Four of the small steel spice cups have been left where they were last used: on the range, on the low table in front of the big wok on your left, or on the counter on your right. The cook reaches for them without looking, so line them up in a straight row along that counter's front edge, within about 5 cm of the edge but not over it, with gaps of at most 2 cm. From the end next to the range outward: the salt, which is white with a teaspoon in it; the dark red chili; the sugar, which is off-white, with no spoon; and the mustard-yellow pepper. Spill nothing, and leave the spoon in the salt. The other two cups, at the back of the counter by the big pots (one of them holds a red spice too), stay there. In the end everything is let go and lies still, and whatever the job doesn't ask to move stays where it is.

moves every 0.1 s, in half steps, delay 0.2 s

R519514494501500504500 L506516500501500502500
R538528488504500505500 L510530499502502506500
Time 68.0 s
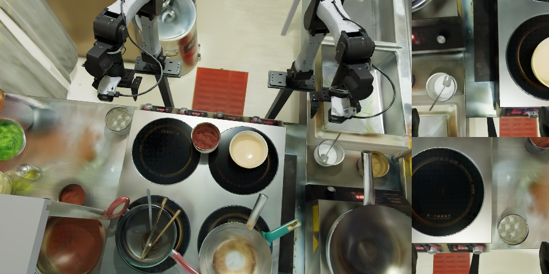C574 R431739355496588453401502511098 L602735337496587451401502511098

R573552480506500505500 L520560498502504506500
R592560472503506503500 L528574496497506503500
R606568465501510502485 L534590494492508502488
R609570458498514501485 L536594487490510501488
R607574452497518499476 L544604478487512500480
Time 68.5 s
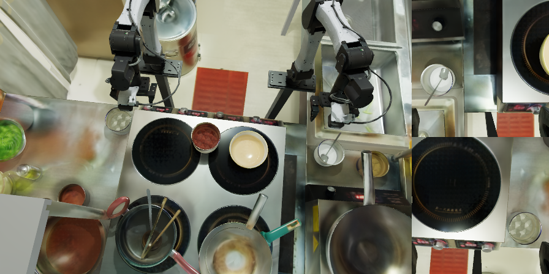C574 R446750353498592460400499504095 L606748339495590457400499510096

R607580448499520498484 L546612473485514498486
R609584446502520499477 L552624471485516498480
R611584447501518497485 L556630470482516497486
R606578449499518498476 L559636467482518497480
R601576454499516498484 L561644467482518497486
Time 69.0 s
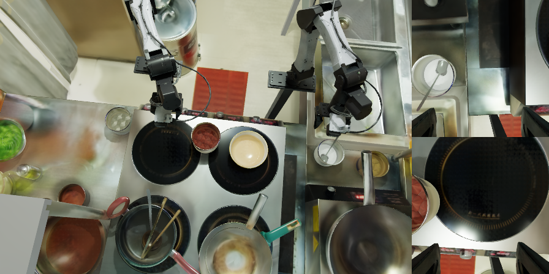C574 R474769345497594465400498504054 L616779341492591460401497512064

R582566460499516498492 L562638458484518495480
R567554465497514499500 L564630449483518493486
R541534469493512498500 L556606443481516493492
R525520473491510497500 L548590445481514493500
R512506479491508499500 L533560456483512493500
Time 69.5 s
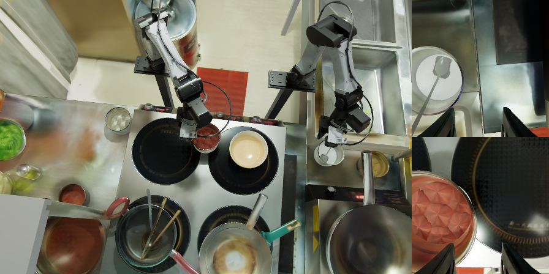C574 R490785340495595470400497508038 L627811339488592463402495518039

R505504488494506500500 L519542467484510495500
R501506496 L508520479487506498500
R497506499 L503508489492504500500
R496508501 L500502494494502502500
R496508501 L497502499
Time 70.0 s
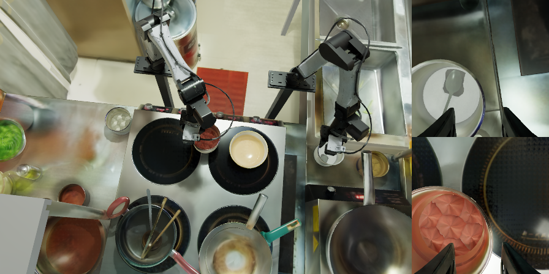C574 R492785338497594466401500510038 L631820333491590458402500522039

R497508503 L496502499497502505500
R497508503 L494504502498502507500
R499506503 L495504504
R498502501 L495504504
L494502502
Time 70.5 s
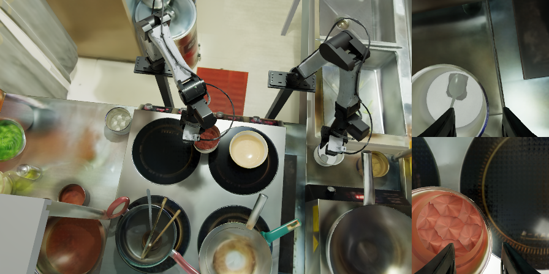C574 R492786338495594466401499511038 L631820333490589456403500522039

L496502501
hold
hold
hold
hold
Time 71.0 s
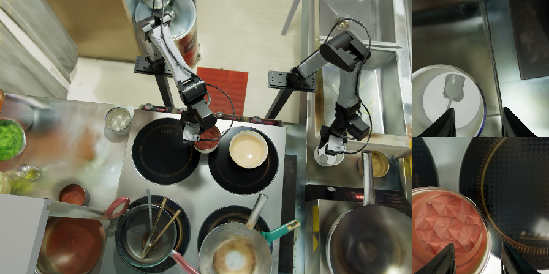C574 R492786338495594466401499511038 L631820333488589456403499523039

R496520495 L498524501
R493542490 L497548499
R491570490 L497580497
R495586491 L500594492
R500570487 L505586484494500494500
R505548482494498495500 L512574477491500490500
R508518479492496494500 L516548472488500489500
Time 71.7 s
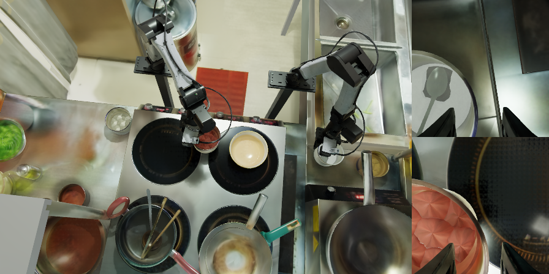C574 R490797339493595469401496512038 L629835336485590460403494523039

R507504481492496496500 L519532473489500491500
R504500486 L516512476491500490500
R501500491 L512502479494500494500
R498502494 L507496483496500495500
R499502496 L509496487
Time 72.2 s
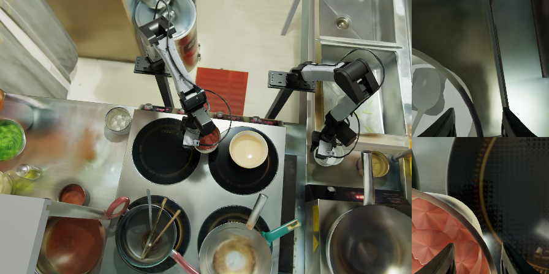C574 R491801337494594467401498512038 L630845335487590457403497523039

L507496487
L507496487
R500502500502500499462 L507498489497498497461
R501502502502500499462 L506498492499498496461
R501500502502500499483 L503500495499498498483
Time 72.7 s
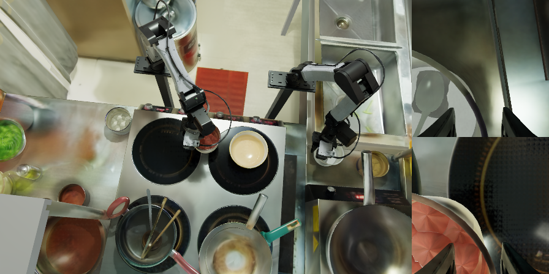C574 R491802337495594466401498510027 L630845334487589457403498523028

R499500503502500499495 L495504504503498501491
R499500503502500499495 L497504503503498501491
R499500503502500499495 L497502505501500502491
R500490500 L499492503
R501480497 L498482501
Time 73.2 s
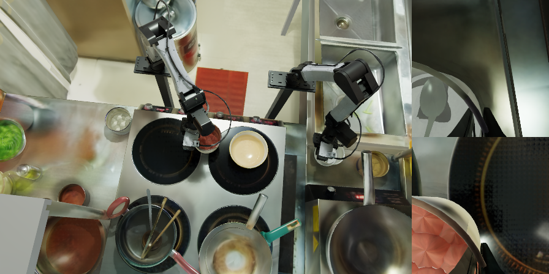C574 R491802336495594466401499511006 L631844332490589456403500523009

R503464497 L499466498
R505448494 L499450498
R505442490 L502444493
R509440487493500498495 L508442485
R509452487492500496495 L509454482492502496491
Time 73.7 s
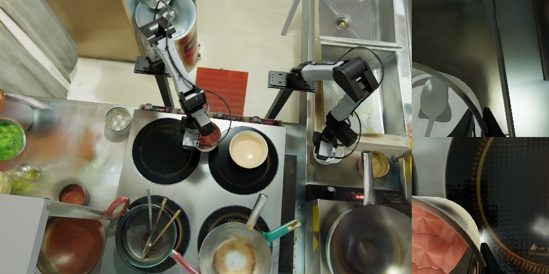C574 R490800338493595470401496510006 L630842334488590459403497522009

R509460487492500496495 L509464482492502496491
R508462485490502495495 L511470482492502496491
R511462482489502493495 L512470479490502495491
R512462479487502493495 L515470474489502493491
R512462479487502493495 L516468472487502493491
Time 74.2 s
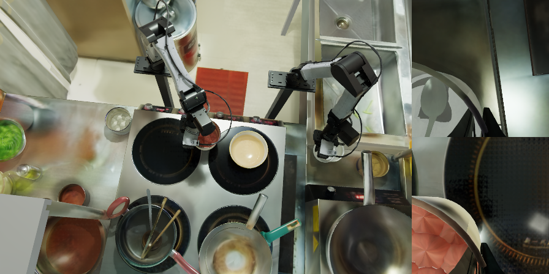C574 R490798338492596472401495510006 L629840335486591461402495521009

R511464482487502493495 L515472474489502493491
R507472487490502495495 L511480482492502494491
R502480493492502496495 L504492492
R502484493495502497495
R503488495
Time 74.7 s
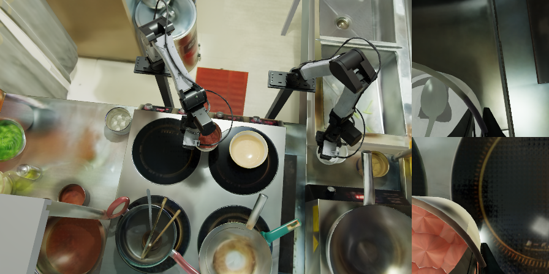C574 R491795336494595469401497510006 L631836332489589457402498522009

R503494495
hold
hold
hold
R473496508 L483484512500504500491
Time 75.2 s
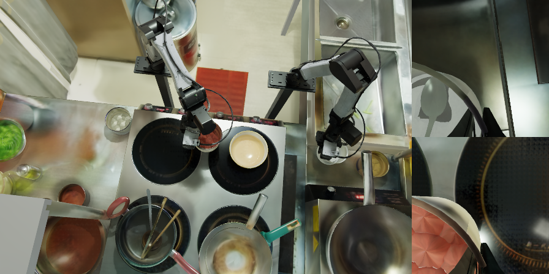C574 R491793336495594467401498511006 L631836332489589457402499522009

R446490515 L466468525500506500491
R394486530 L434430543500512500491
R359490545 L411406557503516501491
R341500555504492501495 L396388557506518505491
R344506557506488500495 L392386558510518505491
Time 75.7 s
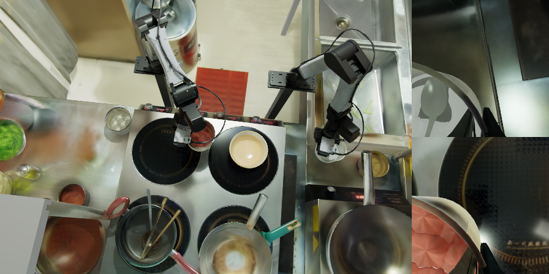C574 R477788338493593465401499516006 L624825335489588453404503528009

R350514557508484500495 L388392558515514508491
R353518554508480500495 L387398562522512510491
R356522555508478498495 L391398554526510509491
R360524556510476497495 L400390541523506506491
R366526554509474495495 L398392536520506502492
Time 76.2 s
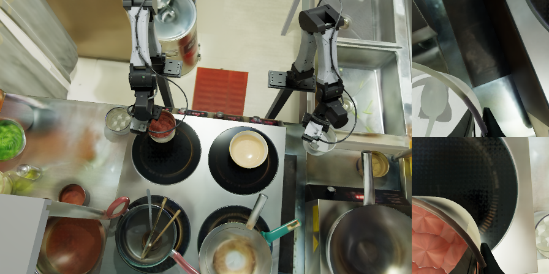C574 R443785346489593464403497523006 L603800339481585452410505544009

R370530553508470493495 L394398537521506500492
R373536550506470492495 L390410536520504498492
R370540540505470490495 L388418530517504495492
R369544530503470489495 L382434526515502493492
R367546524498470488495 L380446518512502492492
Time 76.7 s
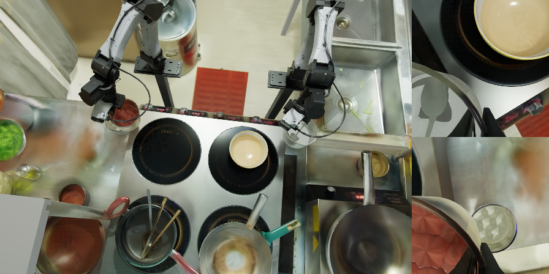C574 R407787358486594468403494525006 L576776343470586459420501560009

R369556524496472489495 L373464510510502493492
R371564523495472489495 L370472500508502491492
R376578519495474489495 L364484492504502492492
R379586516493476490495 L359494485500504492492
R404598513493478490495 L356508480498504494492
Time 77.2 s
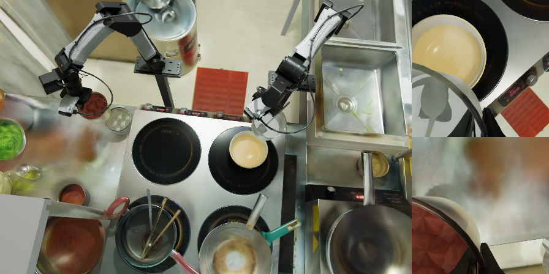C574 R374794368489595471402495521006 L544765349464588470433497574009

R424606513492480488495 L352516474494506495492
R464620507492482488495 L348528469493508498492
R490632503492484488495 L344536469491510499492
R524638497490486488495 L345550466492512500492
R547646496491488486495 L345558466492512500492
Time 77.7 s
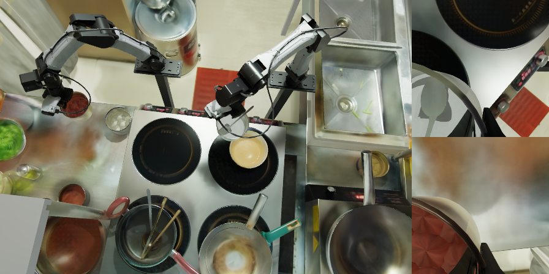C574 R351811373489595471402494517006 L512769350463590479444496583009

R559638494491490484495 L358570468492512500492
R556624491491490486495 L368576472492512500492
R545596488490492488495 L394578476492512500492
R536576489490492488495 L412580479492510500492
R536558489491492486495 L441574478492506500492
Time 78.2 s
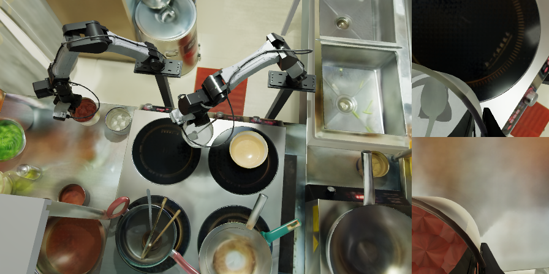C574 R353830375490595471401494514006 L483784347460590483455497589009

R541550491493492483495 L458568479492504502492
R548544494492492481495 L475552480492500502492
R548542494494492481495 L484542482492498502492
R551542495494492481495 L493538485
R549540497496494480495 L498536488
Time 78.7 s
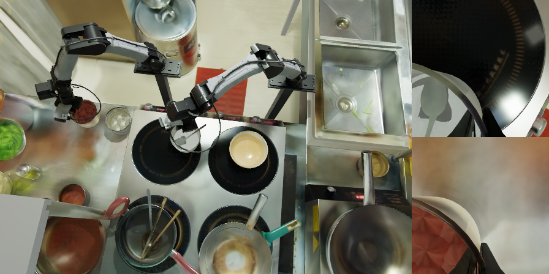C574 R352834374488594469401492514006 L473795346458589484459497591009

R539526498498494486495 L501532489496498495492
R520510496498496492495 L503530489498498494492
R507498496 L503532491498498494492
R503496497 L505532490498496492492
L503526491498496494492
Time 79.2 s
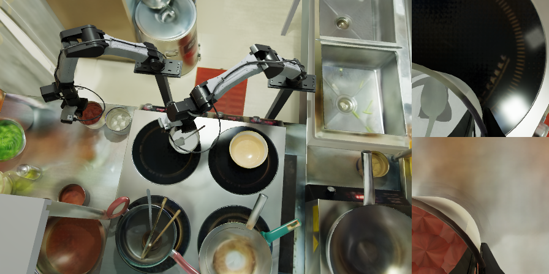C574 R358839374496594466401500511006 L472796346457589483460498592009

L504516492
R496496501 L503502491
R496498501 L501494491
R496498501 L500494494
R496498501 L501496497
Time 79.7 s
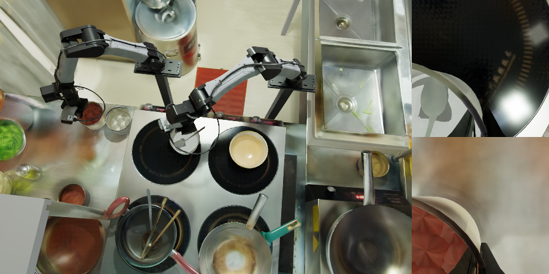C574 R358839373496594466401500511006 L472800345459590483459499591009

R496498501 L499496498
R496498501 L499496498
R496498501 L500496500
R496498501 L500496500
R496498501
R496498501
R496498501
R496498501
R496498501
R496498501
R496498501
R496498499
R497498499
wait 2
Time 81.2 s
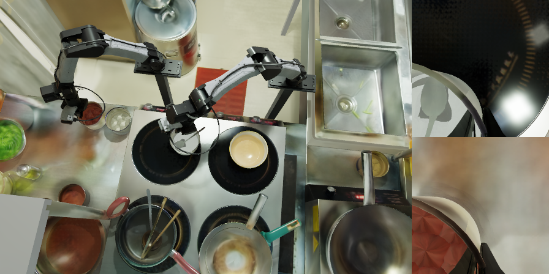C574 R358839373496594466401500511006 L472800345459590482459499591009

hold
R501506502 L500504500
R501514502 L501510502
R501514502 L501510502
R503514503 L503510503
R505514503499500498527 L503506501500500500524
R507514502499500498527 L501502502500500500524
R509486503499500498520 L503474501500502500519
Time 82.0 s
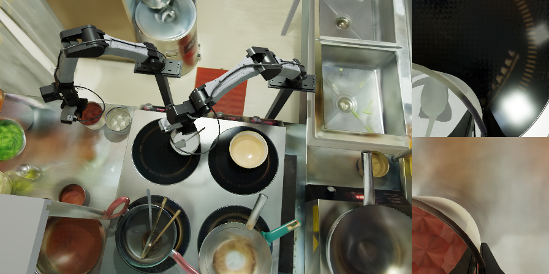C574 R358839373496594466401500511012 L473802345459590482459499591013

R511460503 L508450504
R512426505 L510420505
R511396503 L511396509
R518400503500508500500 L527402513501498497500
R526422504502514499500 L541422517504494492500
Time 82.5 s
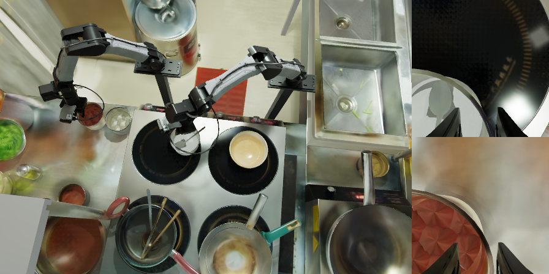C574 R358834373496594466401500511031 L471795344458589481459500591030

R548462512507532496500 L568456523507486487500
R571494520510546491500 L581476525509480487500
R593512524514564490500 L608490532509470487500
R591510524515578493500 L622496536509464487500
R586500522514590498505 L640492539509454489500
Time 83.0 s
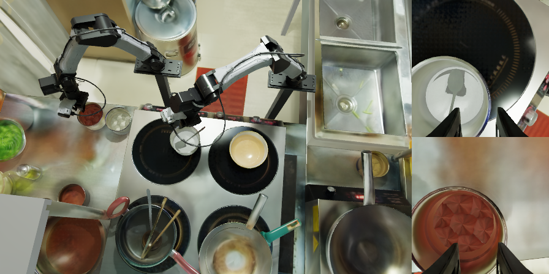C574 R366822375493595469403501524031 L478780346458588478453500588030

R577494520511598503505 L647484536506444492500
R570494518509600503500 L663486533508434491500
R569498519509600501500 L675488530508428491500
R556502518507590502500 L681498524511426488500
R548506521505580503500 L686508518512426486500
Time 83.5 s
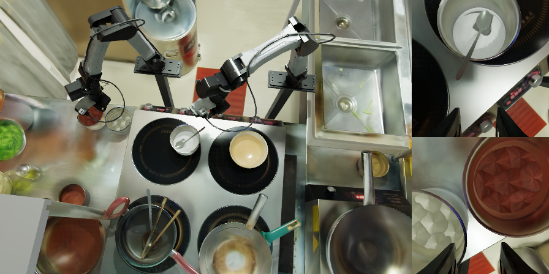C574 R389823378487598484429501570036 L508773355469590469427498568030

R531516520504560505500 L667514513512434484500
R518524517502546506500 L649518515512442484500
R502518512502530508500 L614520515512456484500
R494512508502518508500 L590522514512466484500
R494508506502510506500 L560524513510480484500
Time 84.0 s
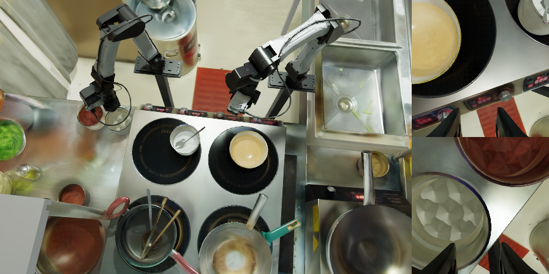C574 R397825379484598491454501589036 L534770357480591463408496539030

R497508509504506505500 L543524512510488484500
R497508511504504505500 L534524508508492485500
R499510511505504503500 L530522508508494485500
R501508510 L529522506506494486500
R500506506 L529522506506496486500
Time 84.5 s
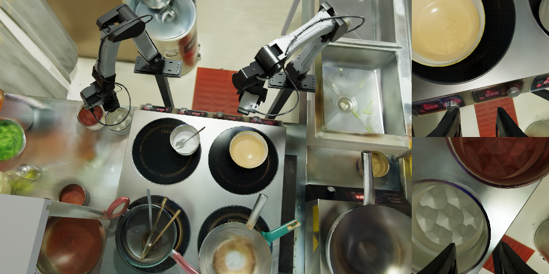C574 R396825379482598491459501591036 L540770358484592463405496530030

R502506506 L525520505507496487500
R503504503 L516514505505498490500
R503502501 L508508504503500495500
L503506501
L498506501
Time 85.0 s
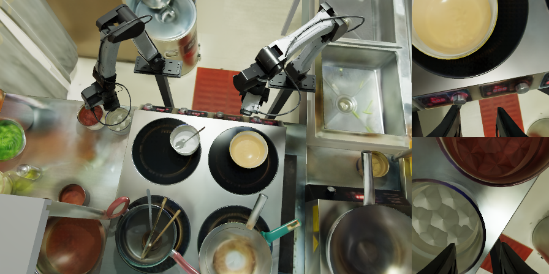C574 R396826380481598493460499592036 L543772359490593465404500528030

L497504499
hold
hold
hold
hold
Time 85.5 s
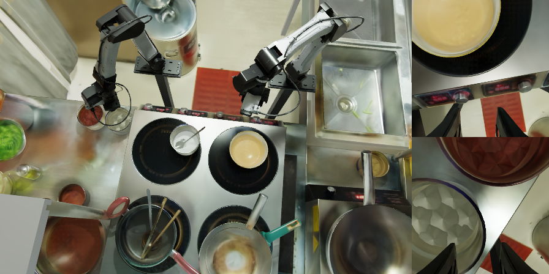C574 R396826380481598493460499592036 L544773359491593466404501528030

hold
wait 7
R494526495
R492550494
R491574492
R489582491495500506500
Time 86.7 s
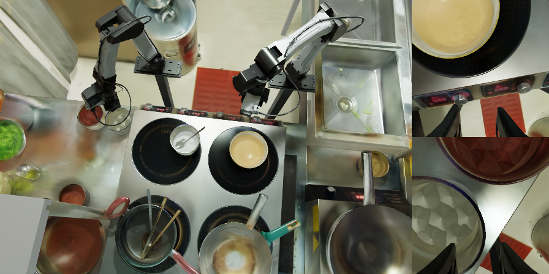C574 R396828381482598494460498592036 L543773359491593465404501528030

R489566491494500508500
R489550493492500509500
R488522489492500509500
R489508491492500509500
R494502495495500506500
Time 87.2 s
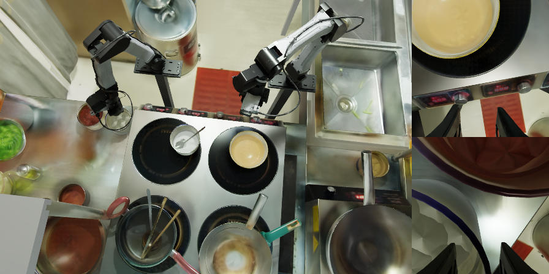C574 R396842380483598495460498592036 L543773359491593465404501528030

hold
R504504505
R506504506
R506504506500500500464
R503502503500500500464
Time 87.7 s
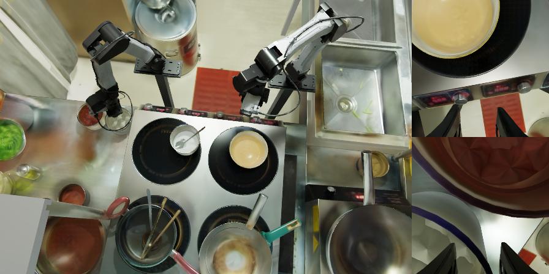C574 R395842379481598493460499592036 L543773359491593465404501528030

R500500500500500500485
R498500501500500500493
R498498501500500500493
R498500501500500500493
R497488499
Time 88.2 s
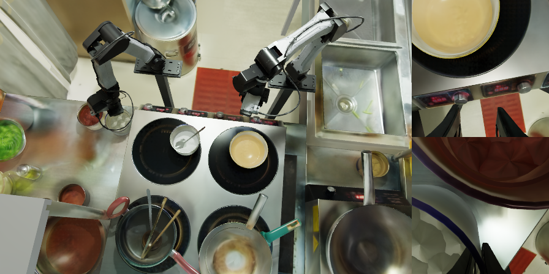C574 R396843380481598493460499592008 L543773359491593465404501528030

R494478495
R494462495
R492448494
R489442491
R480442483494500506493
R480454481494500506493
R482466483495500506493
R485474484495500504493
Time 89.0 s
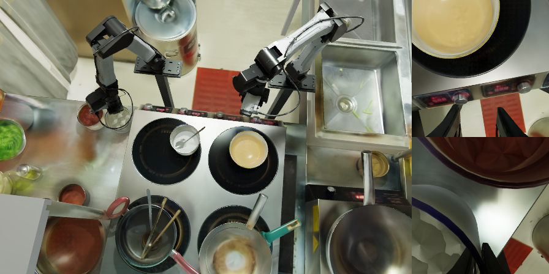C574 R397838381483598495460497592008 L543773359491593465404501528030

R482474483494500506493
R480474481492500507493
R479474479492500507493
R480476481492500507493
R485484484493500504493
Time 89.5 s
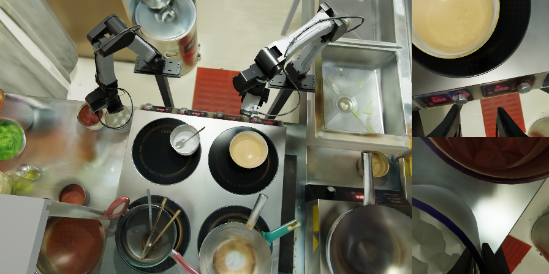C574 R397836381483598496460497592008 L543773359491593465404501528030

R493492492
hold
hold
hold
hold
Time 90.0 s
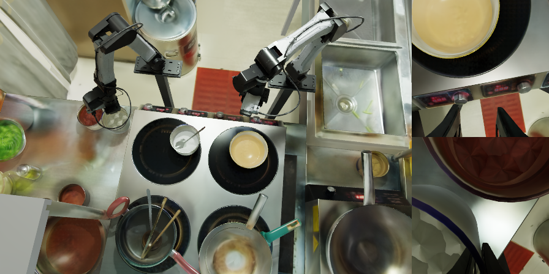C574 R394834379481598493460498592008 L543773359491593465404501528030

hold
R504488486500506500493
R506474473500512500493
R500464452500516500493
R495462437501518502493
R481470424503520501493
R472484423504518501493
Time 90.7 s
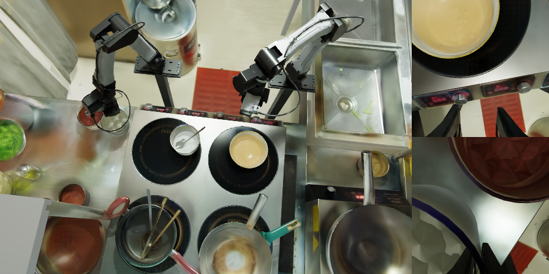C574 R394829371481598492463500593008 L543773359491593465404501528030

R457504428510516497493
R448518434511512496493
R428524449513508496493
R414524459511506496493
R397524477511502496493
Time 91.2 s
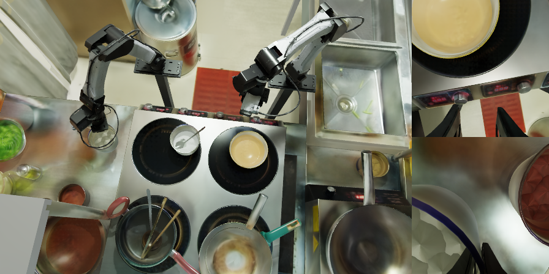C574 R383825351479597491468502595008 L543773359491593465404501528030

R384526496510500497493
R378530517511496496493
R377532529511494495493
R379536543511490495493
R380536554508488493493
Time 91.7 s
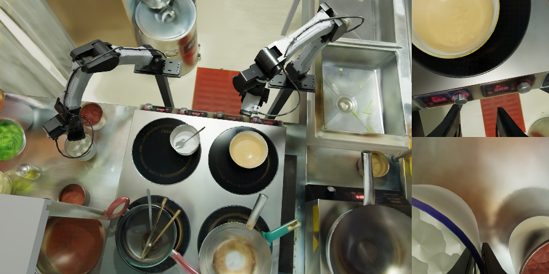C574 R360825346477597492471501596008 L543773359491593465404501528031

R392540577508484493493
R402542591508482491493
R434544610508482491493
R459546619508480491493
R492546616506480492493
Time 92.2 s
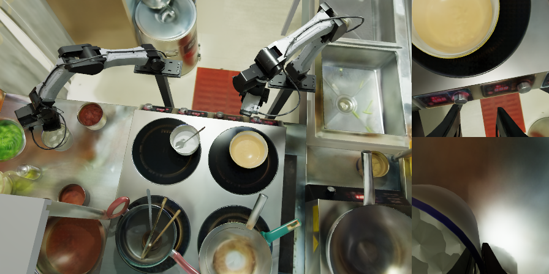C574 R331828362477597493469499595008 L543773359491593465404501528031

R512548607504482492493
R523540583500484494493
R514514560496484501493
R497490530493486511493
R488482514491488513493
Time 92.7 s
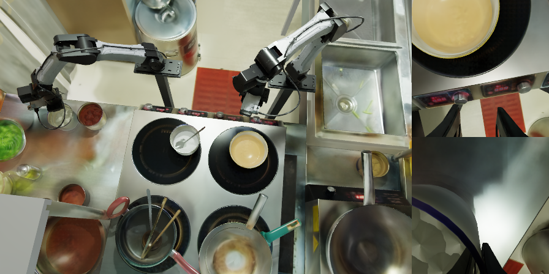C574 R333839385486599497465498594008 L543773359491593465404501528031

R485490500493490513493
R490504495494492508493
R498506494497494503493
R503504495
R505504496
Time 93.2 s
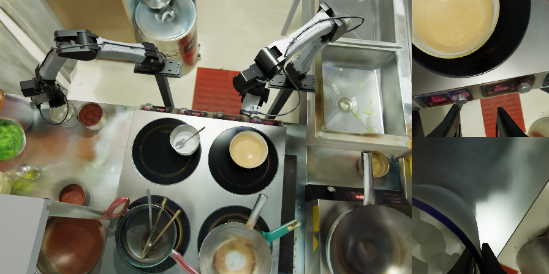C574 R332839388482598495461498592008 L543773359491593465404501528031

R505504496
R506504498
R505504496
R506504498
R506504498
R504502499
hold
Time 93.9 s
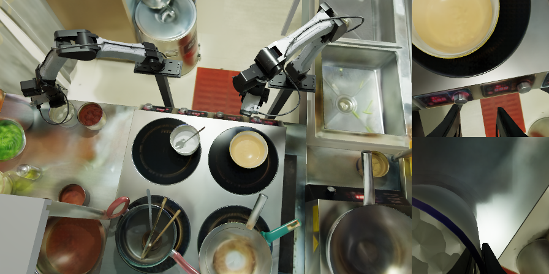C574 R332840388482598494460498591008 L543773359491593465404501528031

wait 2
R500506500 L518510497
R500512500 L535518491
R501512502 L572536482496500501500
R503512501 L592546474493502504500
R505512503500500500525 L611558468491504505500
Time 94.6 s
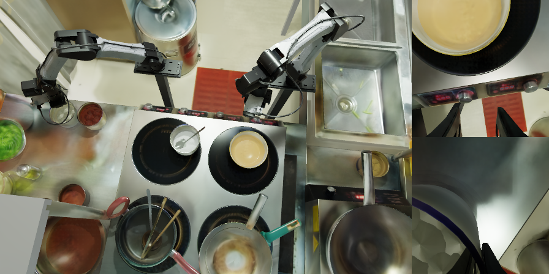C574 R332840388481598493459499591008 L550776358493594466403502525031

R507512502499500498525 L616560462489508505500
R508484504501502497519 L614562456487512506500
R511454507 L613564453487518506500
R514424510 L611562445485522507500
R514402510 L611560441483524505500
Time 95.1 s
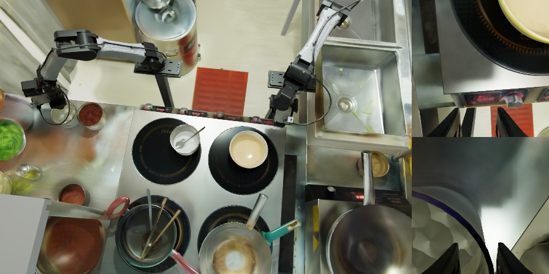C574 R332839387481598491459500591031 L580792354495594465401501516031

R530412503503500497500 L610558437480528504500
R549432497505496494500 L611558432480530504500
R590454485506492492500 L615560433480530502500
R623468472507488489500 L621558431477528501500
R652474457507482489500 L627558438475526499500
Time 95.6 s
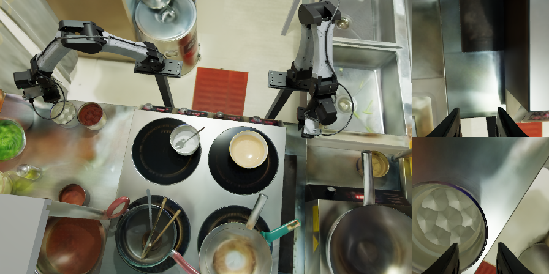C574 R335820387477597490458500591031 L609808348492594466401497514031

R654468448505482494500 L635554435474524498500
R654466448504482499500 L647548434471522494505
R650464450503484501500 L652546436472520492505
R650464452504486501500 L645538441477520493500
R651464453504488501500 L637530443479518494500
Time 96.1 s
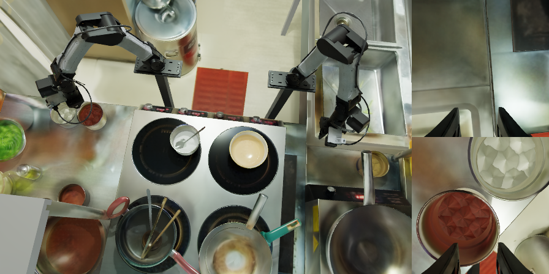C574 R365813377483598488444501583031 L634822344488592463401494516033

R652464457506488500500 L621512438484516496500
R656464464510490499500 L603502439489512499500
R656464469511492496500 L582494439493510504500
R655464473513494496500 L568492441496508508500
R655464479516496497505 L553494448499506511500
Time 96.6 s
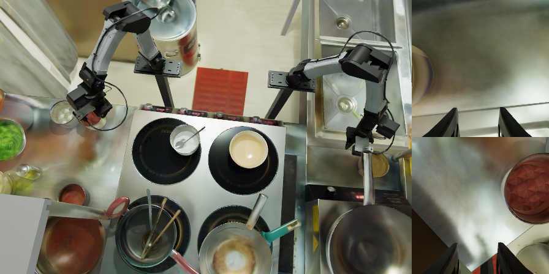C574 R400801360484597480428503569031 L666826332493589456402503521034

R654464482516496499505 L544498453502506512500
R647456480517498501500 L528506462502504514500
R635446471514498504500 L519516467502504514500
R632440468510500505500 L504530478502504514500
R630444468513500507500 L497538484502504512500
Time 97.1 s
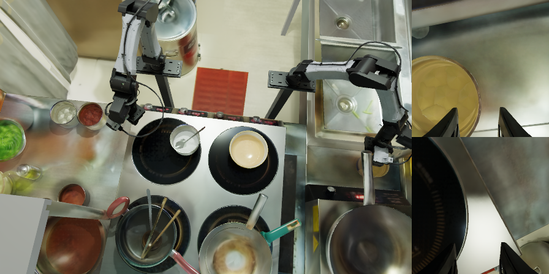C574 R432793351490597479418504557036 L678823322494589455402504522034

R621458473515500508500 L489532491501504510500
R614468475518500509500 L489522491499504509500
R589480483516502512500 L490512488498504507500
R569490485514504512500 L492508488497504505500
R538506495515506514500 L492508488497504505500
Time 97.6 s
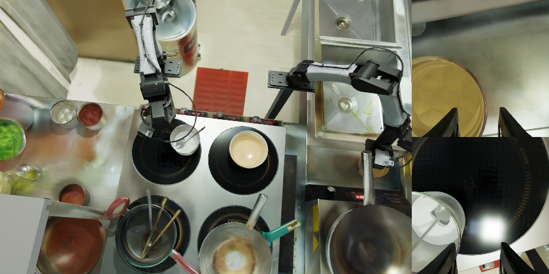C574 R466778340495597477411507546036 L679827321491590457402500522034

R518518499513508515500 L492510488497504505500
R499522503511508515500 L491508490497502505500
R490520503509508514500 L491506492
R485516500507506515500 L494502495
R485514500506506513500 L497500497
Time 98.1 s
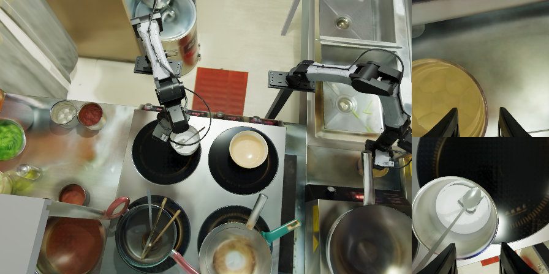C574 R474777339495598480411505546036 L679828321489589457403499522034

R485514500506504513500
R485514500508504512500
R489512499505504511500
R492508500504502507500
R494502502
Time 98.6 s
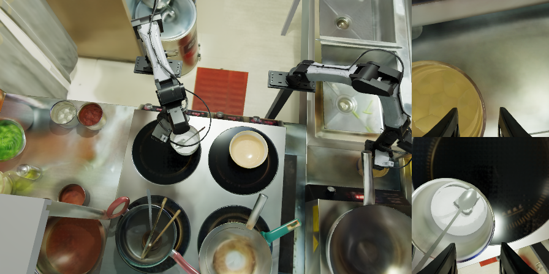C574 R472779339491598482412500548036 L679828320488589456403498523034

hold
hold
hold
hold
hold
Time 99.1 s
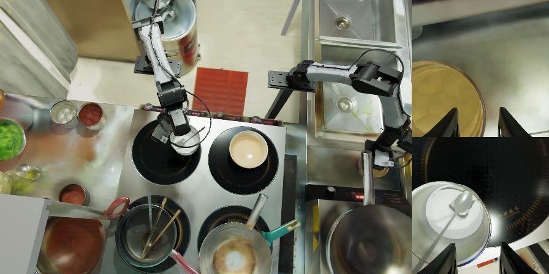C574 R472779339489598482412499548036 L679828320488589456403499523034

R498514501 L499524496
R495526504 L500548494
R492550507 L500572494
R491570511 L500584494
R494582506 L503566495
R497584497 L506546494
R501578489493500498500 L506520494496500495500
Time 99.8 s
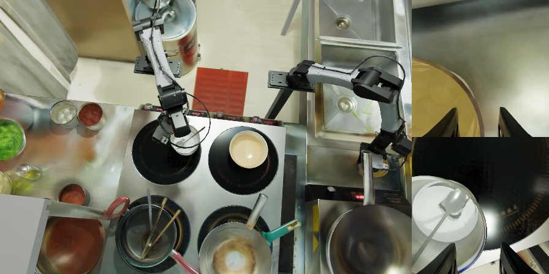C574 R470788342487598486412496548036 L678841320486590458403496523034

R502572487492500496500 L505508494
R502560487493498498500 L503504497
R500548492495498497500
R500530492
R499520496 L498504501
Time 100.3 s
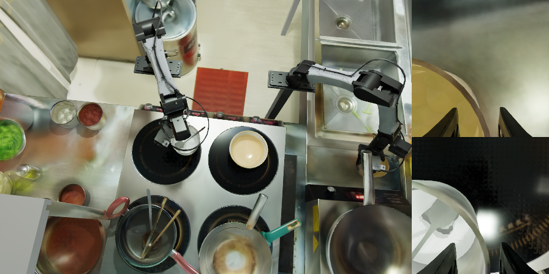C574 R471800341488598485412497548036 L679843320488589456403498523034

R497514499 L496504501
R497514505 L495504504
R496516508 L495506504
R496516508 L495506506
R496512508503498501464 L495504506501500502466
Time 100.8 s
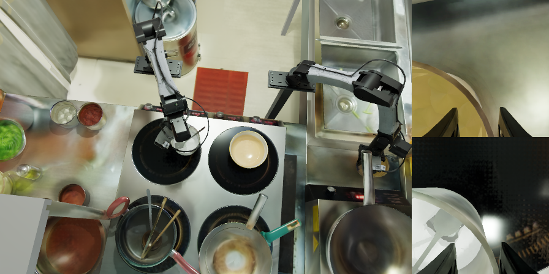C574 R471801339489598482412499548036 L679843319489589455403499523034

R499506503500498500464 L497502503501500502466
R500504500500500500485 L499500503500500500484
R499502503500500500495 L495502504501500504492
R501502502500500500495 L495502506503500503492
R499502503500500500495 L495502506503500503492
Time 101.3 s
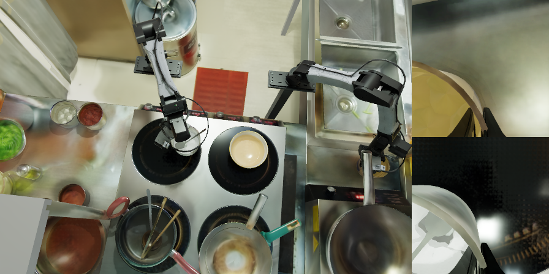C574 R471803340489598483412498548006 L680843319490589455403501523009

R500492500 L497492503
R501482497 L498482501
R501466496 L500466500
R502450493 L502450499
R503442491 L501444497
R503442489 L503436497
R503452489 L506440494
R503460491495500497495 L514442490496498495492
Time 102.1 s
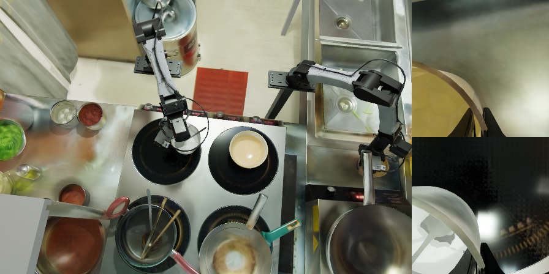C574 R470799341488598485412496547006 L678842320487589457403497523009

R505464488493500498495 L519446486494500494492
R505464484491502497495 L518448484493500492492
R507464481491502497495 L520448483493500492492
R507464481491502497495 L520448483493500492492
R505468484491502497495 L522450483493500490492
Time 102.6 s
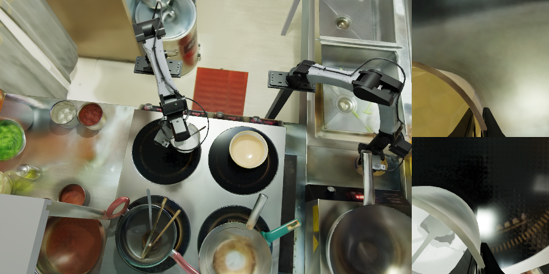C574 R470799342487598487412495547006 L677841321485590459403494523009

R503478491493502498495 L525456480490500488492
R500486500 L525468480490500488492
R500488500 L520482483493500492492
R501490497 L514496490496500495492
R501494497 L506502494
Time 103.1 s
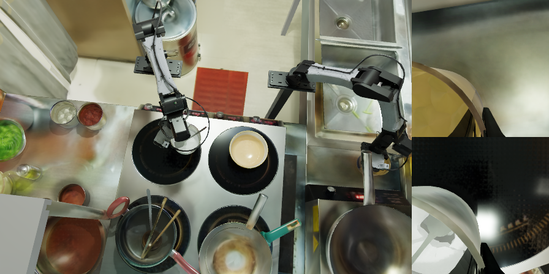C574 R471795340488598484412497547006 L678835320486590458403496522008

L503504497
L501506497
L500506500
L500506500
L498506501
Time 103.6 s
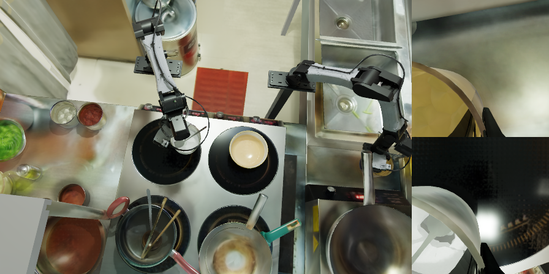C574 R471794340489598483412498548006 L680834319488589456403498522008

L498506501
L497506503
L497506503
L497506503
L497506503
L497506503
L497506503
L497506503
R475496506500510500495 L485504513500502500492
R450490513500520500495 L474502523500504500492
R399486527500540500495 L446496542501510502492
R363488544502556499495 L427478556500514500492
R340502560506566500495 L419454556494518495492
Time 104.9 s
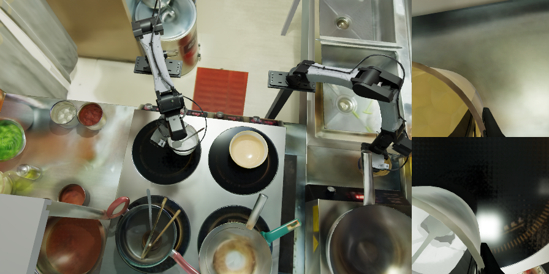C574 R467793339488598482415499553006 L677837321487589457403497522008

R335514563509570501495 L417440551491520490492
R341518562511566501495 L406434548489522491492
R342516557508560500495 L391436546489524493492
R347512553508554500495 L371430544492526496492
R353510552506552498495 L360422541493526498492
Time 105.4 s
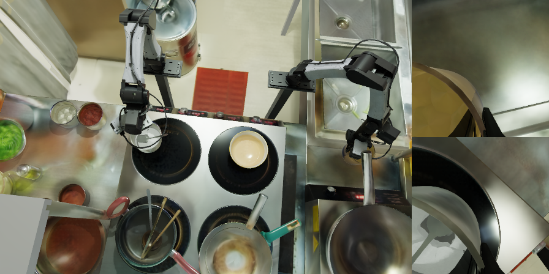C574 R429790347481597489452501588006 L656830335483590460405496532008

R371518542506548498495 L355410532494526500492
R384528530505546496495 L354404530494526502492
R415552522507544496495 L353400526499522504492
R438568517507548496495 L352402529502520508492
R471594513505554496495 L354402528507516510492
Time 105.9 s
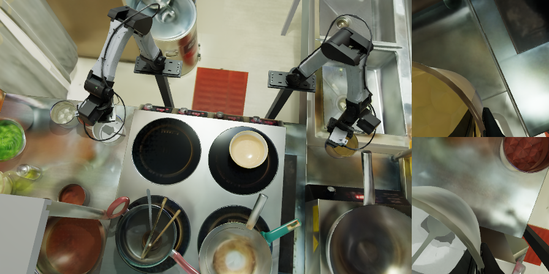C574 R401791356478598497488500599006 L629812339480589458413504550008

R488614514501562497495 L359404533512514511492
R511648528501564497495 L363406532516510510492
R530670543503564497495 L370400525515510508492
R532662555504548499495 L373396516511508503492
R526642559501532502495 L374400514511506501492
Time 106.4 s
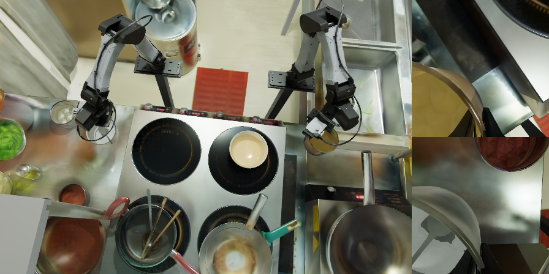C574 R398807358480598505519499598006 L602792340471588462423503564008

R513608563497506505495 L371412515511504501492
R500588569497490505495 L372422512510502499492
R491570572499476504495 L369436511508500500492
R488556569499468503495 L367448503508498498492
R490542555499464503495 L362468501507498496492
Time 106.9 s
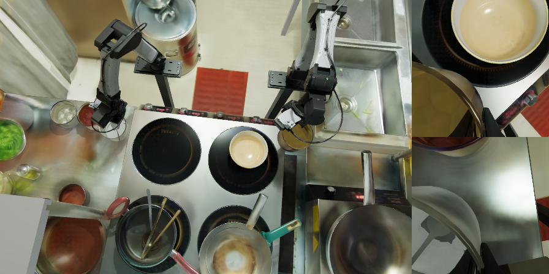C574 R403829372482598509532497595006 L571772341464588468435500576008

R493532544499464503495 L360476495505498494492
R496526528498466501495 L358486494501498496492
R500526521498472501495 L354490488497498497493
R506528513499478498495 L352502487495498497493
R514534510499484496495 L346508483494500500493
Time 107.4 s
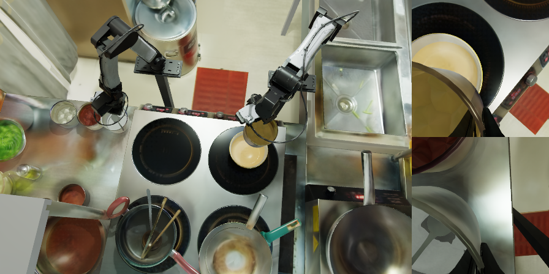C574 R400836382479598506519498598006 L538767344462590478444497583008

R519532513502490493495 L345518479490502501493
R524532518503492491495 L344524477490502503493
R525528521505494490495 L345536479490504503493
R525526521505496490495 L345544481490506503493
R528526523505496490495 L358556481489506504493
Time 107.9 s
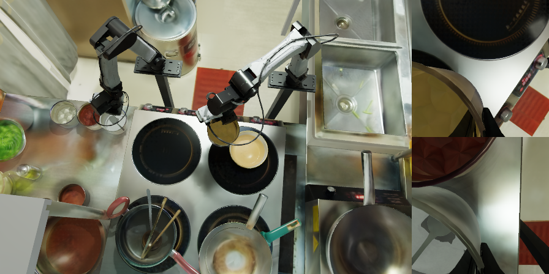C574 R397837381475597502512501599006 L502773346462591484453496588008

R528526523505496490495 L371564481489504504493
R525522521505496490495 L398572481490502503493
R516512512505498494495 L418572477490500503493
R505504503 L447566477489498504493
L463558476489496505493
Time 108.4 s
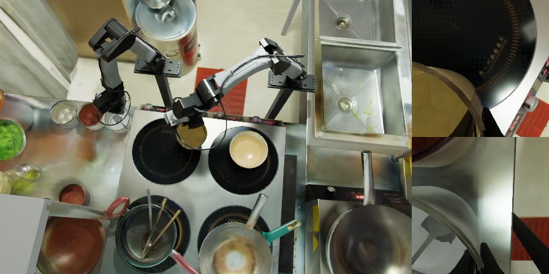C574 R401840383479598504511498599006 L479788348461591487460496591008

L478540475489496505493
L487536477489496504493
L494530481492496500493
L499524484491496499493
L502518485493496498493
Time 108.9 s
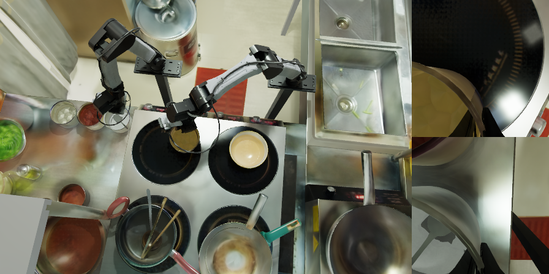C574 R401840383479598504511498599006 L473796347458590486461496592008

L504516484493496498493
L504516486493496498493
L504516486493496498493
L505514488495496497493
L503508491
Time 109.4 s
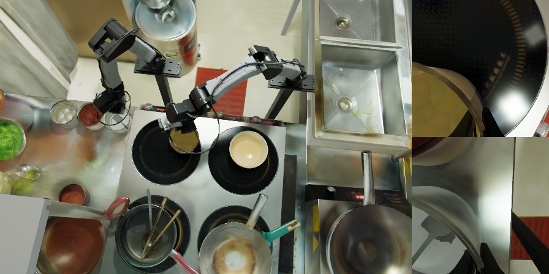C574 R401840384479598504511498599006 L472798346458590484460497592008

L500504494
L501502496
hold
hold
hold
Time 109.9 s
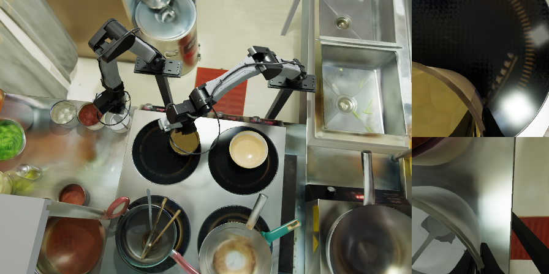C574 R401840384479598504511498599006 L473799345459589482459500591008

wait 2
L501508502
L503514501
R500506500 L503514501
R501514502 L503510501
R500512500 L501506504500500500525
R497506497 L504506505502502499525
R499504498498500501527 L506482506502502499519
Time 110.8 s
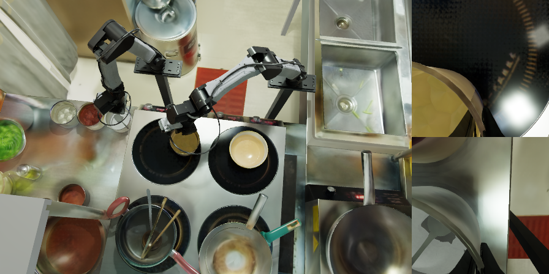C574 R401841384480598505511497599006 L472800344459589481459500591010

R500504500498500501527 L511458509
R503478501498500501520 L512430513
R506452505 L512400511
R505418503 L516392510502498499500
R505394503 L529402514
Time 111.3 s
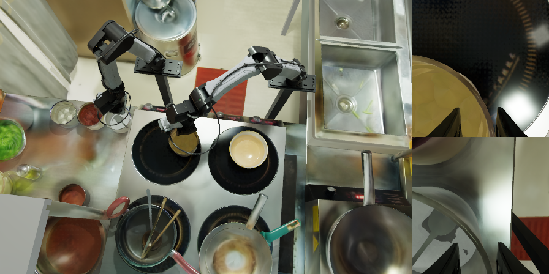C574 R401841384479598504511498599031 L472797344459589481459500591030

R519390494502494499500 L550426520505490494500
R530394482506488500500 L565442522505484494500
R558392457508476504500 L583458525505476494500
R578390442509468508500 L600474526506470494500
R597390435506464513500 L610480525505462494500
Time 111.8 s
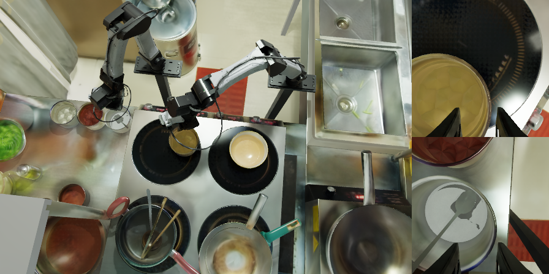C574 R403821380475597500506501600031 L476785345460589479455500589030

R604392437504466513500 L611476522504456499500
R611402447505468515500 L628468521502448499500
R615406452503470516500 L642458519501442502500
R620412455501472516505 L656452519502436499500
R620416455498474515505 L667450518502432499500
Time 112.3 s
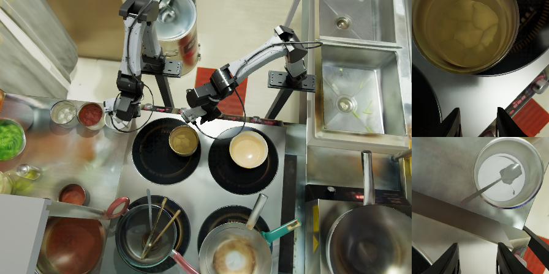C574 R427801361468594490471501596031 L501783353471592473433501575030

R621424452498476515500 L668458522505434496500
R621436452499476517500 L670470527508436493500
R616450456499476517500 L651480527510444491500
R609456458498478515500 L634488526511450488500
R586468465498482513500 L605494522509462489500
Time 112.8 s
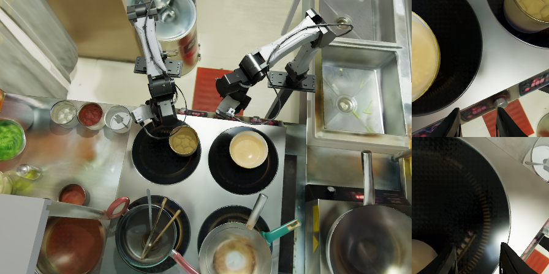C574 R454788349466591478449501586036 L526774355479591465412498548030

R570478468497486511500 L586500522509472489500
R542494481497492509500 L562502519507482489500
R523502487498496507500 L544502514505488490500
R506500494498498507500 L533504511505492490500
R501494491 L530504510503494491500
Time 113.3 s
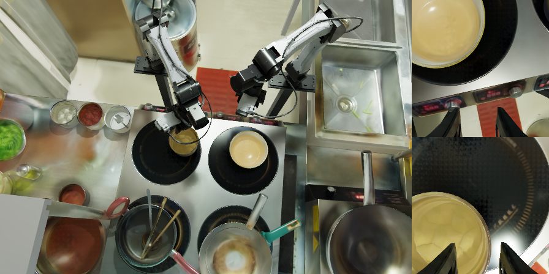C574 R473786342464589473437499578036 L539772358486592464405498530030

R501490491 L528502510503496491500
R500490494 L528502508504496492500
R500490494 L523502507504498492500
R502490493 L518500505
R502490493 L510500505
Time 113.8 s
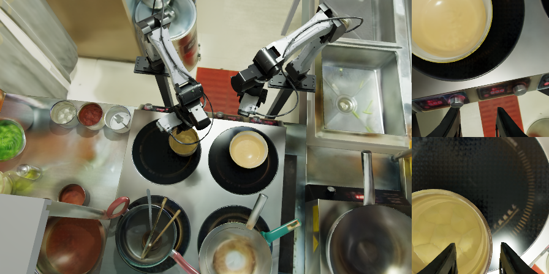C574 R472787342463589473437498578036 L541773358489593465404500528030

R501492496 L505500503
hold
hold
hold
hold
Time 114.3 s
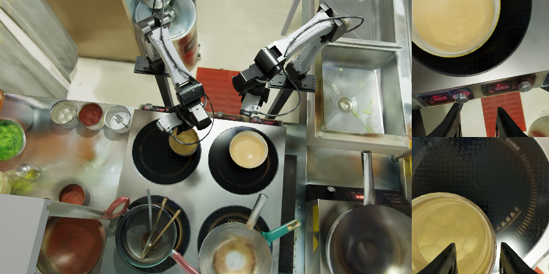C574 R473786341462588471437499578036 L544773359491594466404501528030

R489508504
R478516503
R476536503
R476552505
R486566502
R495576497
R500568492
R500560492
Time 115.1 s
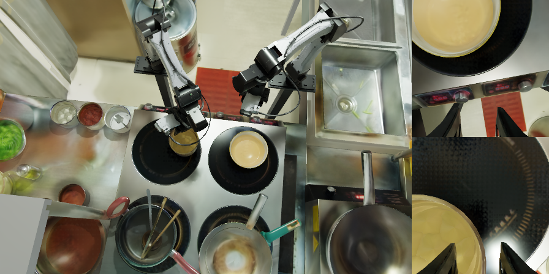C574 R470795343461588472438497578036 L544773359491594466404501528030

R501536491
R498520494
R497512497
R494512502
R493512504
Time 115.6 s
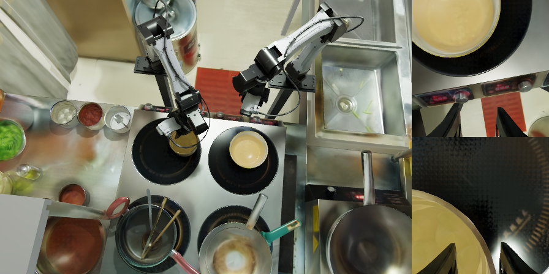C574 R470801341462588471438499578036 L543773359491594466404501528030

R493512504
R493510504502498499464
R497506503502500499464
R501502502502500499485
R501502504502500499491
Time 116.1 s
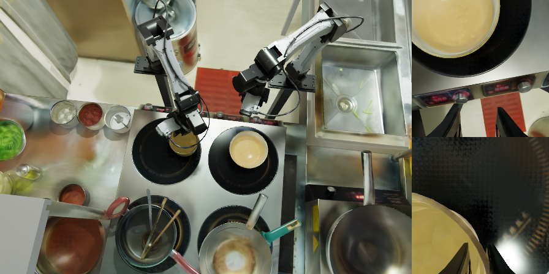C574 R469802341462588470437499578010 L543772359491594466404501528030

R501502504502500499491
R501502504501500497491
R501492502
R502480499
R503466497
R503450495
R506442492
R506440486493502498491
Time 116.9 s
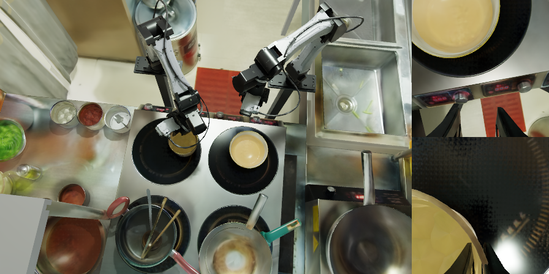C574 R469801342461588473437496578010 L543772359491594466404501528030

R507448483491502497491
R507456483491502497491
R507462483488500495491
R509462481488500495491
R509464481486500494491
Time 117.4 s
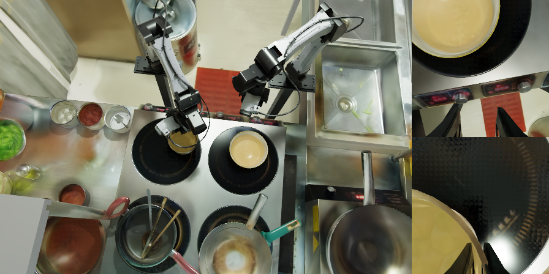C574 R469798343460589476437493577010 L543772359491594466404501528030

R509464481486502494491
R509466481486502494491
R507470483488500495491
R503482491493500498491
R501494496
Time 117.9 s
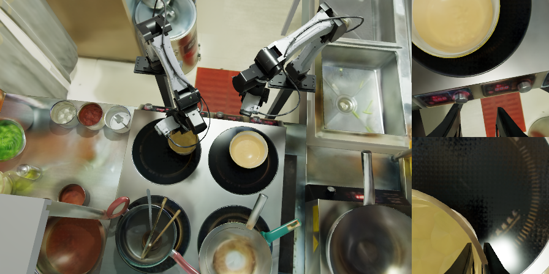C574 R470795341462588473437496577010 L543772359491594466404501528030

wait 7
R498504501
R498504501
R498504501
R498504501
R498504501
R498504501
R498504501
hold
hold
hold
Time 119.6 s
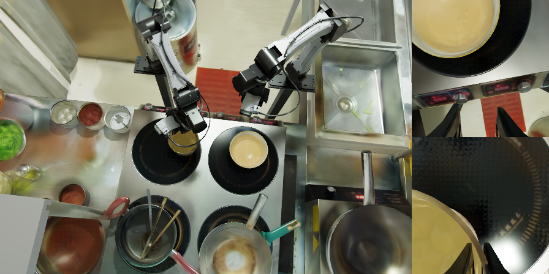C574 R470793341462588471437498578010 L543772359491594466404501528030

hold
R475496508
R448490516
R399482531500502500491
R364472546
R346468550495500497491
R349474547494494495491
R356490542496490495491
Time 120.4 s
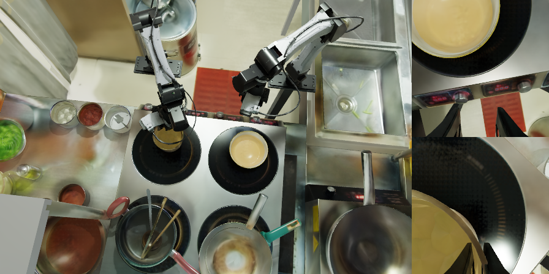C574 R447791347458587476443496582010 L543772359491594466404501528030

R361500539498486494491
R364508534498482492491
R364508527494480494491
R364512521492478494491
R364512515488476495491
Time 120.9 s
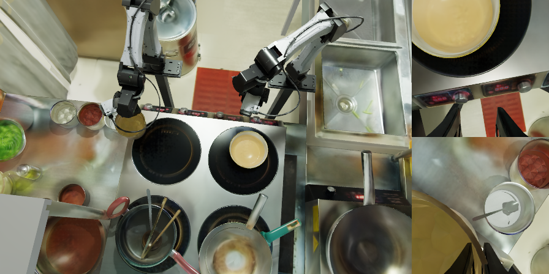C574 R416790359457588482450493587010 L543772359491594466404501528030

R361516509486476496491
R358522506487476498491
R352518502483478499491
R343504492478478505491
R334498491478482509491
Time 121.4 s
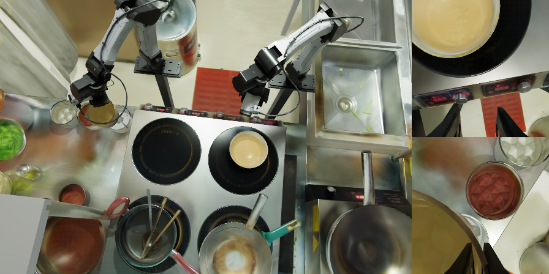C574 R385797373461591488453492588010 L543772359491594466404501528030

R333500493478484511491
R334504499480486508491
R337506506481490508491
R345504506481492508491
R356504507483492507491
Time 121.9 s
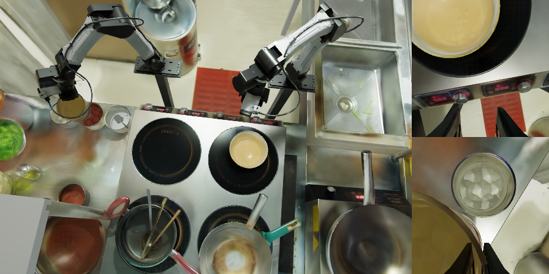C574 R352803381461591488456493590010 L543772359491594466404501528030

R371504504483492505491
R384508502484494503491
R398512502485496500491
R406514502485496498491
R416516501485496498491
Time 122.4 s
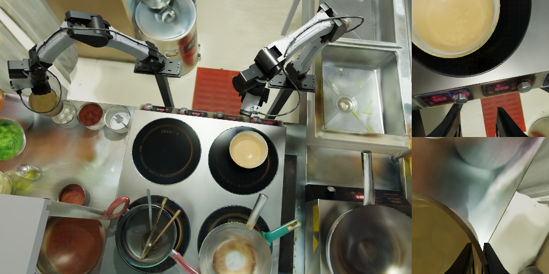C574 R322806389457590489461493592010 L543772359491594466404501528030

R423518501485496498491
R433520500485498498491
R440520495485498498491
R451522490485498498491
R459522488485498498491
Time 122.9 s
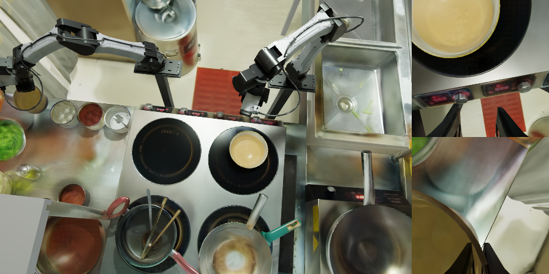C574 R303811394456589491466493594010 L543772359491594466404501528030

R468530485485498498491
R472536484485500498491
R485548479485502500491
R495556476485504500491
R506558473486504502491
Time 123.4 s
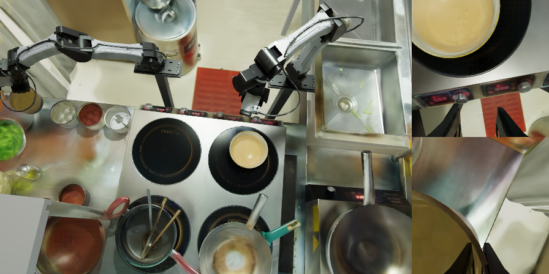C574 R296819396457590492468493595010 L543772359491594466404501528030

R509562468487504504491
R513558467485502507491
R509540460486500510491
R497520457486498515491
R485502459484498517491
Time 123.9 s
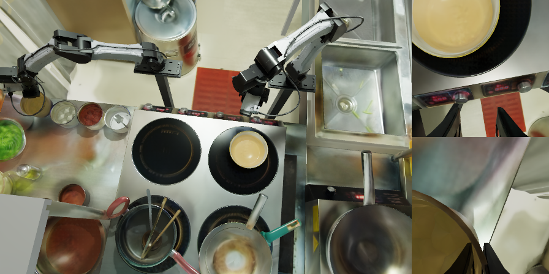C574 R302835397462592495473494596010 L543772359491594466404501528030

R476492463483496520491
R475494468484496517491
R481492472485496513491
R488490474486496509491
R492492473487496506491
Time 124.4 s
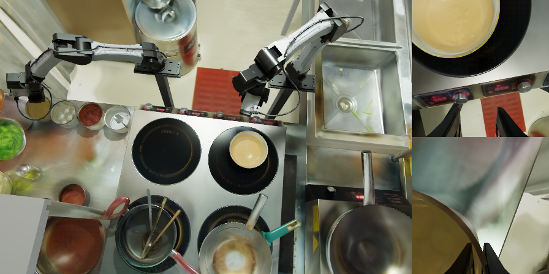C574 R302840395458591494474494596010 L543772359491594466404501528030

R494492475487496506491
R494492475487496504491
R494494473487494504491
R494492475487494504491
R495492476489494504491
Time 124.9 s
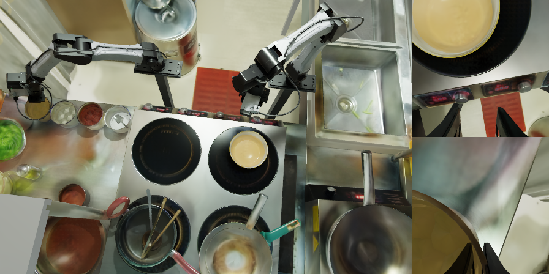C574 R302840395457590494474494597010 L543772359491594466404501528030

R499494482492496502491
R499494490
R499492496
R498492501
R497492503
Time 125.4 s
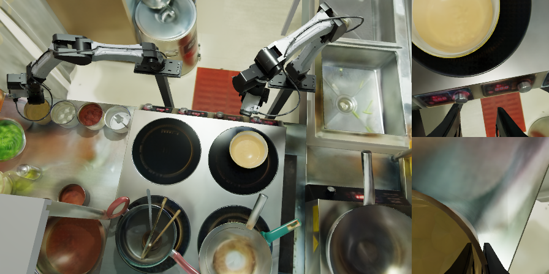C574 R301840391456589488472499596010 L543773359491594466404501528030

R497492503
R497492503
R497492503
R497492503
R497492503
R497492503
R497492503
R497492503
R498494501
R498492501
R498494501
R498494501
R498500501
R499508503
R499508503
R501506502
R500506500501500502523
R501508502501500502523
R503482501500500500518
R512466505
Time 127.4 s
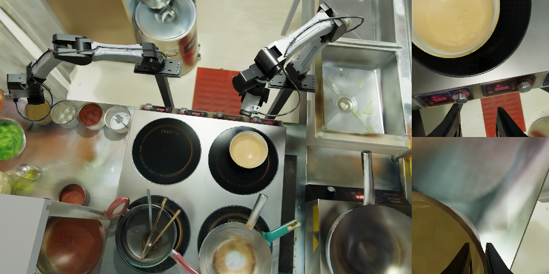C574 R301840391456589488472499596023 L543773359491594466404501528030

R520446504502500493500
R527432506501500491500
R541440504503496489500
R556458506504490484500
R585484503506480479500
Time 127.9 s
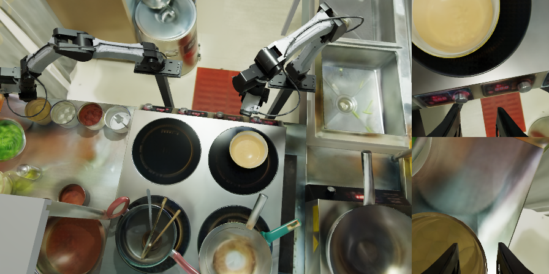C574 R298821390449585487472498596032 L543773359491594466404501528030

R605500501507470477500
R629500496509458476500
R637488491508448479500
R647466488507440483500
R652450484507436483500
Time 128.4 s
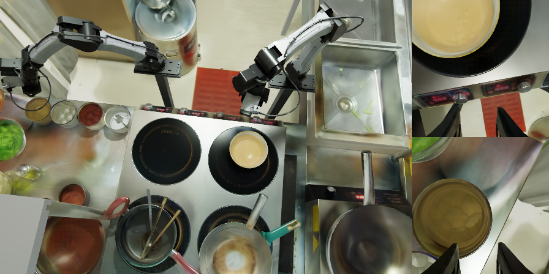C574 R315811391457589482459498591032 L543773359491594466404501528030

R658442483509432482500
R662442482511430482500
R664452483512432479500
R665464487513434475500
R648478490511444474500
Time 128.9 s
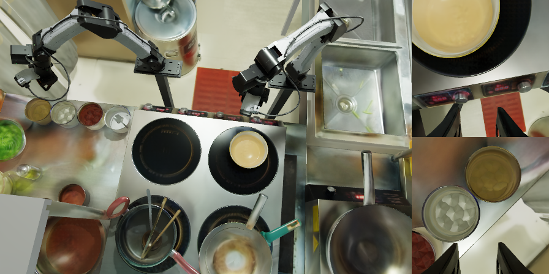C574 R340790389465589473430494571032 L543773359491594466404501528030

R632492493511450474500
R608510496511462474500
R587520498509468474500
R565530499507478475500
R548536500506484477500
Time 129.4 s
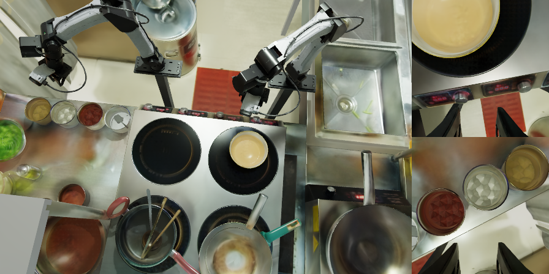C574 R358779388474591469414492551032 L543773359491594466404501528030

R537538499504490478500
R532536496504490480500
R530536497502492480500
R530536497503492482500
R524534497503494482500
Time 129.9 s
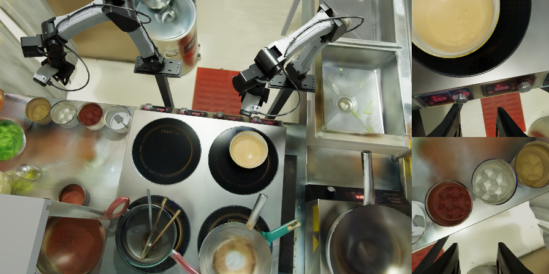C574 R360779388477592470412494547032 L543773359491594466404501528030

R518530499502496487500
R508522500501498491500
R502512499
R500504500
hold
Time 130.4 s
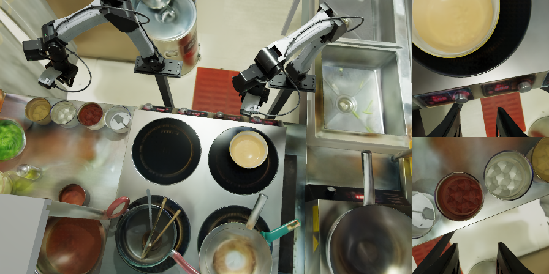C574 R364783388484594470410499545032 L543773359491594466404501528030

hold
hold
hold
hold
hold
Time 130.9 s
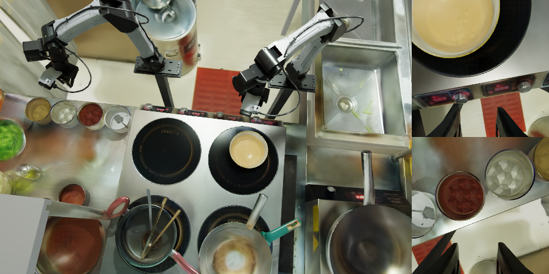C574 R364784388485594470410500544032 L543773359491594466404501528030

hold
hold
hold
hold
hold
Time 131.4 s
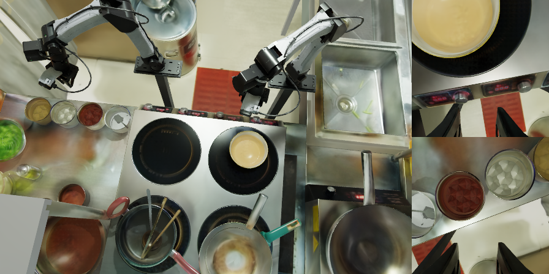C574 R364784388485594470410500544032 L543773359491594466404501528030

hold
hold
hold
hold
hold
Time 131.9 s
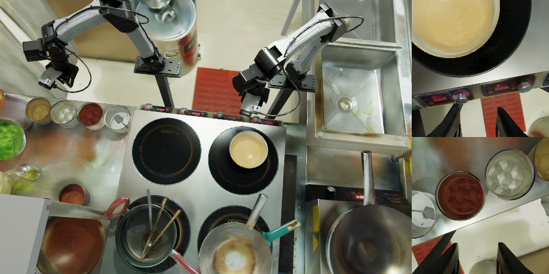C574 R364784388485594470410500544032 L543773359491594466404501528030

done
